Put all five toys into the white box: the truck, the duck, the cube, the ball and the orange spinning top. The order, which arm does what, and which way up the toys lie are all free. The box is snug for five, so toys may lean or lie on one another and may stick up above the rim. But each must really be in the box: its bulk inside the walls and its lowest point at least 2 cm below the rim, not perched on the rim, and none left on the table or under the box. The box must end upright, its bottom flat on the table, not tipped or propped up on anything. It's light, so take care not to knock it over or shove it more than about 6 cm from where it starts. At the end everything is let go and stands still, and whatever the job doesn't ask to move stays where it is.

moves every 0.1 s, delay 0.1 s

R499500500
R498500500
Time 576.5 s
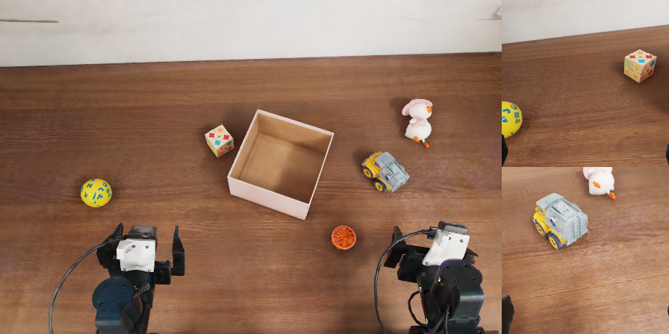C565 R576691302514548586598503482100 L447680304500529596599512497099

R491499502497498499493
R485498503494497498493
R473493506487491497489
R465480510485487496492
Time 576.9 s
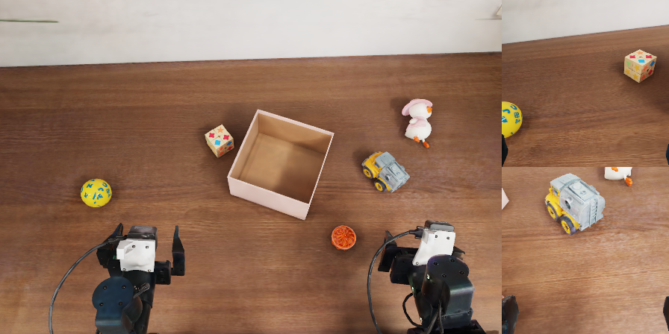C565 R571695301508557582600499490092 L447680304500529596599512497099

R457473514484480496488
R453475513482476497492
R451484511484474499500
R447490511487472502500
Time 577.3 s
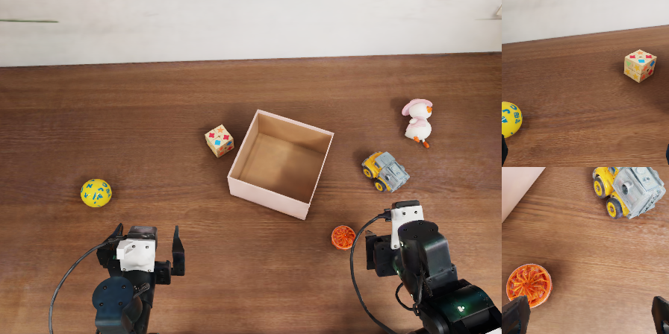C565 R559691303496575566599494513079 L447680304500529596599512497099

R457507510492477503500
R466519511495483504500
R478521509498489503500
R486525502497492501500
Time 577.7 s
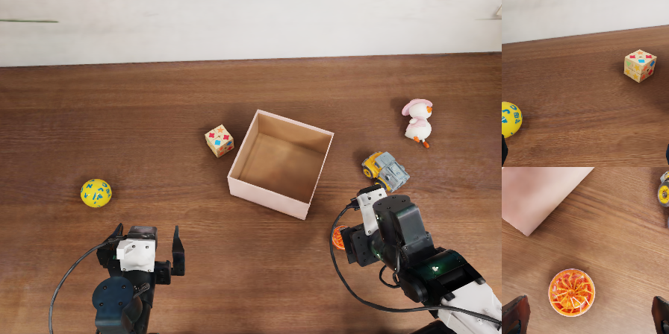C565 R547696308482582554594498534079 L447680304500529596599512497099

R492517500498495501500
R494510500499497501500
R496504500
R496501501
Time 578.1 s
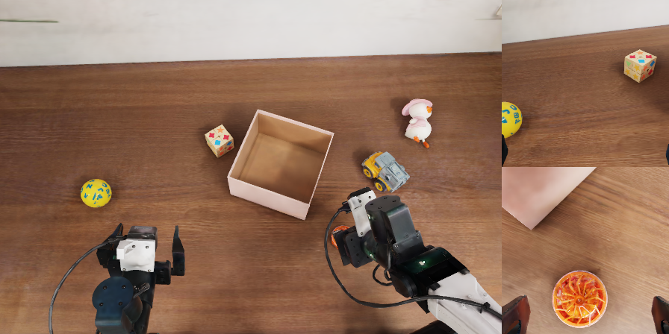C565 R546701308480583552593499537079 L447680304500529596599512497099

R497500501
R497500501
R497499501
R497500501
R497500501
R497499501
R497499501
R497499501
R497499502
R497499501
R497500501
R497500501
R497500501
R498500501
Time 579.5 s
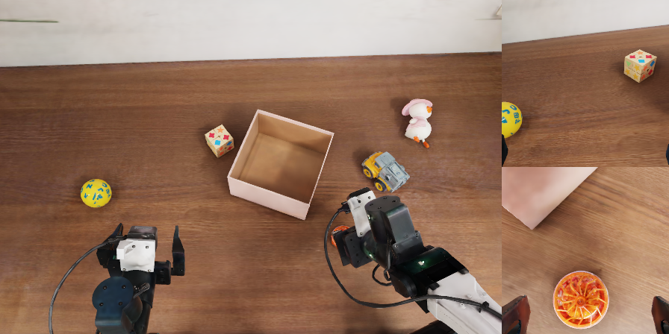C565 R545701308480583552593499538079 L447680304500529596599512497099

R498500501
hold
hold
hold
hold
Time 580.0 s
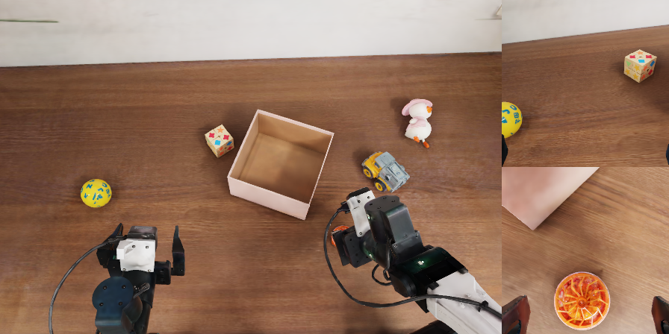C565 R545701308479583552592499538079 L447680304500529596599512497099

hold
R499501500
R499502500
R497510499
R496518498
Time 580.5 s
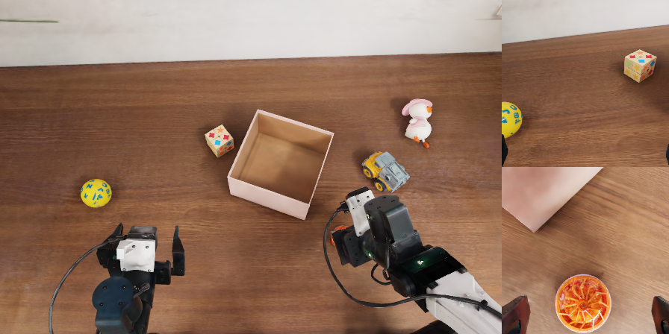C565 R544701308478582553592499539079 L447680304500529596599512497099

R498528497
R500533497
R502532496498502499500
R503529495498502499500
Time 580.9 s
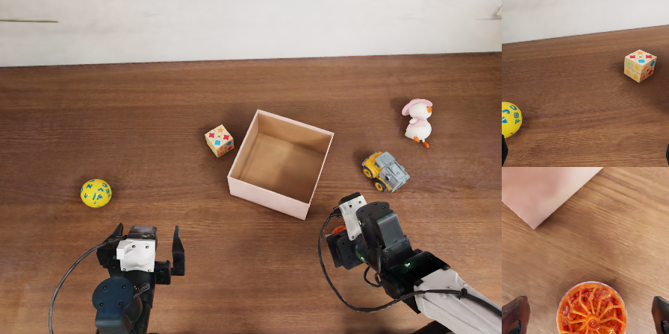C565 R543710309477581553591500540079 L447680304500529596599512497099

R504521497
R503516497498502499500
R503509498
R503505499
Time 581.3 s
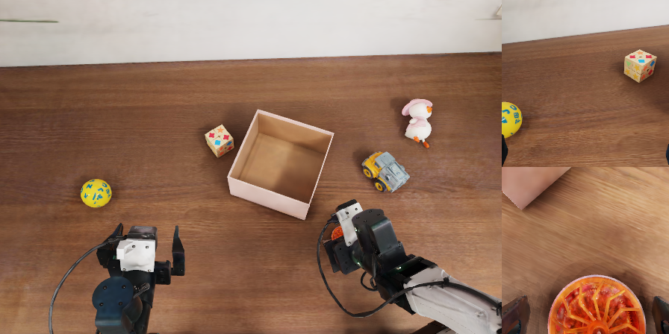C565 R543717307477582552591500541079 L447680304500529596599512497099

R502502500500502500460
R502502500500502500460
R502502500500502500460
R503502500499502499460
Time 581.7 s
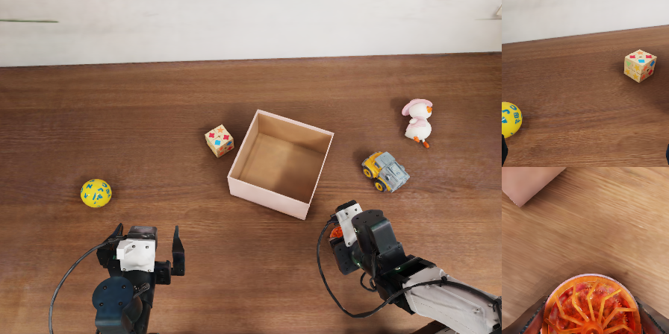C565 R543717308477582552591500541050 L447680304500529596599512497099

R503500499499502499460
R503498499499502499460
R502488500
R502478501
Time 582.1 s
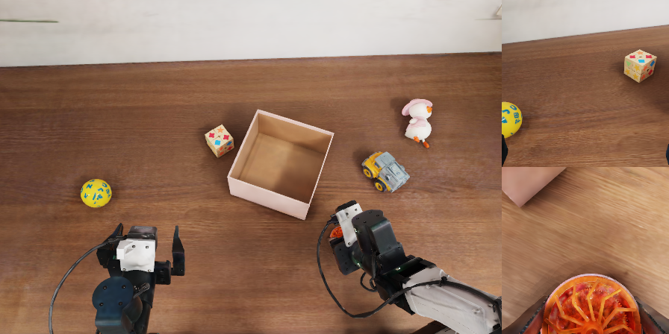C565 R543717307477583551591500541050 L447680304500529596599512497099

R497455509
R491433520505502502490
R480414538509503504490
R475409546509503504490
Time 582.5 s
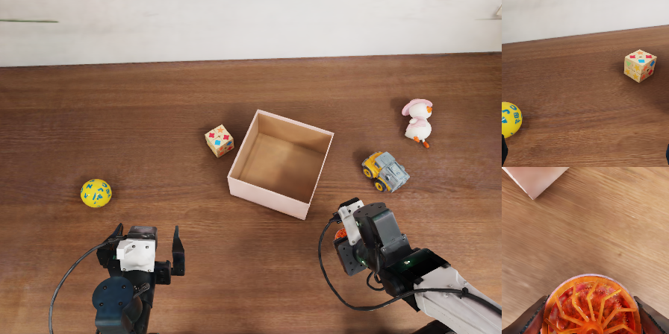C565 R543707306479586546591500542050 L447680304500529596599512497099

R468420555507503503490
R464432561505504502490
R460447565503504501490
R459454568503504500490
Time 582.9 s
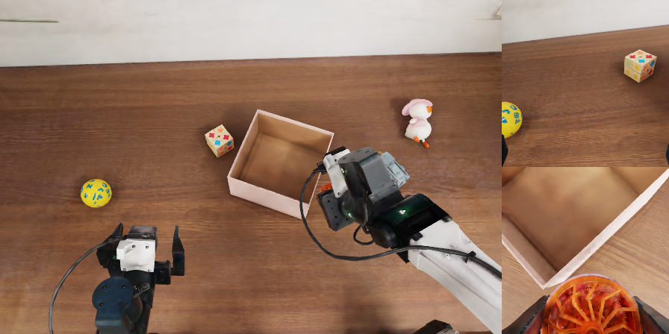C565 R531684323477584549591501542050 L447680304500529596599512497099

R457463571503504500490
R455471573504503500490
R456485571504503501490
R459497567503503501490
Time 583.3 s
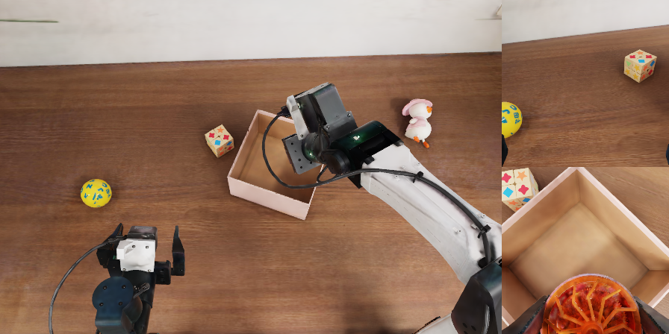C565 R516675346477584549591500542050 L447680304500529596599512497099

R469515552502504500490
R478527539502504500490
R488526524502503500490
R494519516503503500490
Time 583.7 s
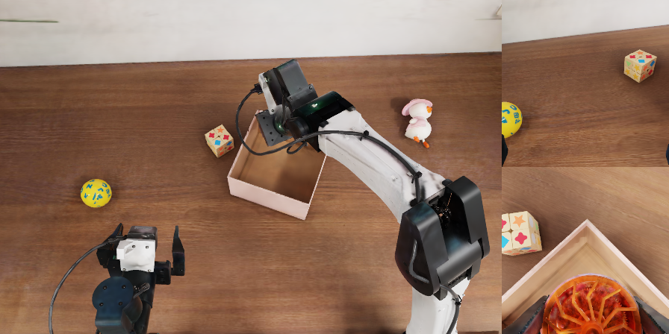C565 R506684362477584549591500542050 L447680304500529596599512497099

R498506510503503500490
R501504505502503499490
R503506502500503499490
R503506502500503499490
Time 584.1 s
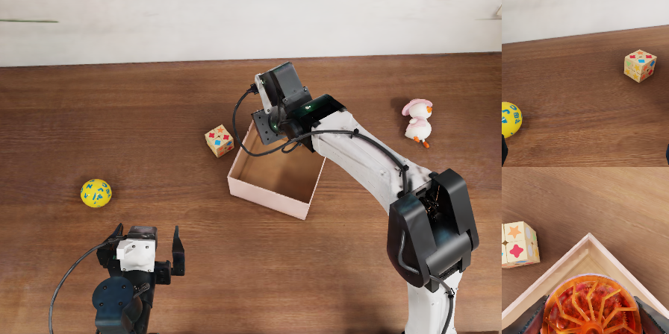C565 R504686365476582551591501542050 L447680304500529596599512497099

R503506501500503498490
R503505501500503498490
R503505501499503498490
R503505501499503499490
R503505502500503499490
R503504502500503499490
R504504501499503499490
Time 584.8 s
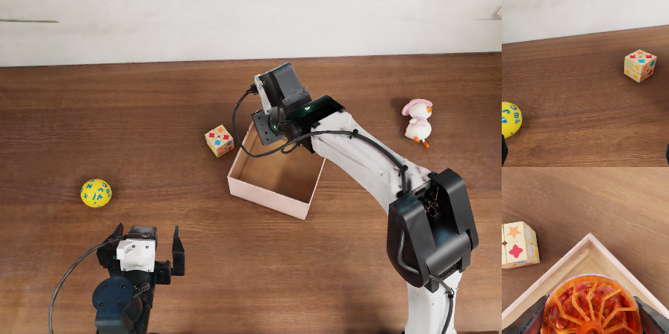C565 R504687365476582551591500542050 L447680304500529596599512497099

R504504501499503498490
R504504501500503498490
R504504501500503499490
R504504501499503499490
R503504501499503499490
R503502502500503499490
R503502502500503499490
R503503502500503499490
R503503502500503499490
R503503502500503499490
R503503502500503499490
R503503502500503499490
R503503502
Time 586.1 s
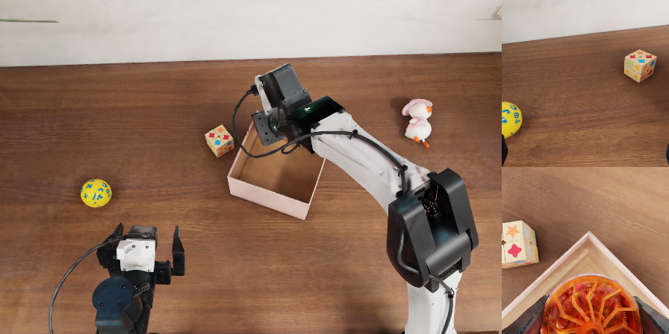C565 R504687365476582551591500541050 L447680304500529596599512497099

R502502501
R501501501
hold
hold
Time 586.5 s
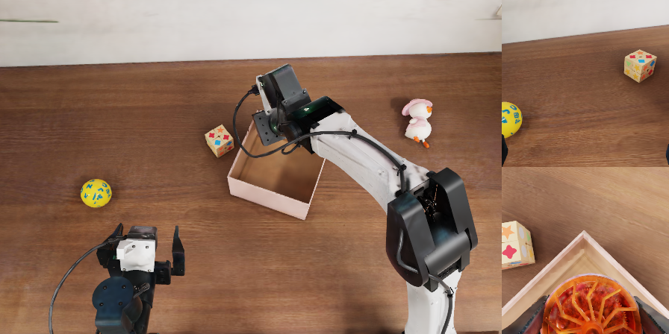C565 R505688365478583552592500540050 L447680304500529596599512497099

hold
R499501500
R499503499
R497512498
R496522497
R498538495
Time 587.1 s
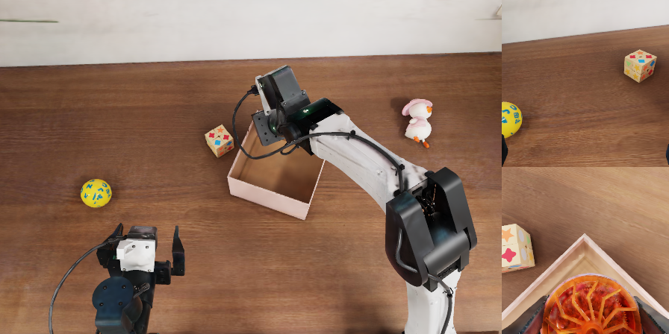C565 R504690366477581553592500540050 L447680304500529596599512497099

R500548495
R503551495497500498490
R503549496497500498490
R502539497
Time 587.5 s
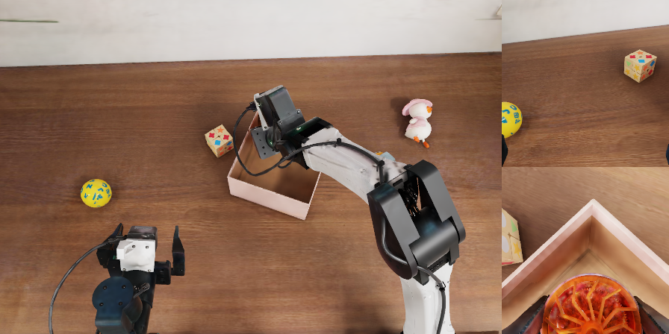C565 R503704365478582553592500540050 L447680304500529596599512497099

R502532497
R502523498
R502517498
R502510498
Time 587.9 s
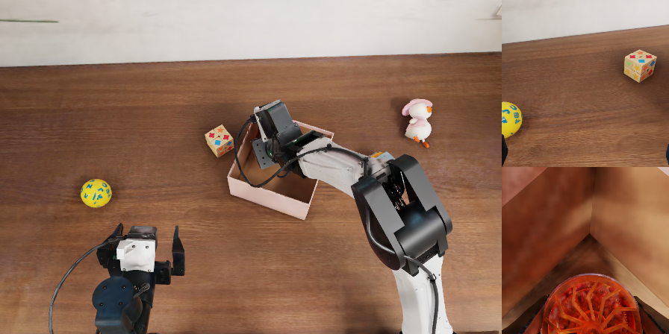C565 R503715364478583552592500540050 L447680304500529596599512497099

R502506499
R501504499
R501503499
R501503499500500500514 L500500501
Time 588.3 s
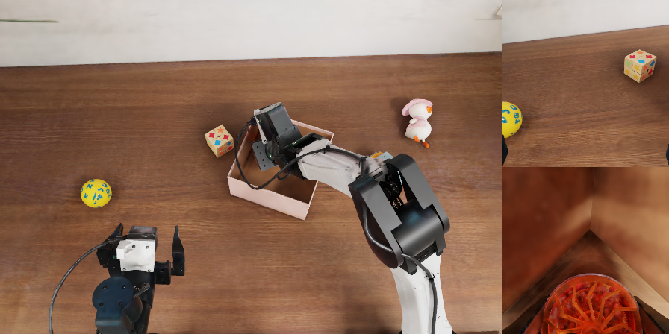C565 R503716364478583552592500540050 L447680304500529596599512497099

R502502499500500500513 L501500502
R502501499499500499511 L503500507498501501493
R502499499 L504502512497501501493
R501488499 L509505521493503502489
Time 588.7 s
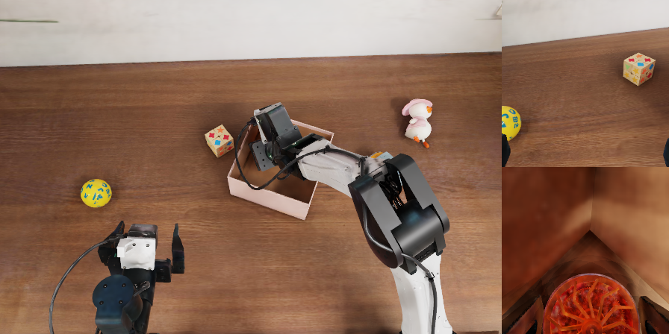C565 R503716364478583552592500540062 L447680306501529596599512496095

R501478500 L511503527491505504492
R499453503 L516503538485509506489
R497431505503500502500 L520494548484512508493
R495408510506500504500 L527489563481521510500
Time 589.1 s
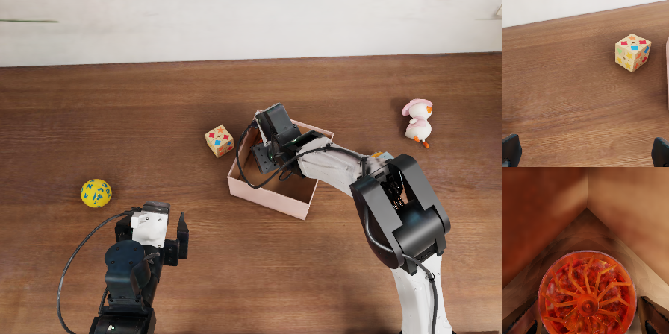C565 R506715361482587545592498540062 L451684315505544590598513488080

R492391515510500506500 L533489571479529510500
R505396511509499506507 L538489576479536508500
R520409504507499505507 L540488576481541505500
R543437495502498502510 L540486575486541501500
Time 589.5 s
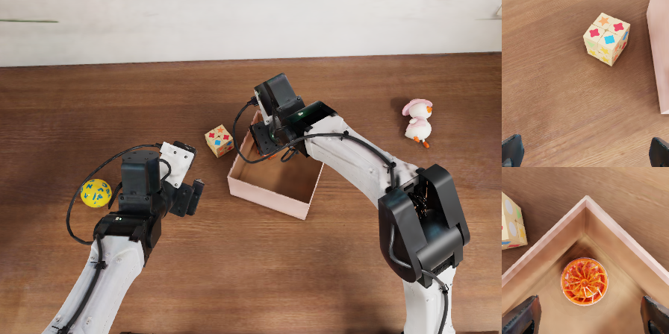C565 R506692361482587546592498540067 L460687337519573566590513459079

R560456492499497500507 L537486572490540498500
R573471486495495498511 L534493566495535495500
R577483477491492496508 L531500562498530494500
R575488472489490496500 L524515545500522494500
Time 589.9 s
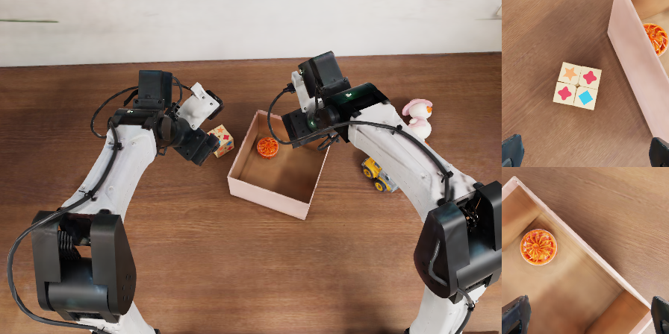C565 R527682358486590541593497537080 L471687359539583539570501428079

R572488470489488496500 L519526532502516495500
R569486468490488497500 L513527516502510496500
R566486468492488498500 L509521511503507497500
R559494473495488499500 L507510506502505497500
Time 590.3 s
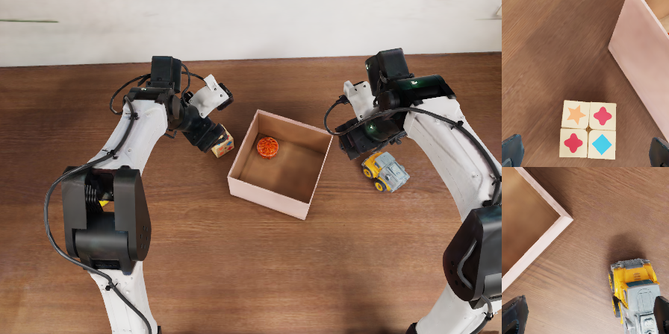C565 R554682348492597523591498541082 L474696369545583533560499420079

R552502478496489500500 L506507501501504497500
R535516488498490501500 L505508500500503497500
R520525497499491501500 L505508499499503497500
R507525503500493502500 L505509497498503498500
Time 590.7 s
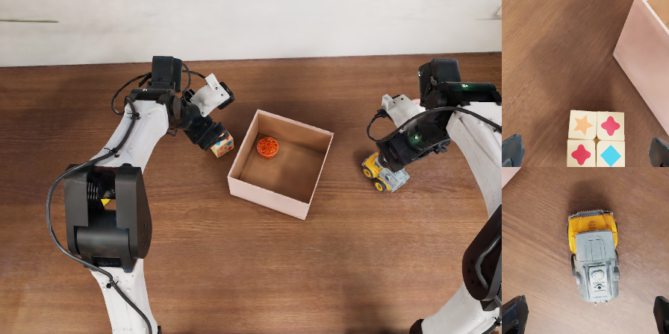C565 R571686343493598516589498546082 L475697370547582534558501419079

R500524504499494502500 L505509497498503498500
R498517501498496503500 L505509497498502498500
R498510499498497503500 L504509497498502498500
R498503499499498503500 L504509497498502498500
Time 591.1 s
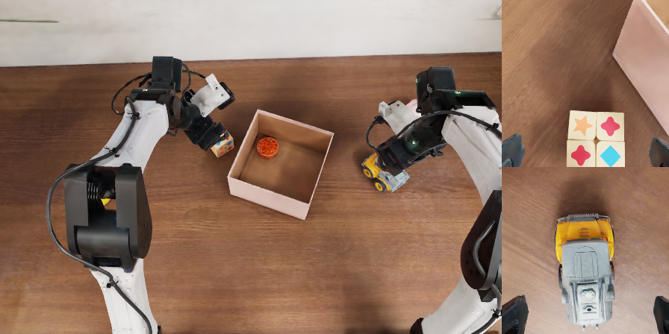C565 R572693345493599515587498550082 L475697370547581534558501419079

R498501499500498503500 L504509497498502498500
R499500499500498503500 L504509497498502498500
R498500499500498503500 L504509497498502498500
R498500499500499503500 L504508498498502498500
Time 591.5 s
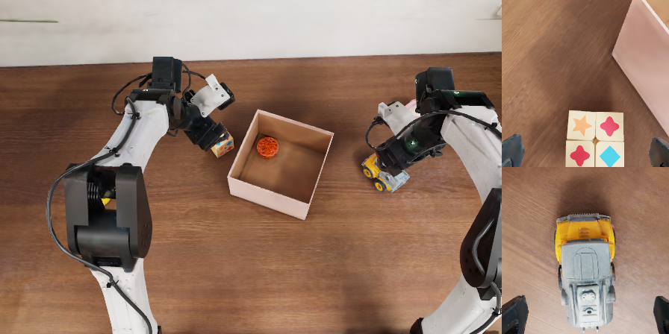C565 R572694345493599515587498550082 L475697370547582534558500419079

R498500499500499503500 L503505499
R499500499500499503500 L502501500
R498500499500499503500 L501499500
R498500499500499503500
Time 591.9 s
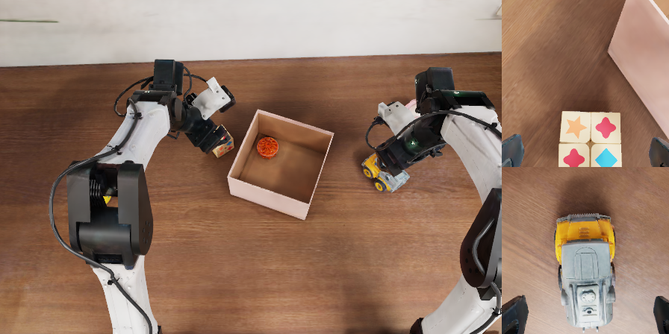C565 R572694345493599515587498550082 L476699370548582532557498418079

R499500499500499503500
R498500499500499503500
R498500499500499503500
R498500499500499503500
R498500499500499503500
R499500499500499503500
R499500499500499503500
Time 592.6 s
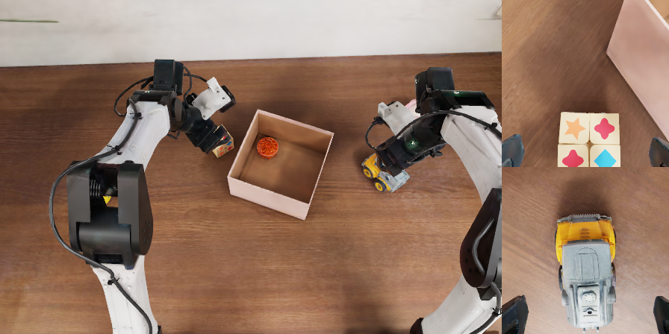C565 R572694345493599515587499550082 L476699370549581532557498418079

hold
hold
hold
hold
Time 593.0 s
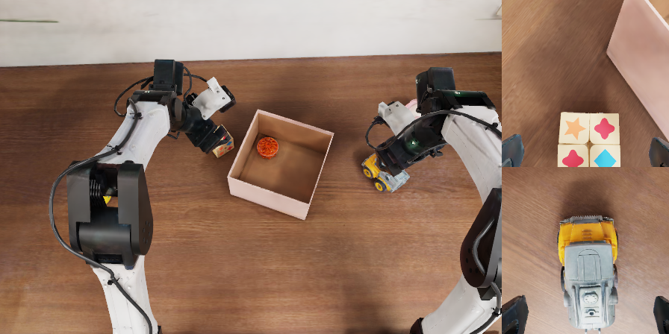C565 R572694345491598515586500550082 L476699370549581532557498418079

hold
hold
hold
hold
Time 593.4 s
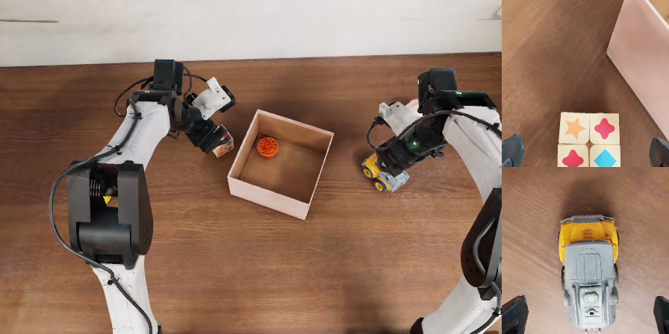C565 R572694345490598515586501551082 L476699370549581532557498418079

L500501500
R500500499 L500502500
L501510499
R500500500 L501518497
L501530494
L500538493
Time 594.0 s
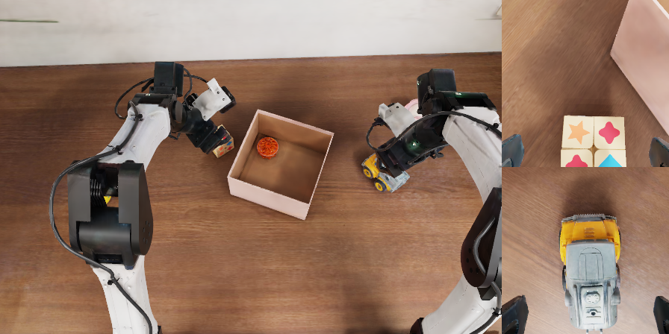C565 R572695344490598515586501551082 L476701370549580534557500418079

R500500500 L500538493497499500500
L500535493497499500500
L500526495
L500519496
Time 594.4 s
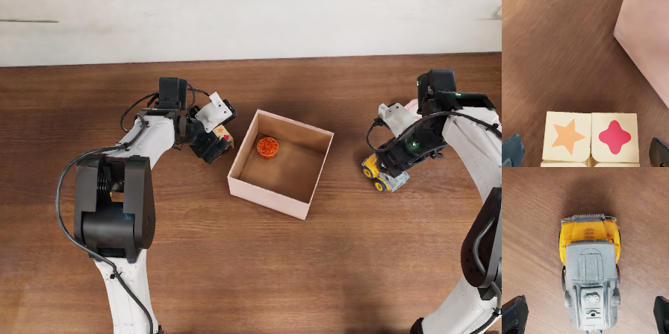C565 R572695344490598515586501551082 L476712369549580533557500418079

R500500501 L500513497
L500509497
L501507497498499500460
L501507497498499500460
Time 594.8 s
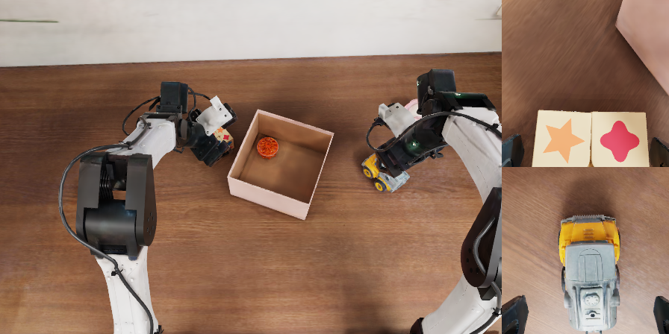C565 R572695344490598515586501551082 L476714369549581533557499418068

R500501500 L500507497498499500460
L500507497498499500460
L500505497498499500460
L500503497498499500460
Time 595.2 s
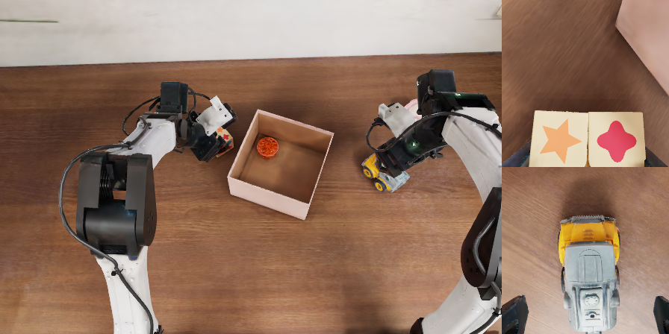C565 R572695344490598515586501551082 L476714369549581533557499418050

L500493497
R500501500 L500483497
L501461498
R500501500 L501441501
R500502500 L504416507505499500490
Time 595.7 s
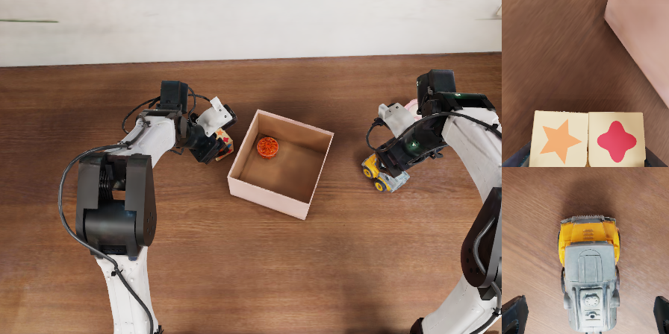C565 R572695345490598515586501551082 L476713366549583526557493418050

L507396514510498500490
L518393513512498500490
R500502499 L528400508512497500490
L544428499509494501490
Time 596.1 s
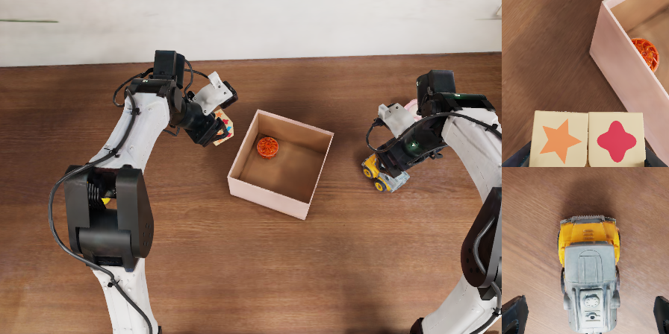C565 R572695345490598515586501551082 L479690366549583526556493418050

L554451493506491501490
L563467484504488501490
L565473480504485501490
R500501500 L560480475503483500490
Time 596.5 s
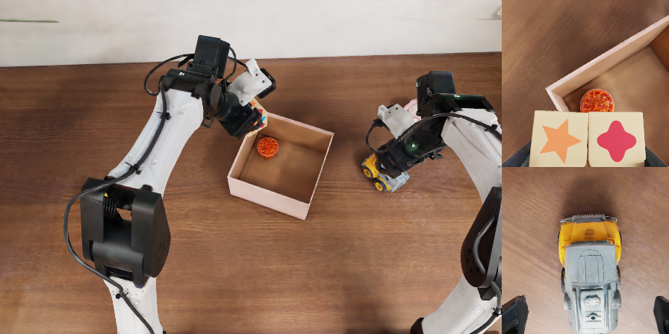C565 R572696344490598515586501551082 L499679363548582531558497418050

L554486475502482500490
L538500487502483500490
R500501500 L527511499502485501490
L512514507502488501490
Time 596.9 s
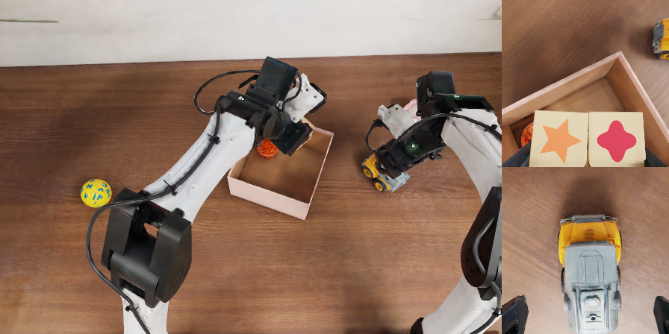C565 R572696344490598515586501551082 L522680354546581537565498424050

L504519510501490502490
R500502500 L499520507499492503490
L499515504499494502490
L499507502500496502490
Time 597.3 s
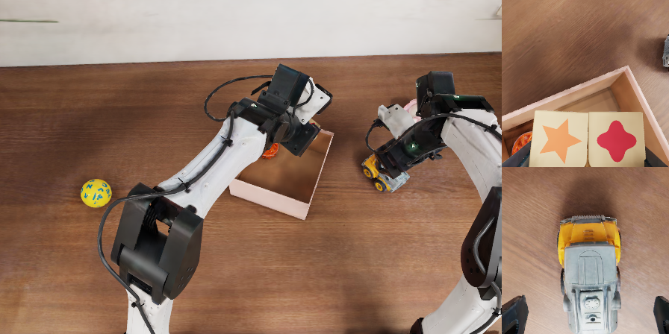C565 R572696344490598515586501551082 L523684357543581539570498428050

L499503501501497501490
L499502501501497502490
L499503501501497502490
L499502501501497502490
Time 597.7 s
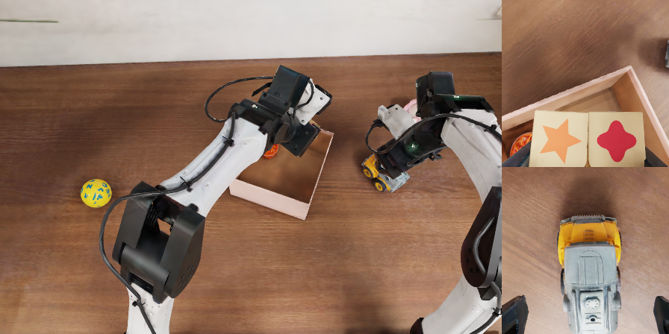C565 R572696344490598515586501551082 L523685357543581540570498429050

L499502500500497501490
L499502500
hold
L499502500
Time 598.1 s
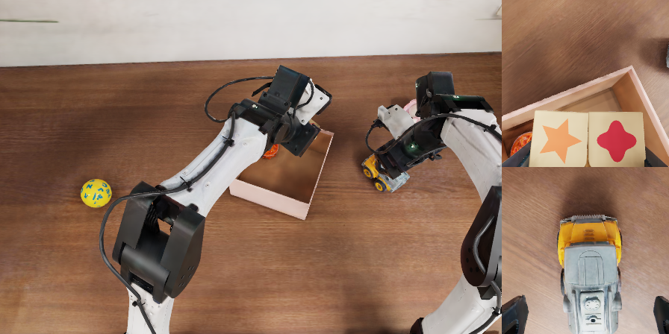C565 R572696344490598515586501551082 L523685358543581540570498429050

hold
L499502500
hold
hold
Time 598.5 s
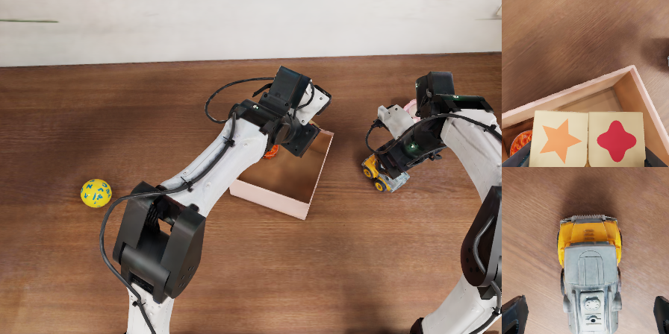C565 R572696344490598515586501551082 L523685357542582540572498430050

hold
hold
hold
hold
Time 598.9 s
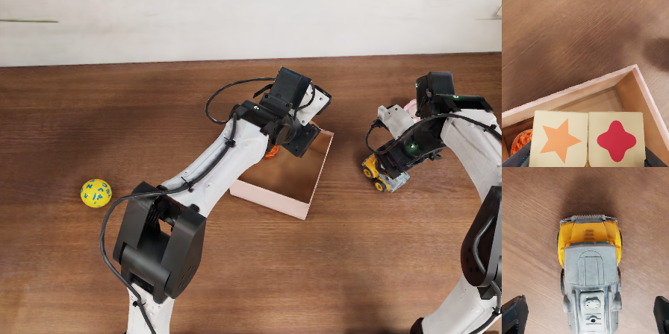C565 R572696344490598515586501551082 L523686358541582541572499431050

R501501500 L501501499
R501502500 L502502498
R501509499500498500500 L504510497
R501515499500496500500 L506517496
R501522497499496500500 L505530499500501501490
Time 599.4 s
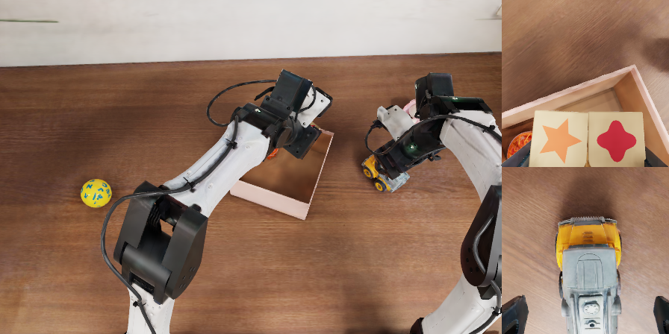C565 R572698345490598516586500551082 L524687357541581542572499431050

R501526497499496500500 L503541502
R501525497499497500500 L500549503
R501523498 L498552502497500502490
R500516498 L498544500
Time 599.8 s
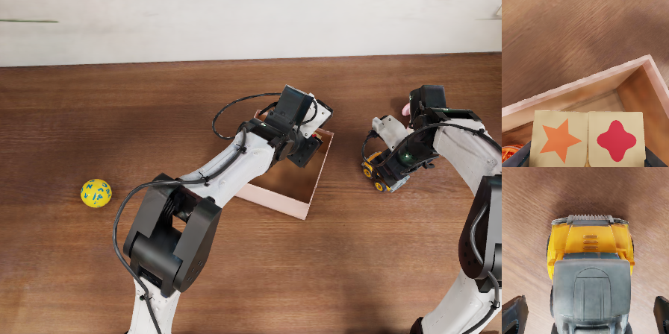C565 R572707344490598515584500554082 L526700358542581542572499430050

R500511499 L497536500
R500505499 L497525500
R500502500 L498518500
R500501500500500501460 L498511500
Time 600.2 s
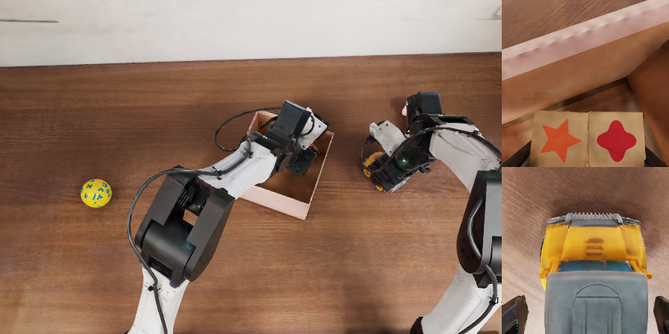C565 R572711344490598515584500555082 L525711358541581541572499430050

R500501500500500501460 L498507501
R500501500500500501460 L498505501
R501499499499500500460 L498504501
R501499498499500500460 L498504501500500500514
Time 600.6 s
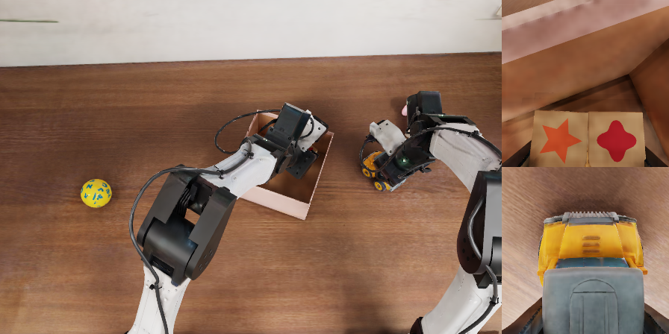C565 R572710344490598515583500555050 L525712358541581541572499430050

R502500498499501500460 L498504501500500500513
R502500498499501500460 L497502500500500501511
R502500498 L497500499
R502500498 L497489500
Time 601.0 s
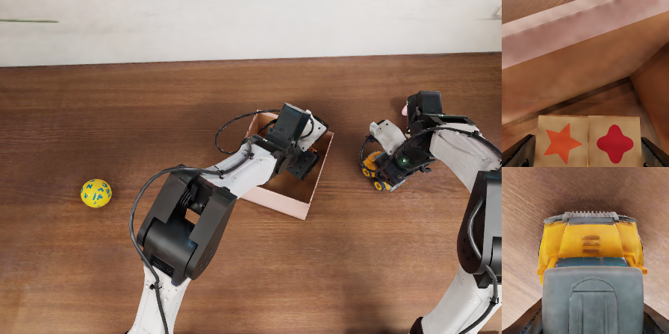C565 R572710344490598515583500555049 L526712358541581542572499430062

R501500498 L497478500
R501498499 L499453502
R501496499 L503425508504501498500
R500485500 L500398513507499495500
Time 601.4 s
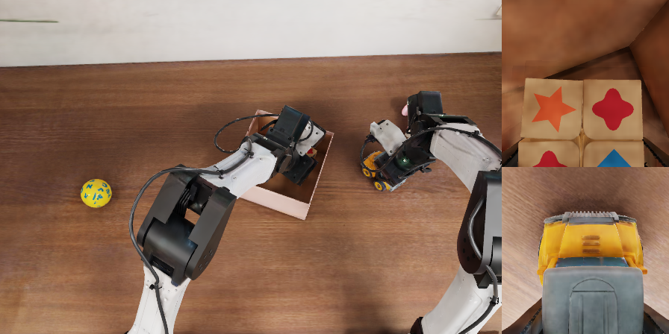C565 R572710344490598516583500555049 L523713354536587534572497431062

R499474500 L495384515509498493500
R493453503502499500490 L473398509505492493511
R487433510506498500490 L453419503501487493511
R472415516510494500490 L429450498494479494516
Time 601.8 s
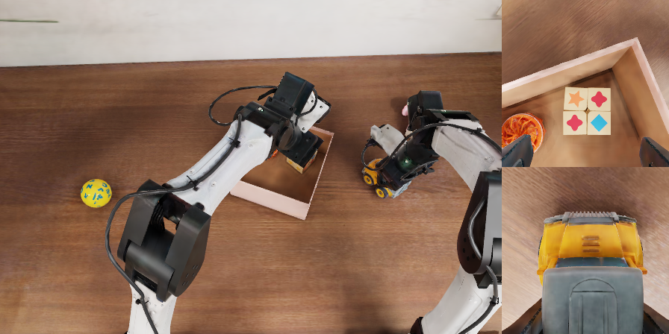C565 R572707339489599505583506555049 L519688354536586535574497433070

R457406517512490500490 L420468495490473494511
R441413512512484500490 L415483487486468494516
R434423508511481500490 L415491483484464495511
R426437503509476501490 L416493482485460496506
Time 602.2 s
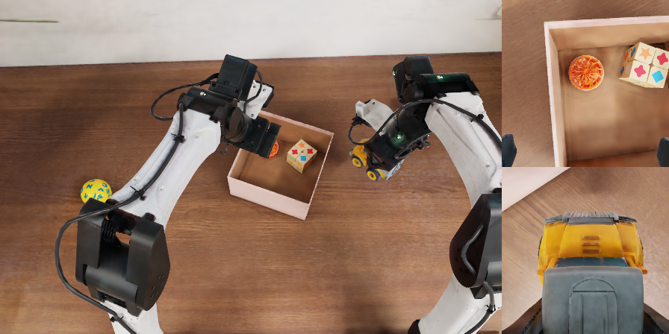C565 R558684341488599506575505566049 L492681352526591533590489458091

R422447502508473501490 L416492482487457497500
R421471501506473501490 L414492482489454499500
R421488499505474502490 L411492482490452501500
R434505497504480502490 L410493482492452504500
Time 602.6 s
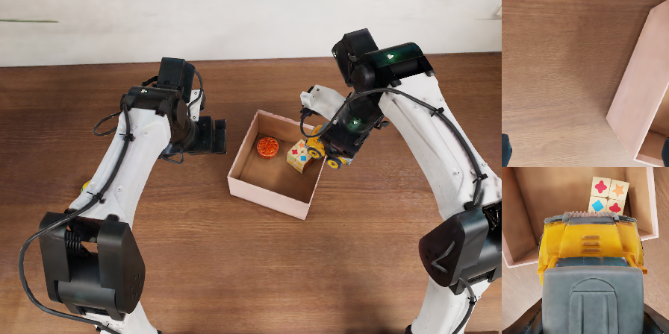C565 R532671341485599506553502585049 L465683347514596524599484504094

R447514497503485502490 L409494482493452505500
R467516499503492502490 L409494481495455507500
R481519499502495501490 L409495480496457507500
R492514497 L412501481498462508500
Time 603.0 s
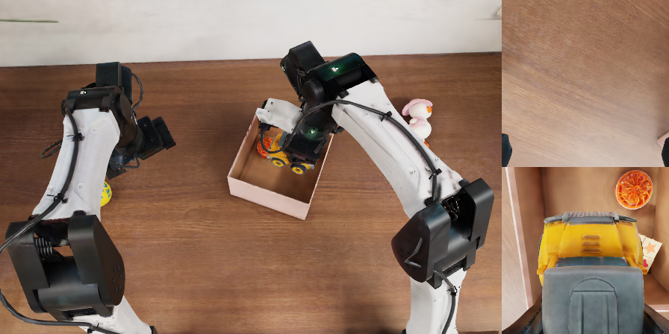C565 R517677340484598506539501592049 L436684342499598517585492552094

R495506497 L415508482499466508500
R494499498 L432523486499476506500
R494497499 L448539485497483504500
R494496499 L470541486495491502500
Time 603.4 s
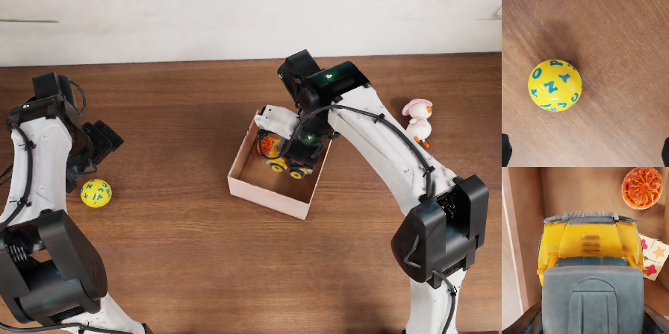C565 R517680340484599505539502592049 L411688339486598517564496577094

R494496499 L483535488495495501500
R494496499 L491520492497497500500
R494496499 L493511494498497500500
R494496498 L493505494
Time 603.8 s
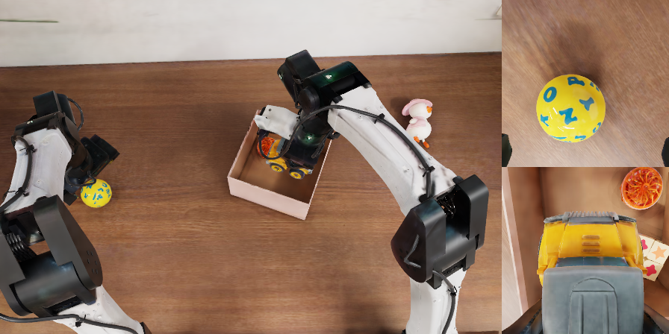C565 R517681340484599505539502592049 L407698337485598513560498580094

R494496498 L493504495
R494496499 L493504494
R494495499 L493503495
R494495499 L493503494
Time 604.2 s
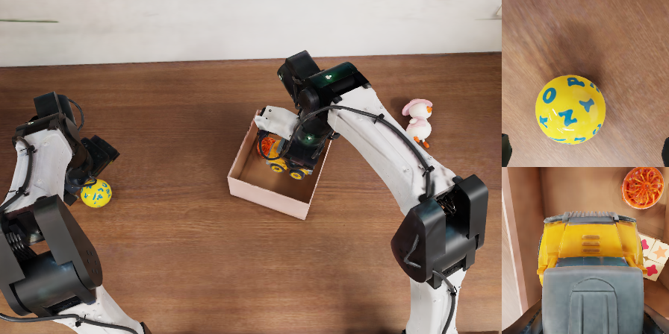C565 R517681340484599504539502592049 L407698337485598514560498580094

R494495499 L493503494
R494495499 L493503494
R494495499 L493503494
R495495499 L493503495
R497495499 L494502496
R498495500 L497502497
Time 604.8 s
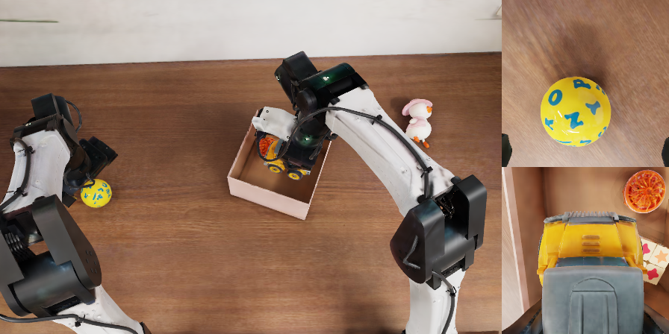C565 R516681339484599505538502593049 L406699337485598513559499581094

R499495500 L498501498
R499495501 L498501498
R499495501 L498501498
R499496501 L498501498
R499495500 L498501498
R499495500 L498501498
R499495500
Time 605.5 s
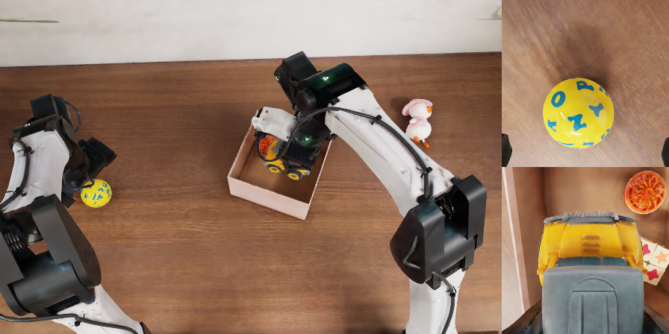C565 R516681339484599505537501593049 L405699336485598512558499581094

R499496500
R499495500
R499496500
R500496500
R500496500
R500496500
R500496500
R499497500 L500501499
R499499499 L500503499
R499509498 L499512497
R500518497 L499520495
R504529495 L499529495
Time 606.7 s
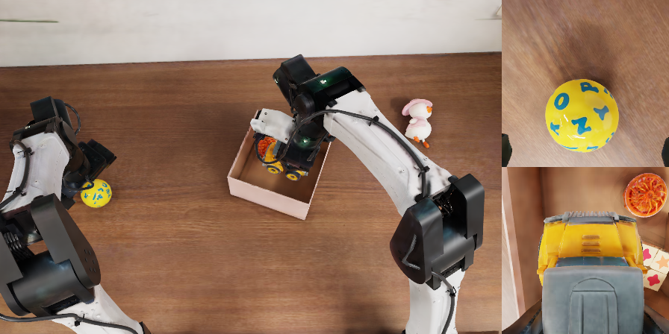C565 R515684340484599505537501593049 L405701336484598512558499582094

R507534494 L500534496
R507535494 L501533498
R507533496 L501530499
R505526499 L500521500
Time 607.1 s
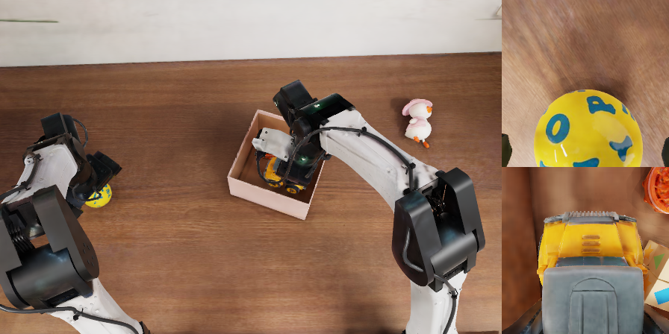C565 R516699338484599505537501593049 L404712334485598512557499582094

R504523500 L500514500
R504518501 L500507501
R504516500 L500504502
R504512500 L500502502501502501460
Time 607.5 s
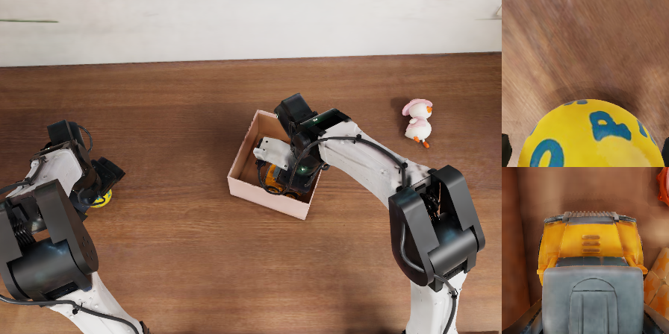C565 R516706337483598507536500593049 L405717334485598511557500582094

R503510499 L500502502501502501460
R503508500 L500501501501502501460
R504508500 L500501502500502500460
R504508500498501500515 L500500502500502500460
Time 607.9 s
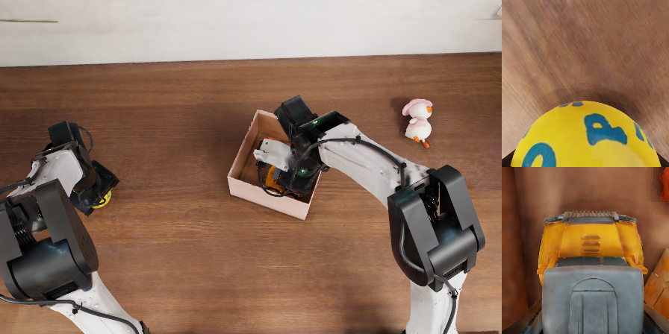C565 R516707337483598507536499593049 L405718334484598511557500582054

R503508500498501500515 L500500502501501500460
R503506500498501500513 L500498502501501500460
R503503500 L500496502
R503494499 L500487502
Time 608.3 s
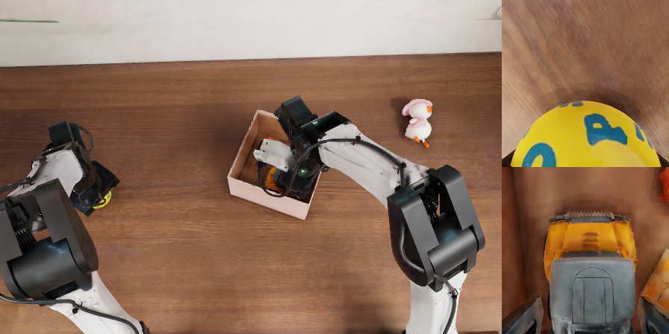C565 R516707337482598508536499593063 L405718334485598511557500582054

R503485500 L500478502
R502465502 L504458506
R499444508 L507439511505501502490
R499429514504502503500 L522425522509500502490
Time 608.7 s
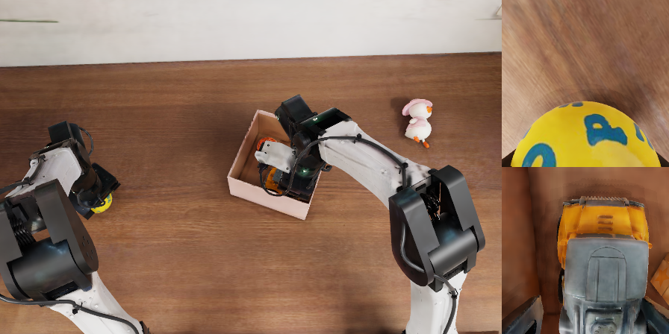C565 R517703335486599502536503593063 L406715330488599504557504582054

R501422516506503504500 L536419530512499503490
R517433524508508503506 L558432533513498500490
R534447530508513502506 L570447531512495498490
R554469536508523500509 L576458528511492496490
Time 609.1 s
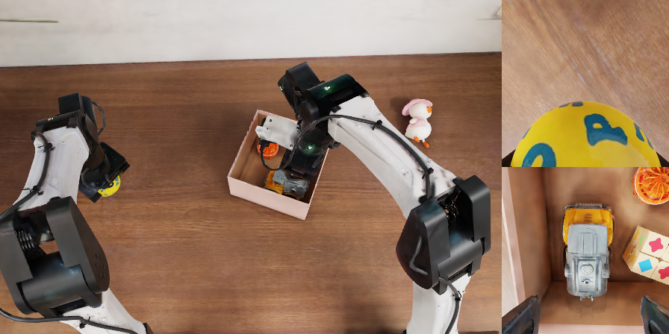C565 R521682339484599505540501592068 L422696335488599506558502581054

R565483540509529498507 L579462527512490494490
R572490541511537498509 L581462527512489492490
R576494540512542498506 L583463525512488490490
R579497535512547500500 L584465525511488488490
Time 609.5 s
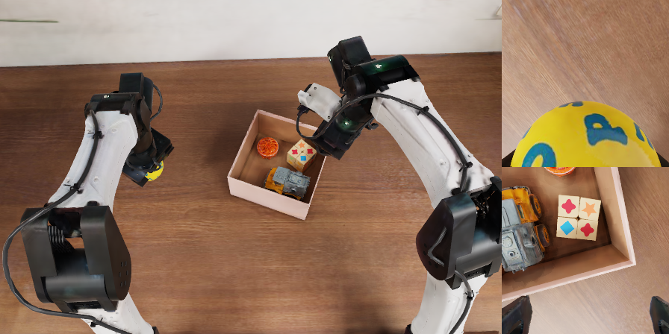C565 R538680351487598518564494577078 L444690340491599510555497584054

R581498534512550502500 L585471522508488488490
R582498531513550505500 L586475521505488488490
R582498531515550507500 L587477519505489488490
R581498528515546509500 L584480519505490488490
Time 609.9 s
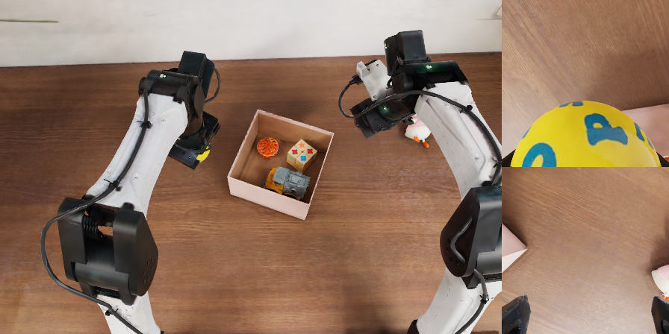C565 R563681365498593537592487537079 L470682346497599515547488587054

R579498527514543510500 L581483516504491489490
R572506525512536510500 L568496513503492491490
R565518525510530510500 L557508510503493492490
R546539519504521508500 L537513505502495494490
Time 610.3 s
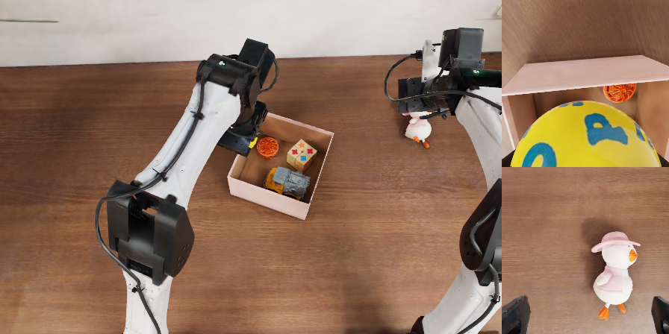C565 R587679376509583555600493495079 L493681350503598517540483590054

R530555512499514507500 L525512505502497495490
R515552505496509505500 L516506502502499496490
R508543502496506504500 L512506498
R505528501498504503500 L511504496
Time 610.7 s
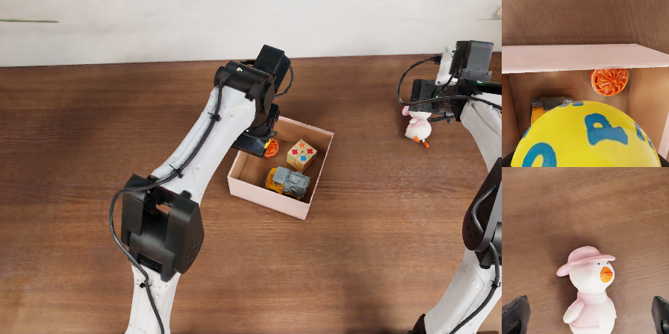C565 R597691381513582556598498481079 L498685352505598519536480591054

R504520500498503502500 L511501496
R504516498497503502500 L511499496
R504515498497503502500 L511499497500502497490
R504514498498503502500 L511498497500502497490
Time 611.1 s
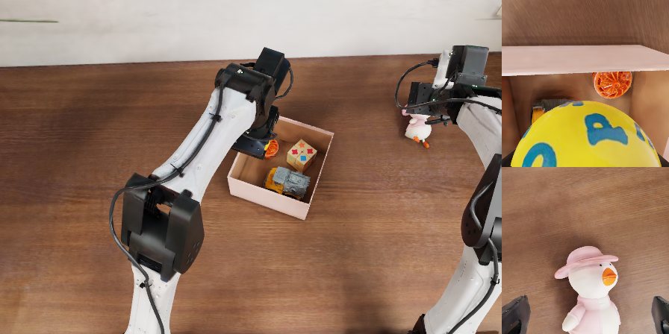C565 R597693381513581557598498480079 L498686352505598519535481592054

R504513498498503502500 L511498497500502497490
R504514498497502502500 L511498497500502497490
R504513498497502502500 L511498497500502497490
R504512498497502501500 L511498498
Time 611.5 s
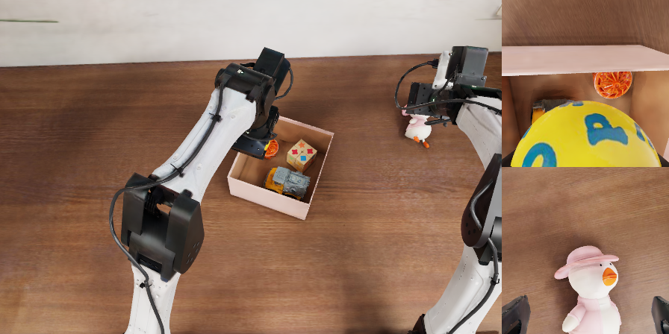C565 R597694381513581557598498480079 L498686352505598519535481592054

R504512498497502501500 L510498498
R504512498497502501500 L508498499
R504512498497502501500 L506498500
R504512498497502501500 L505498500
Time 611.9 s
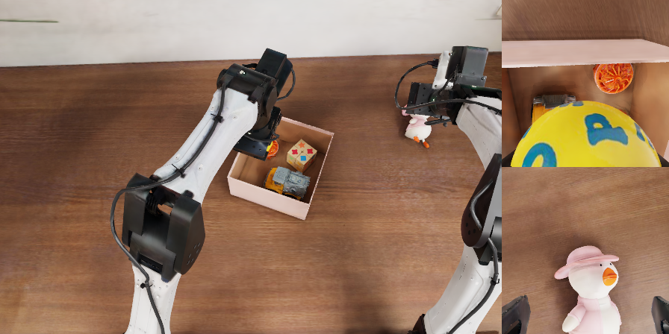C565 R597694381513582556598498480079 L499686351506598518536481591054

R504510499498502501500 L505498500
R504506499 L504498500
R504501500 L504498500
R503500500 L503498500
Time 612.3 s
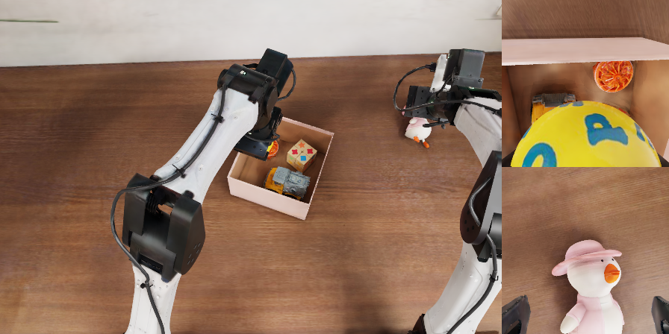C565 R597697381513583555598499479079 L500686351507598518536481591054

R503500500 L503498500
R503500500 L503498501
R503500500 L502498501
R503500500 L502498501
R503500500 L502498501
R502500500 L502498501
L502498501
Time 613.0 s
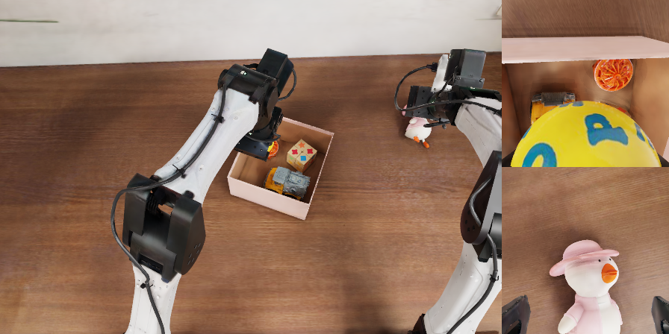C565 R597697381513583554598499479079 L500686351507598518536481591054

L502498501
L502498501
L502498501
L501498501
L501498501
L500498501
L500498501
R500502500 L501500501
R501504501 L501501501
R501515502499498500500 L501510501
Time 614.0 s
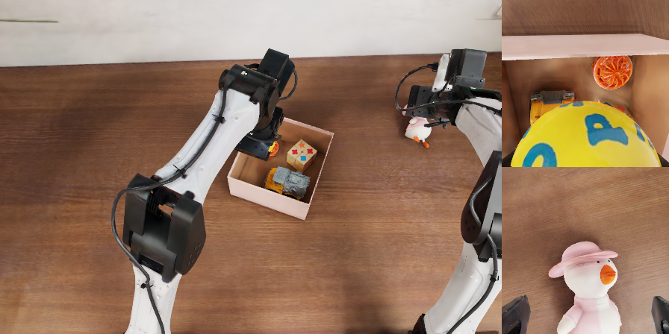C565 R598697381513582555598499478079 L501686351507598518536480591054

R502525502499496500500 L501519499
R502538500498495500500 L498535495
R500545497497494500500 L496545492497499502490
R498543496497494501500 L495546492497499502490
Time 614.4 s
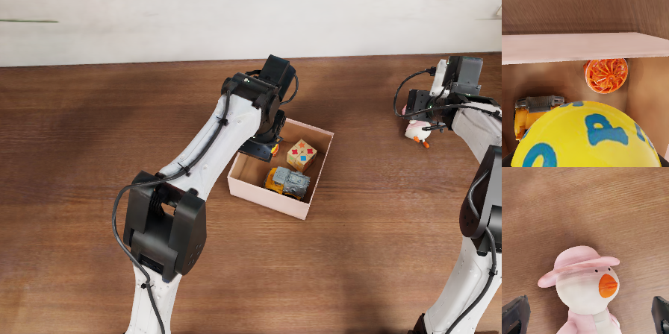C565 R599706383512582556598499480079 L502694353509597521536477590054

R497538496498495501500 L495543492497499502490
R497527497499496500500 L495538492497500502490
R497519498499497500500 L495536491496500503490
R497512498 L495529491496500503490
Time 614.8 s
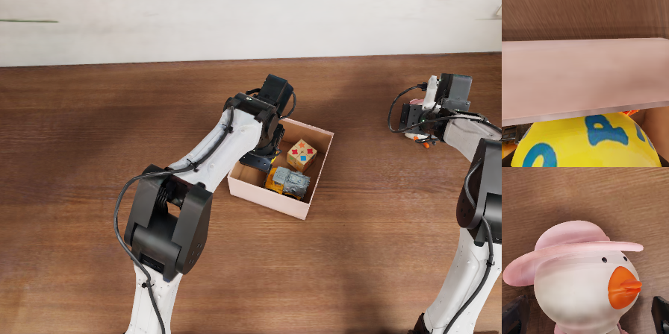C565 R599716382511582556598500482079 L502704353509597522535476590054

R497507499 L495524492497500502490
R497504498499498500460 L495517493497500502490
R498504498499498500460 L495513493497500502490
R498504498499498500460 L495510493497500502490
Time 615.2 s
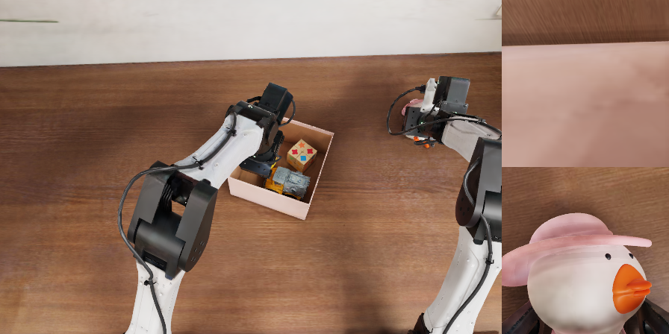C565 R599717382510582556598500482053 L502709352509597521536477591054

R498504498499498500460 L495509494497500502490
R498504498499498500460 L495509494497500502521
R498504498499498500460 L495509494498500502521
R498502498 L495507494498500502517
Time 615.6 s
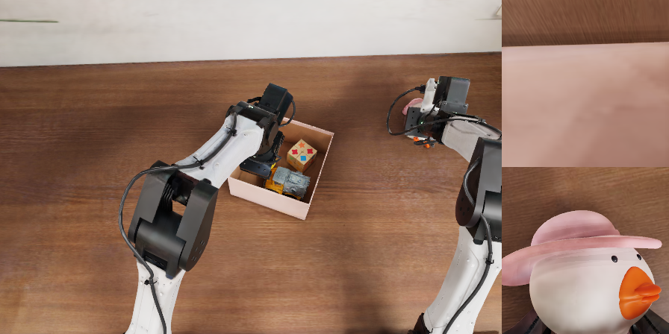C565 R599717382510582556598500482046 L502710352509597521536478591065

R498501498 L495505494
R498490498 L495494494
R497480498 L495484494
R491459497499497500490 L497461496
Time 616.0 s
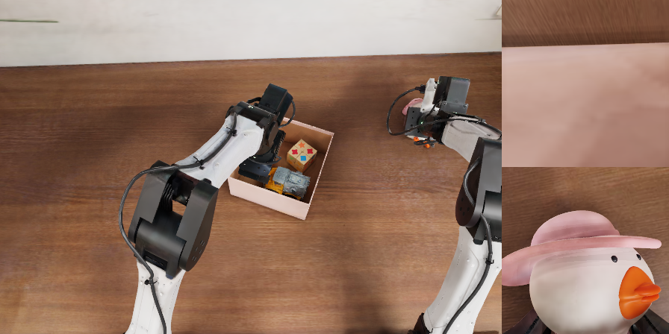C565 R599717382510583555598500482046 L502710351508598519536480591074

R486437498500496499490 L500439503
R471418500503492498490 L499422506505500498500
R456401507508487497490 L497413505506501498500
R437404506509480497490 L484419498508505498509
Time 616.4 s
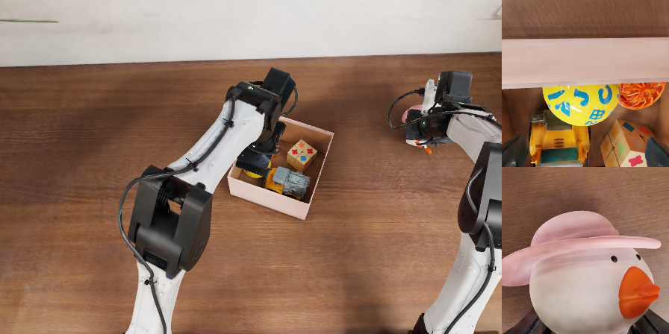C565 R594711374506590544599500485046 L501696349505599513537486592074

R426418501509474498490 L471429494511509499509
R420438492506469499490 L453455482511519503513
R417450485504465501490 L436476475512525507509
R416451483506462502490 L426493469512533511513
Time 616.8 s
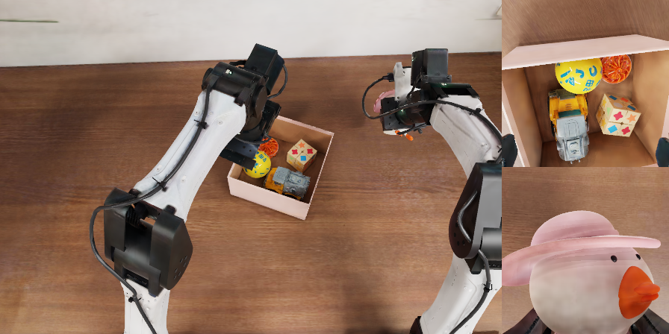C565 R571695371495590543599500511046 L494678347508597522546476586089

R415447482509460503490 L423500465512538515509
R415444479511460505490 L429501467511536515500
R414445476512461506490 L437501469510533515500
R416450476513465507490 L454503476507525511500
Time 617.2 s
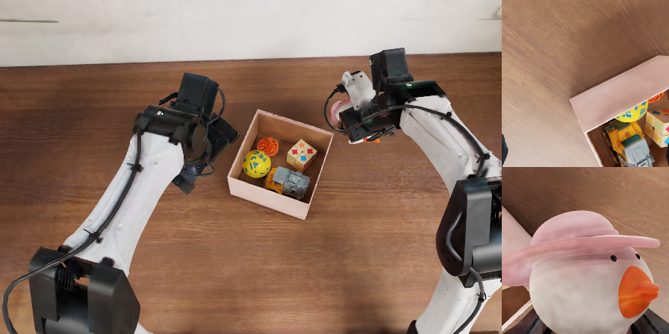C565 R543689362475590535585503552046 L468678337507594534573472562099

R418456476513468507490 L466506481504519509500
R430471484512475507490 L480505488502513505500
R441485492510481507490 L487504490501508503500
R462496498507487505490 L492500493501505502500
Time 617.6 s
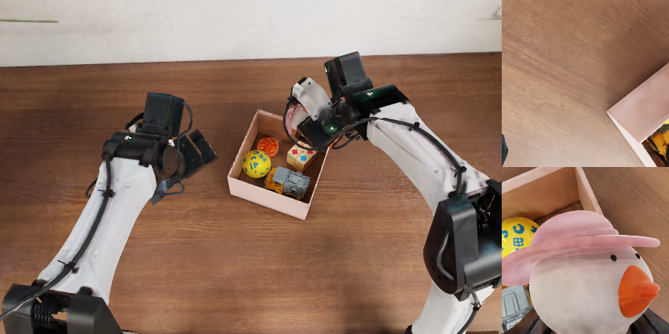C565 R522684357462586534569502573046 L461681334506593535583476551099

R476508500503491503490 L494498494502502501500
R486512499501494501490 L494497495
R491509497500496500490 L494497494
R492500496500496501490 L494496494
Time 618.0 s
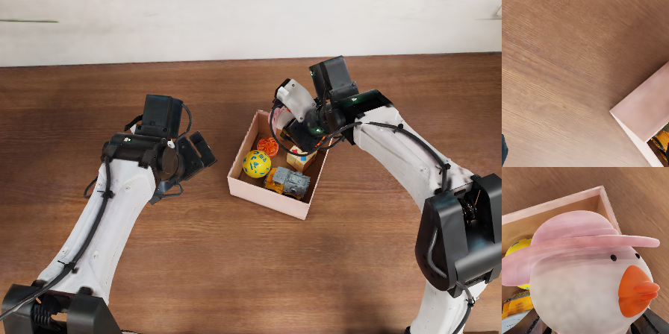C565 R516687359457583535564500577046 L461681334506593535584476549099

R491495497501497501490 L494496494
R491494498501497502490 L494496495
R492494498501497502490 L494497495
R492494498501497502490 L494496495
R492494498502497502490 L494496495
R492494498502497501490 L494497495
R492494497501497501490 L494496495
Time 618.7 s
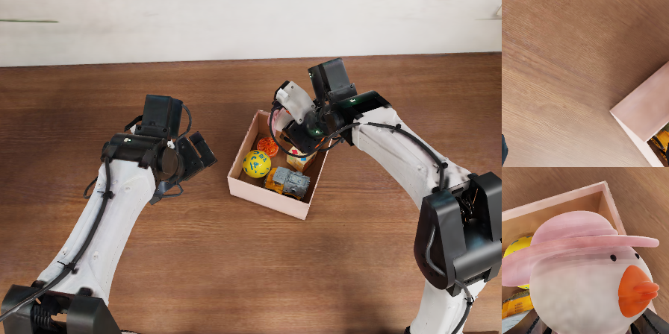C565 R515687359457583535564501577046 L461681333506593535584476549099

R493495496501497501490 L494496495
R493495496501497501490 L494496495
R493495496501497501490 L494496495
R493495496501497501490 L494496495
R493495496501497501490 L494497495
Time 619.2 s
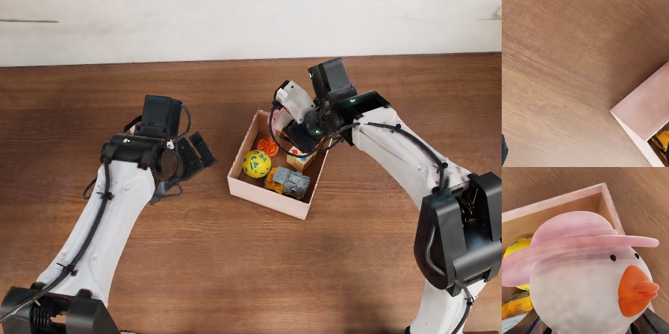C565 R515687359457583535564500577046 L461681333506593536584476548099

R493495496501497501490 L496499497
R492495496501497501490 L498501498
R493495496501497501490 L499502499
R495495497 L499502499
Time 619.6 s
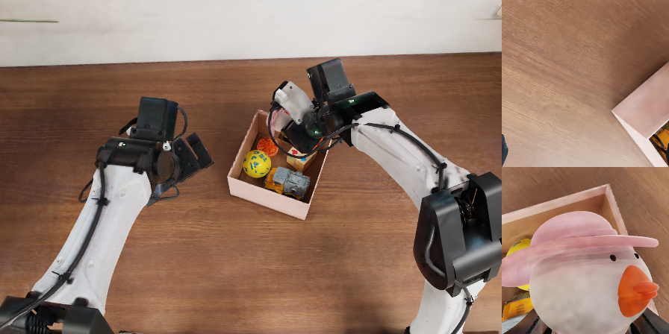C565 R515687358457583535563500578046 L460680332506593537584475548099

R497495498 L499501499
R498495499 L499501499
R498495499 L499501499
R498495499
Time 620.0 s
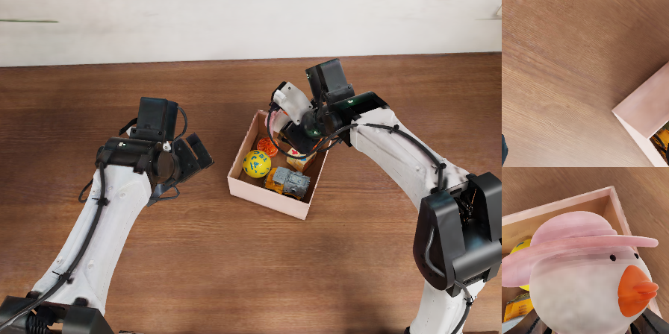C565 R514687358456583534562500578045 L460680332506593537584475548099

R498495499 L499501499
R498495499
R499496499
R499496500
R499496500
R500496500
R500497500
R500499500
R501507500
R501514500
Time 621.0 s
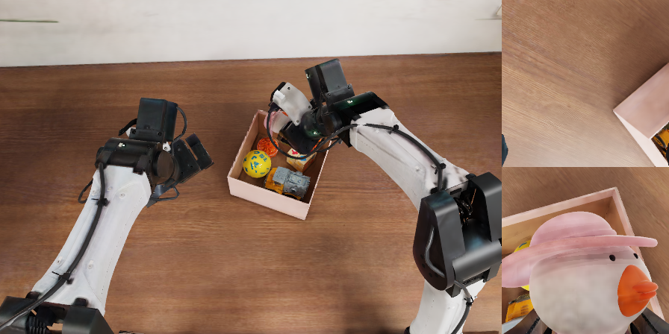C565 R514688358456583534562501579045 L460680332506593537584476548099

R502523501500499500490
R503530502
R503533502
R505536500497500499490
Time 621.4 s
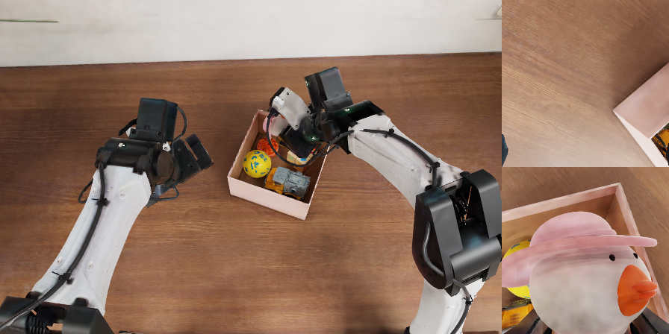C565 R513694359454581536560499580045 L460680332506593537584476548099

R505529500497500499490
R505522501
R504514502
R504511502
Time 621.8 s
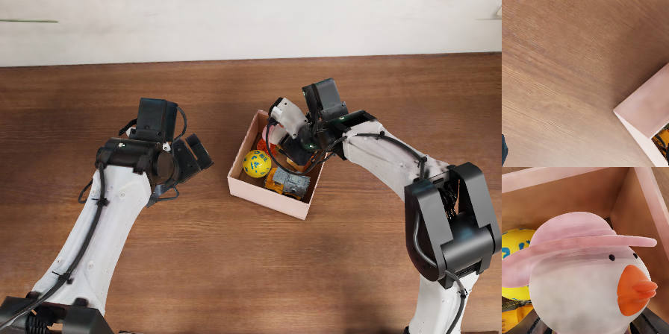C565 R513700358454582534559500580045 L460680332506593537584476548099

R504509502
R505509501
R505509501499501499514
R505509501499501499514
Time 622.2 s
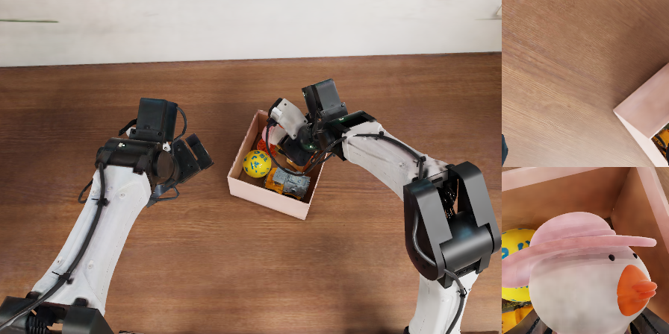C565 R513701358454582534559500581046 L460680332506593537584476548099

R505506502499501500512
R505505501
R505494501
R505484502
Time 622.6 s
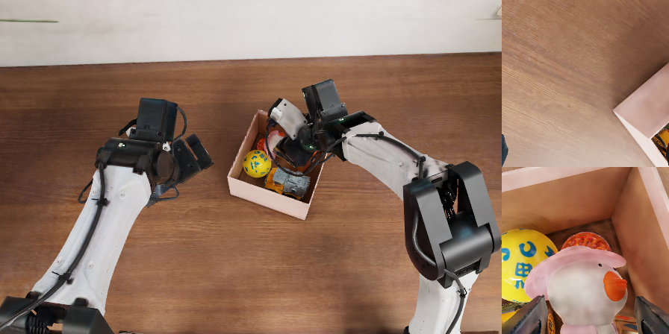C565 R513700358454582534559500581057 L460680332506593537584476548099

R505462504
R502437510503502501500
R507422508506503501500
R513416504508503501500
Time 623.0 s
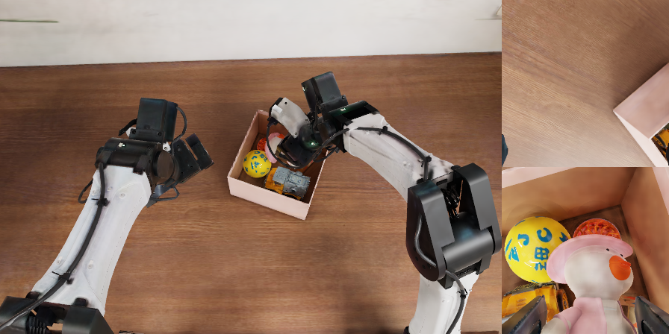C565 R514695355456586526559505581057 L460680332506593537584476548099

R530434488506506497515
R545455477505510494515
R561478464502514488521
R570496454499517483514
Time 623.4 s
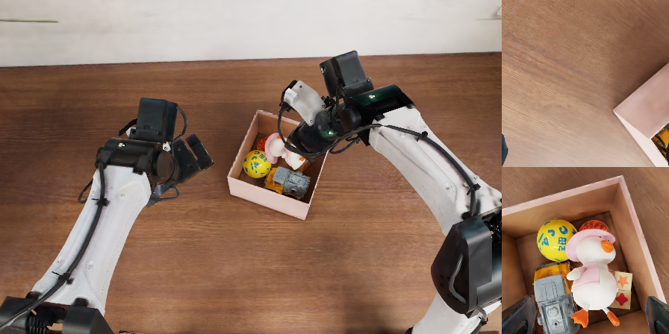C565 R523675346460586531563501578079 L460680332506593537584476548099

R573504452498519481521
R573504454499520481515
R567503460500519483507
R561503465501516485500
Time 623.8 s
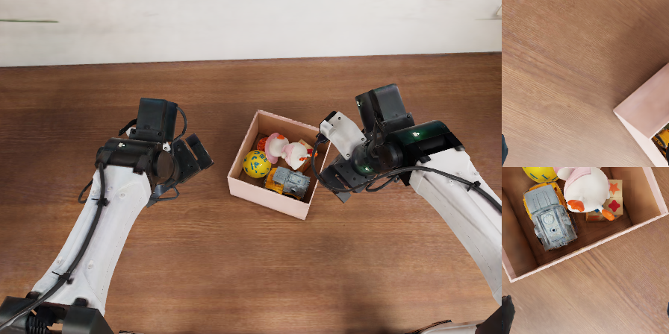C565 R540676330477592532572494569099 L460680332506593537584476548099

R548505474501513489500
R538507480501510491500
R525507489500507493500
R518506495500505495500
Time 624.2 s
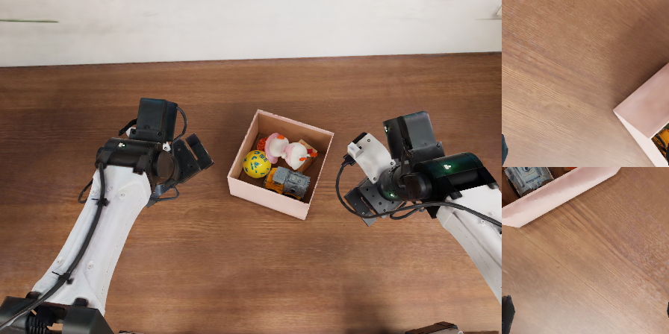C565 R551677320488593534577487562099 L460680332506593537584476548099

R513503499500504496500
R512501499501503496500
R510500500501503497500
R510500500501503497500
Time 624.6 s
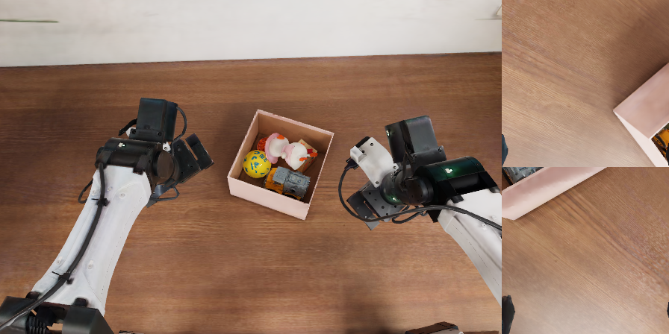C565 R553679319490594533578487561099 L460680332506593537584476548099

R510500501501503497500
R510500501501503497500
R510500501501503497500
R510500501501503497500
R510500500501503497500
R508499500501502497500
R505499500
R504499501
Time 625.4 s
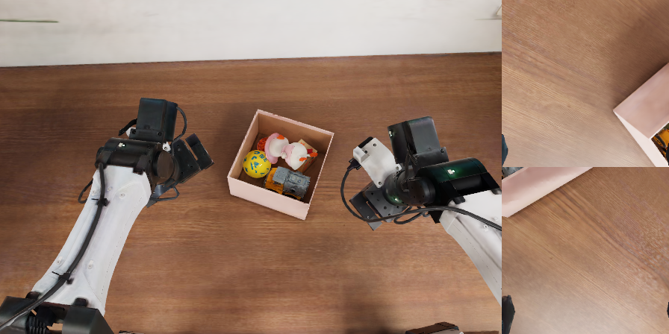C565 R554679319492594534579485560099 L460680332506593537584476548099

R503499500
R503499500
R503499500
R503499500
R503499500
R503499500
R502499500
hold
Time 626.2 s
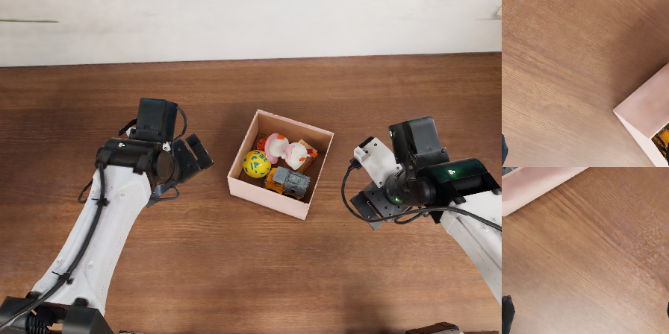C565 R555679319493594534579484560099 L460680332506593537584476548099

hold
hold
hold
hold
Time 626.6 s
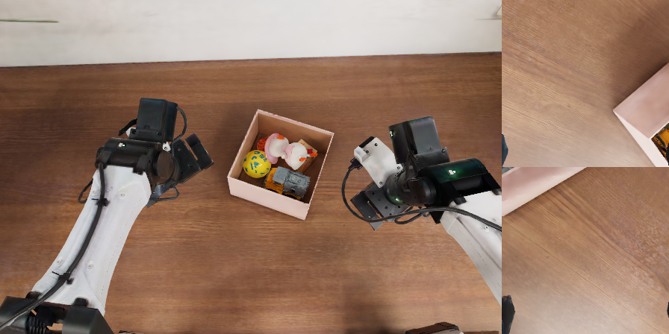C565 R555678319493594534579484560099 L460680332506593537584476548099

hold
hold
hold
hold
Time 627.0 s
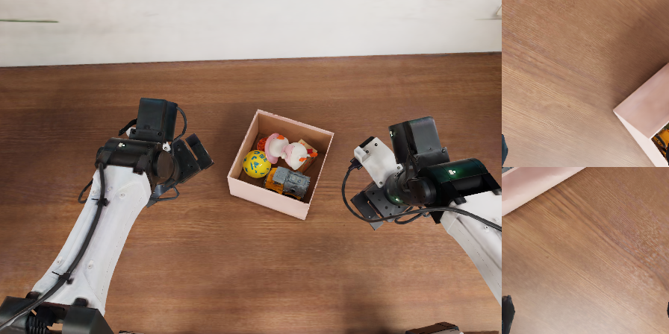C565 R555678319493594534579484560099 L460680332506593537584476548099

hold
hold
hold
hold
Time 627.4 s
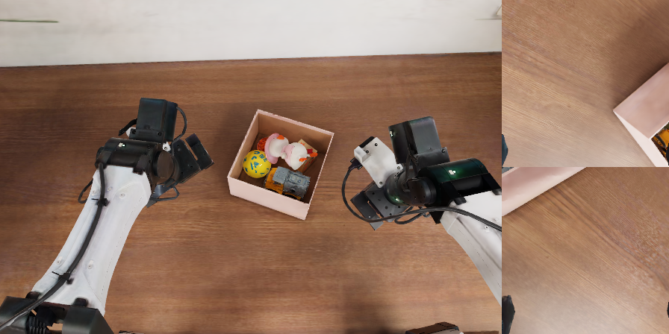C565 R555678319493594534579484560099 L460680332506593537584476548099

done
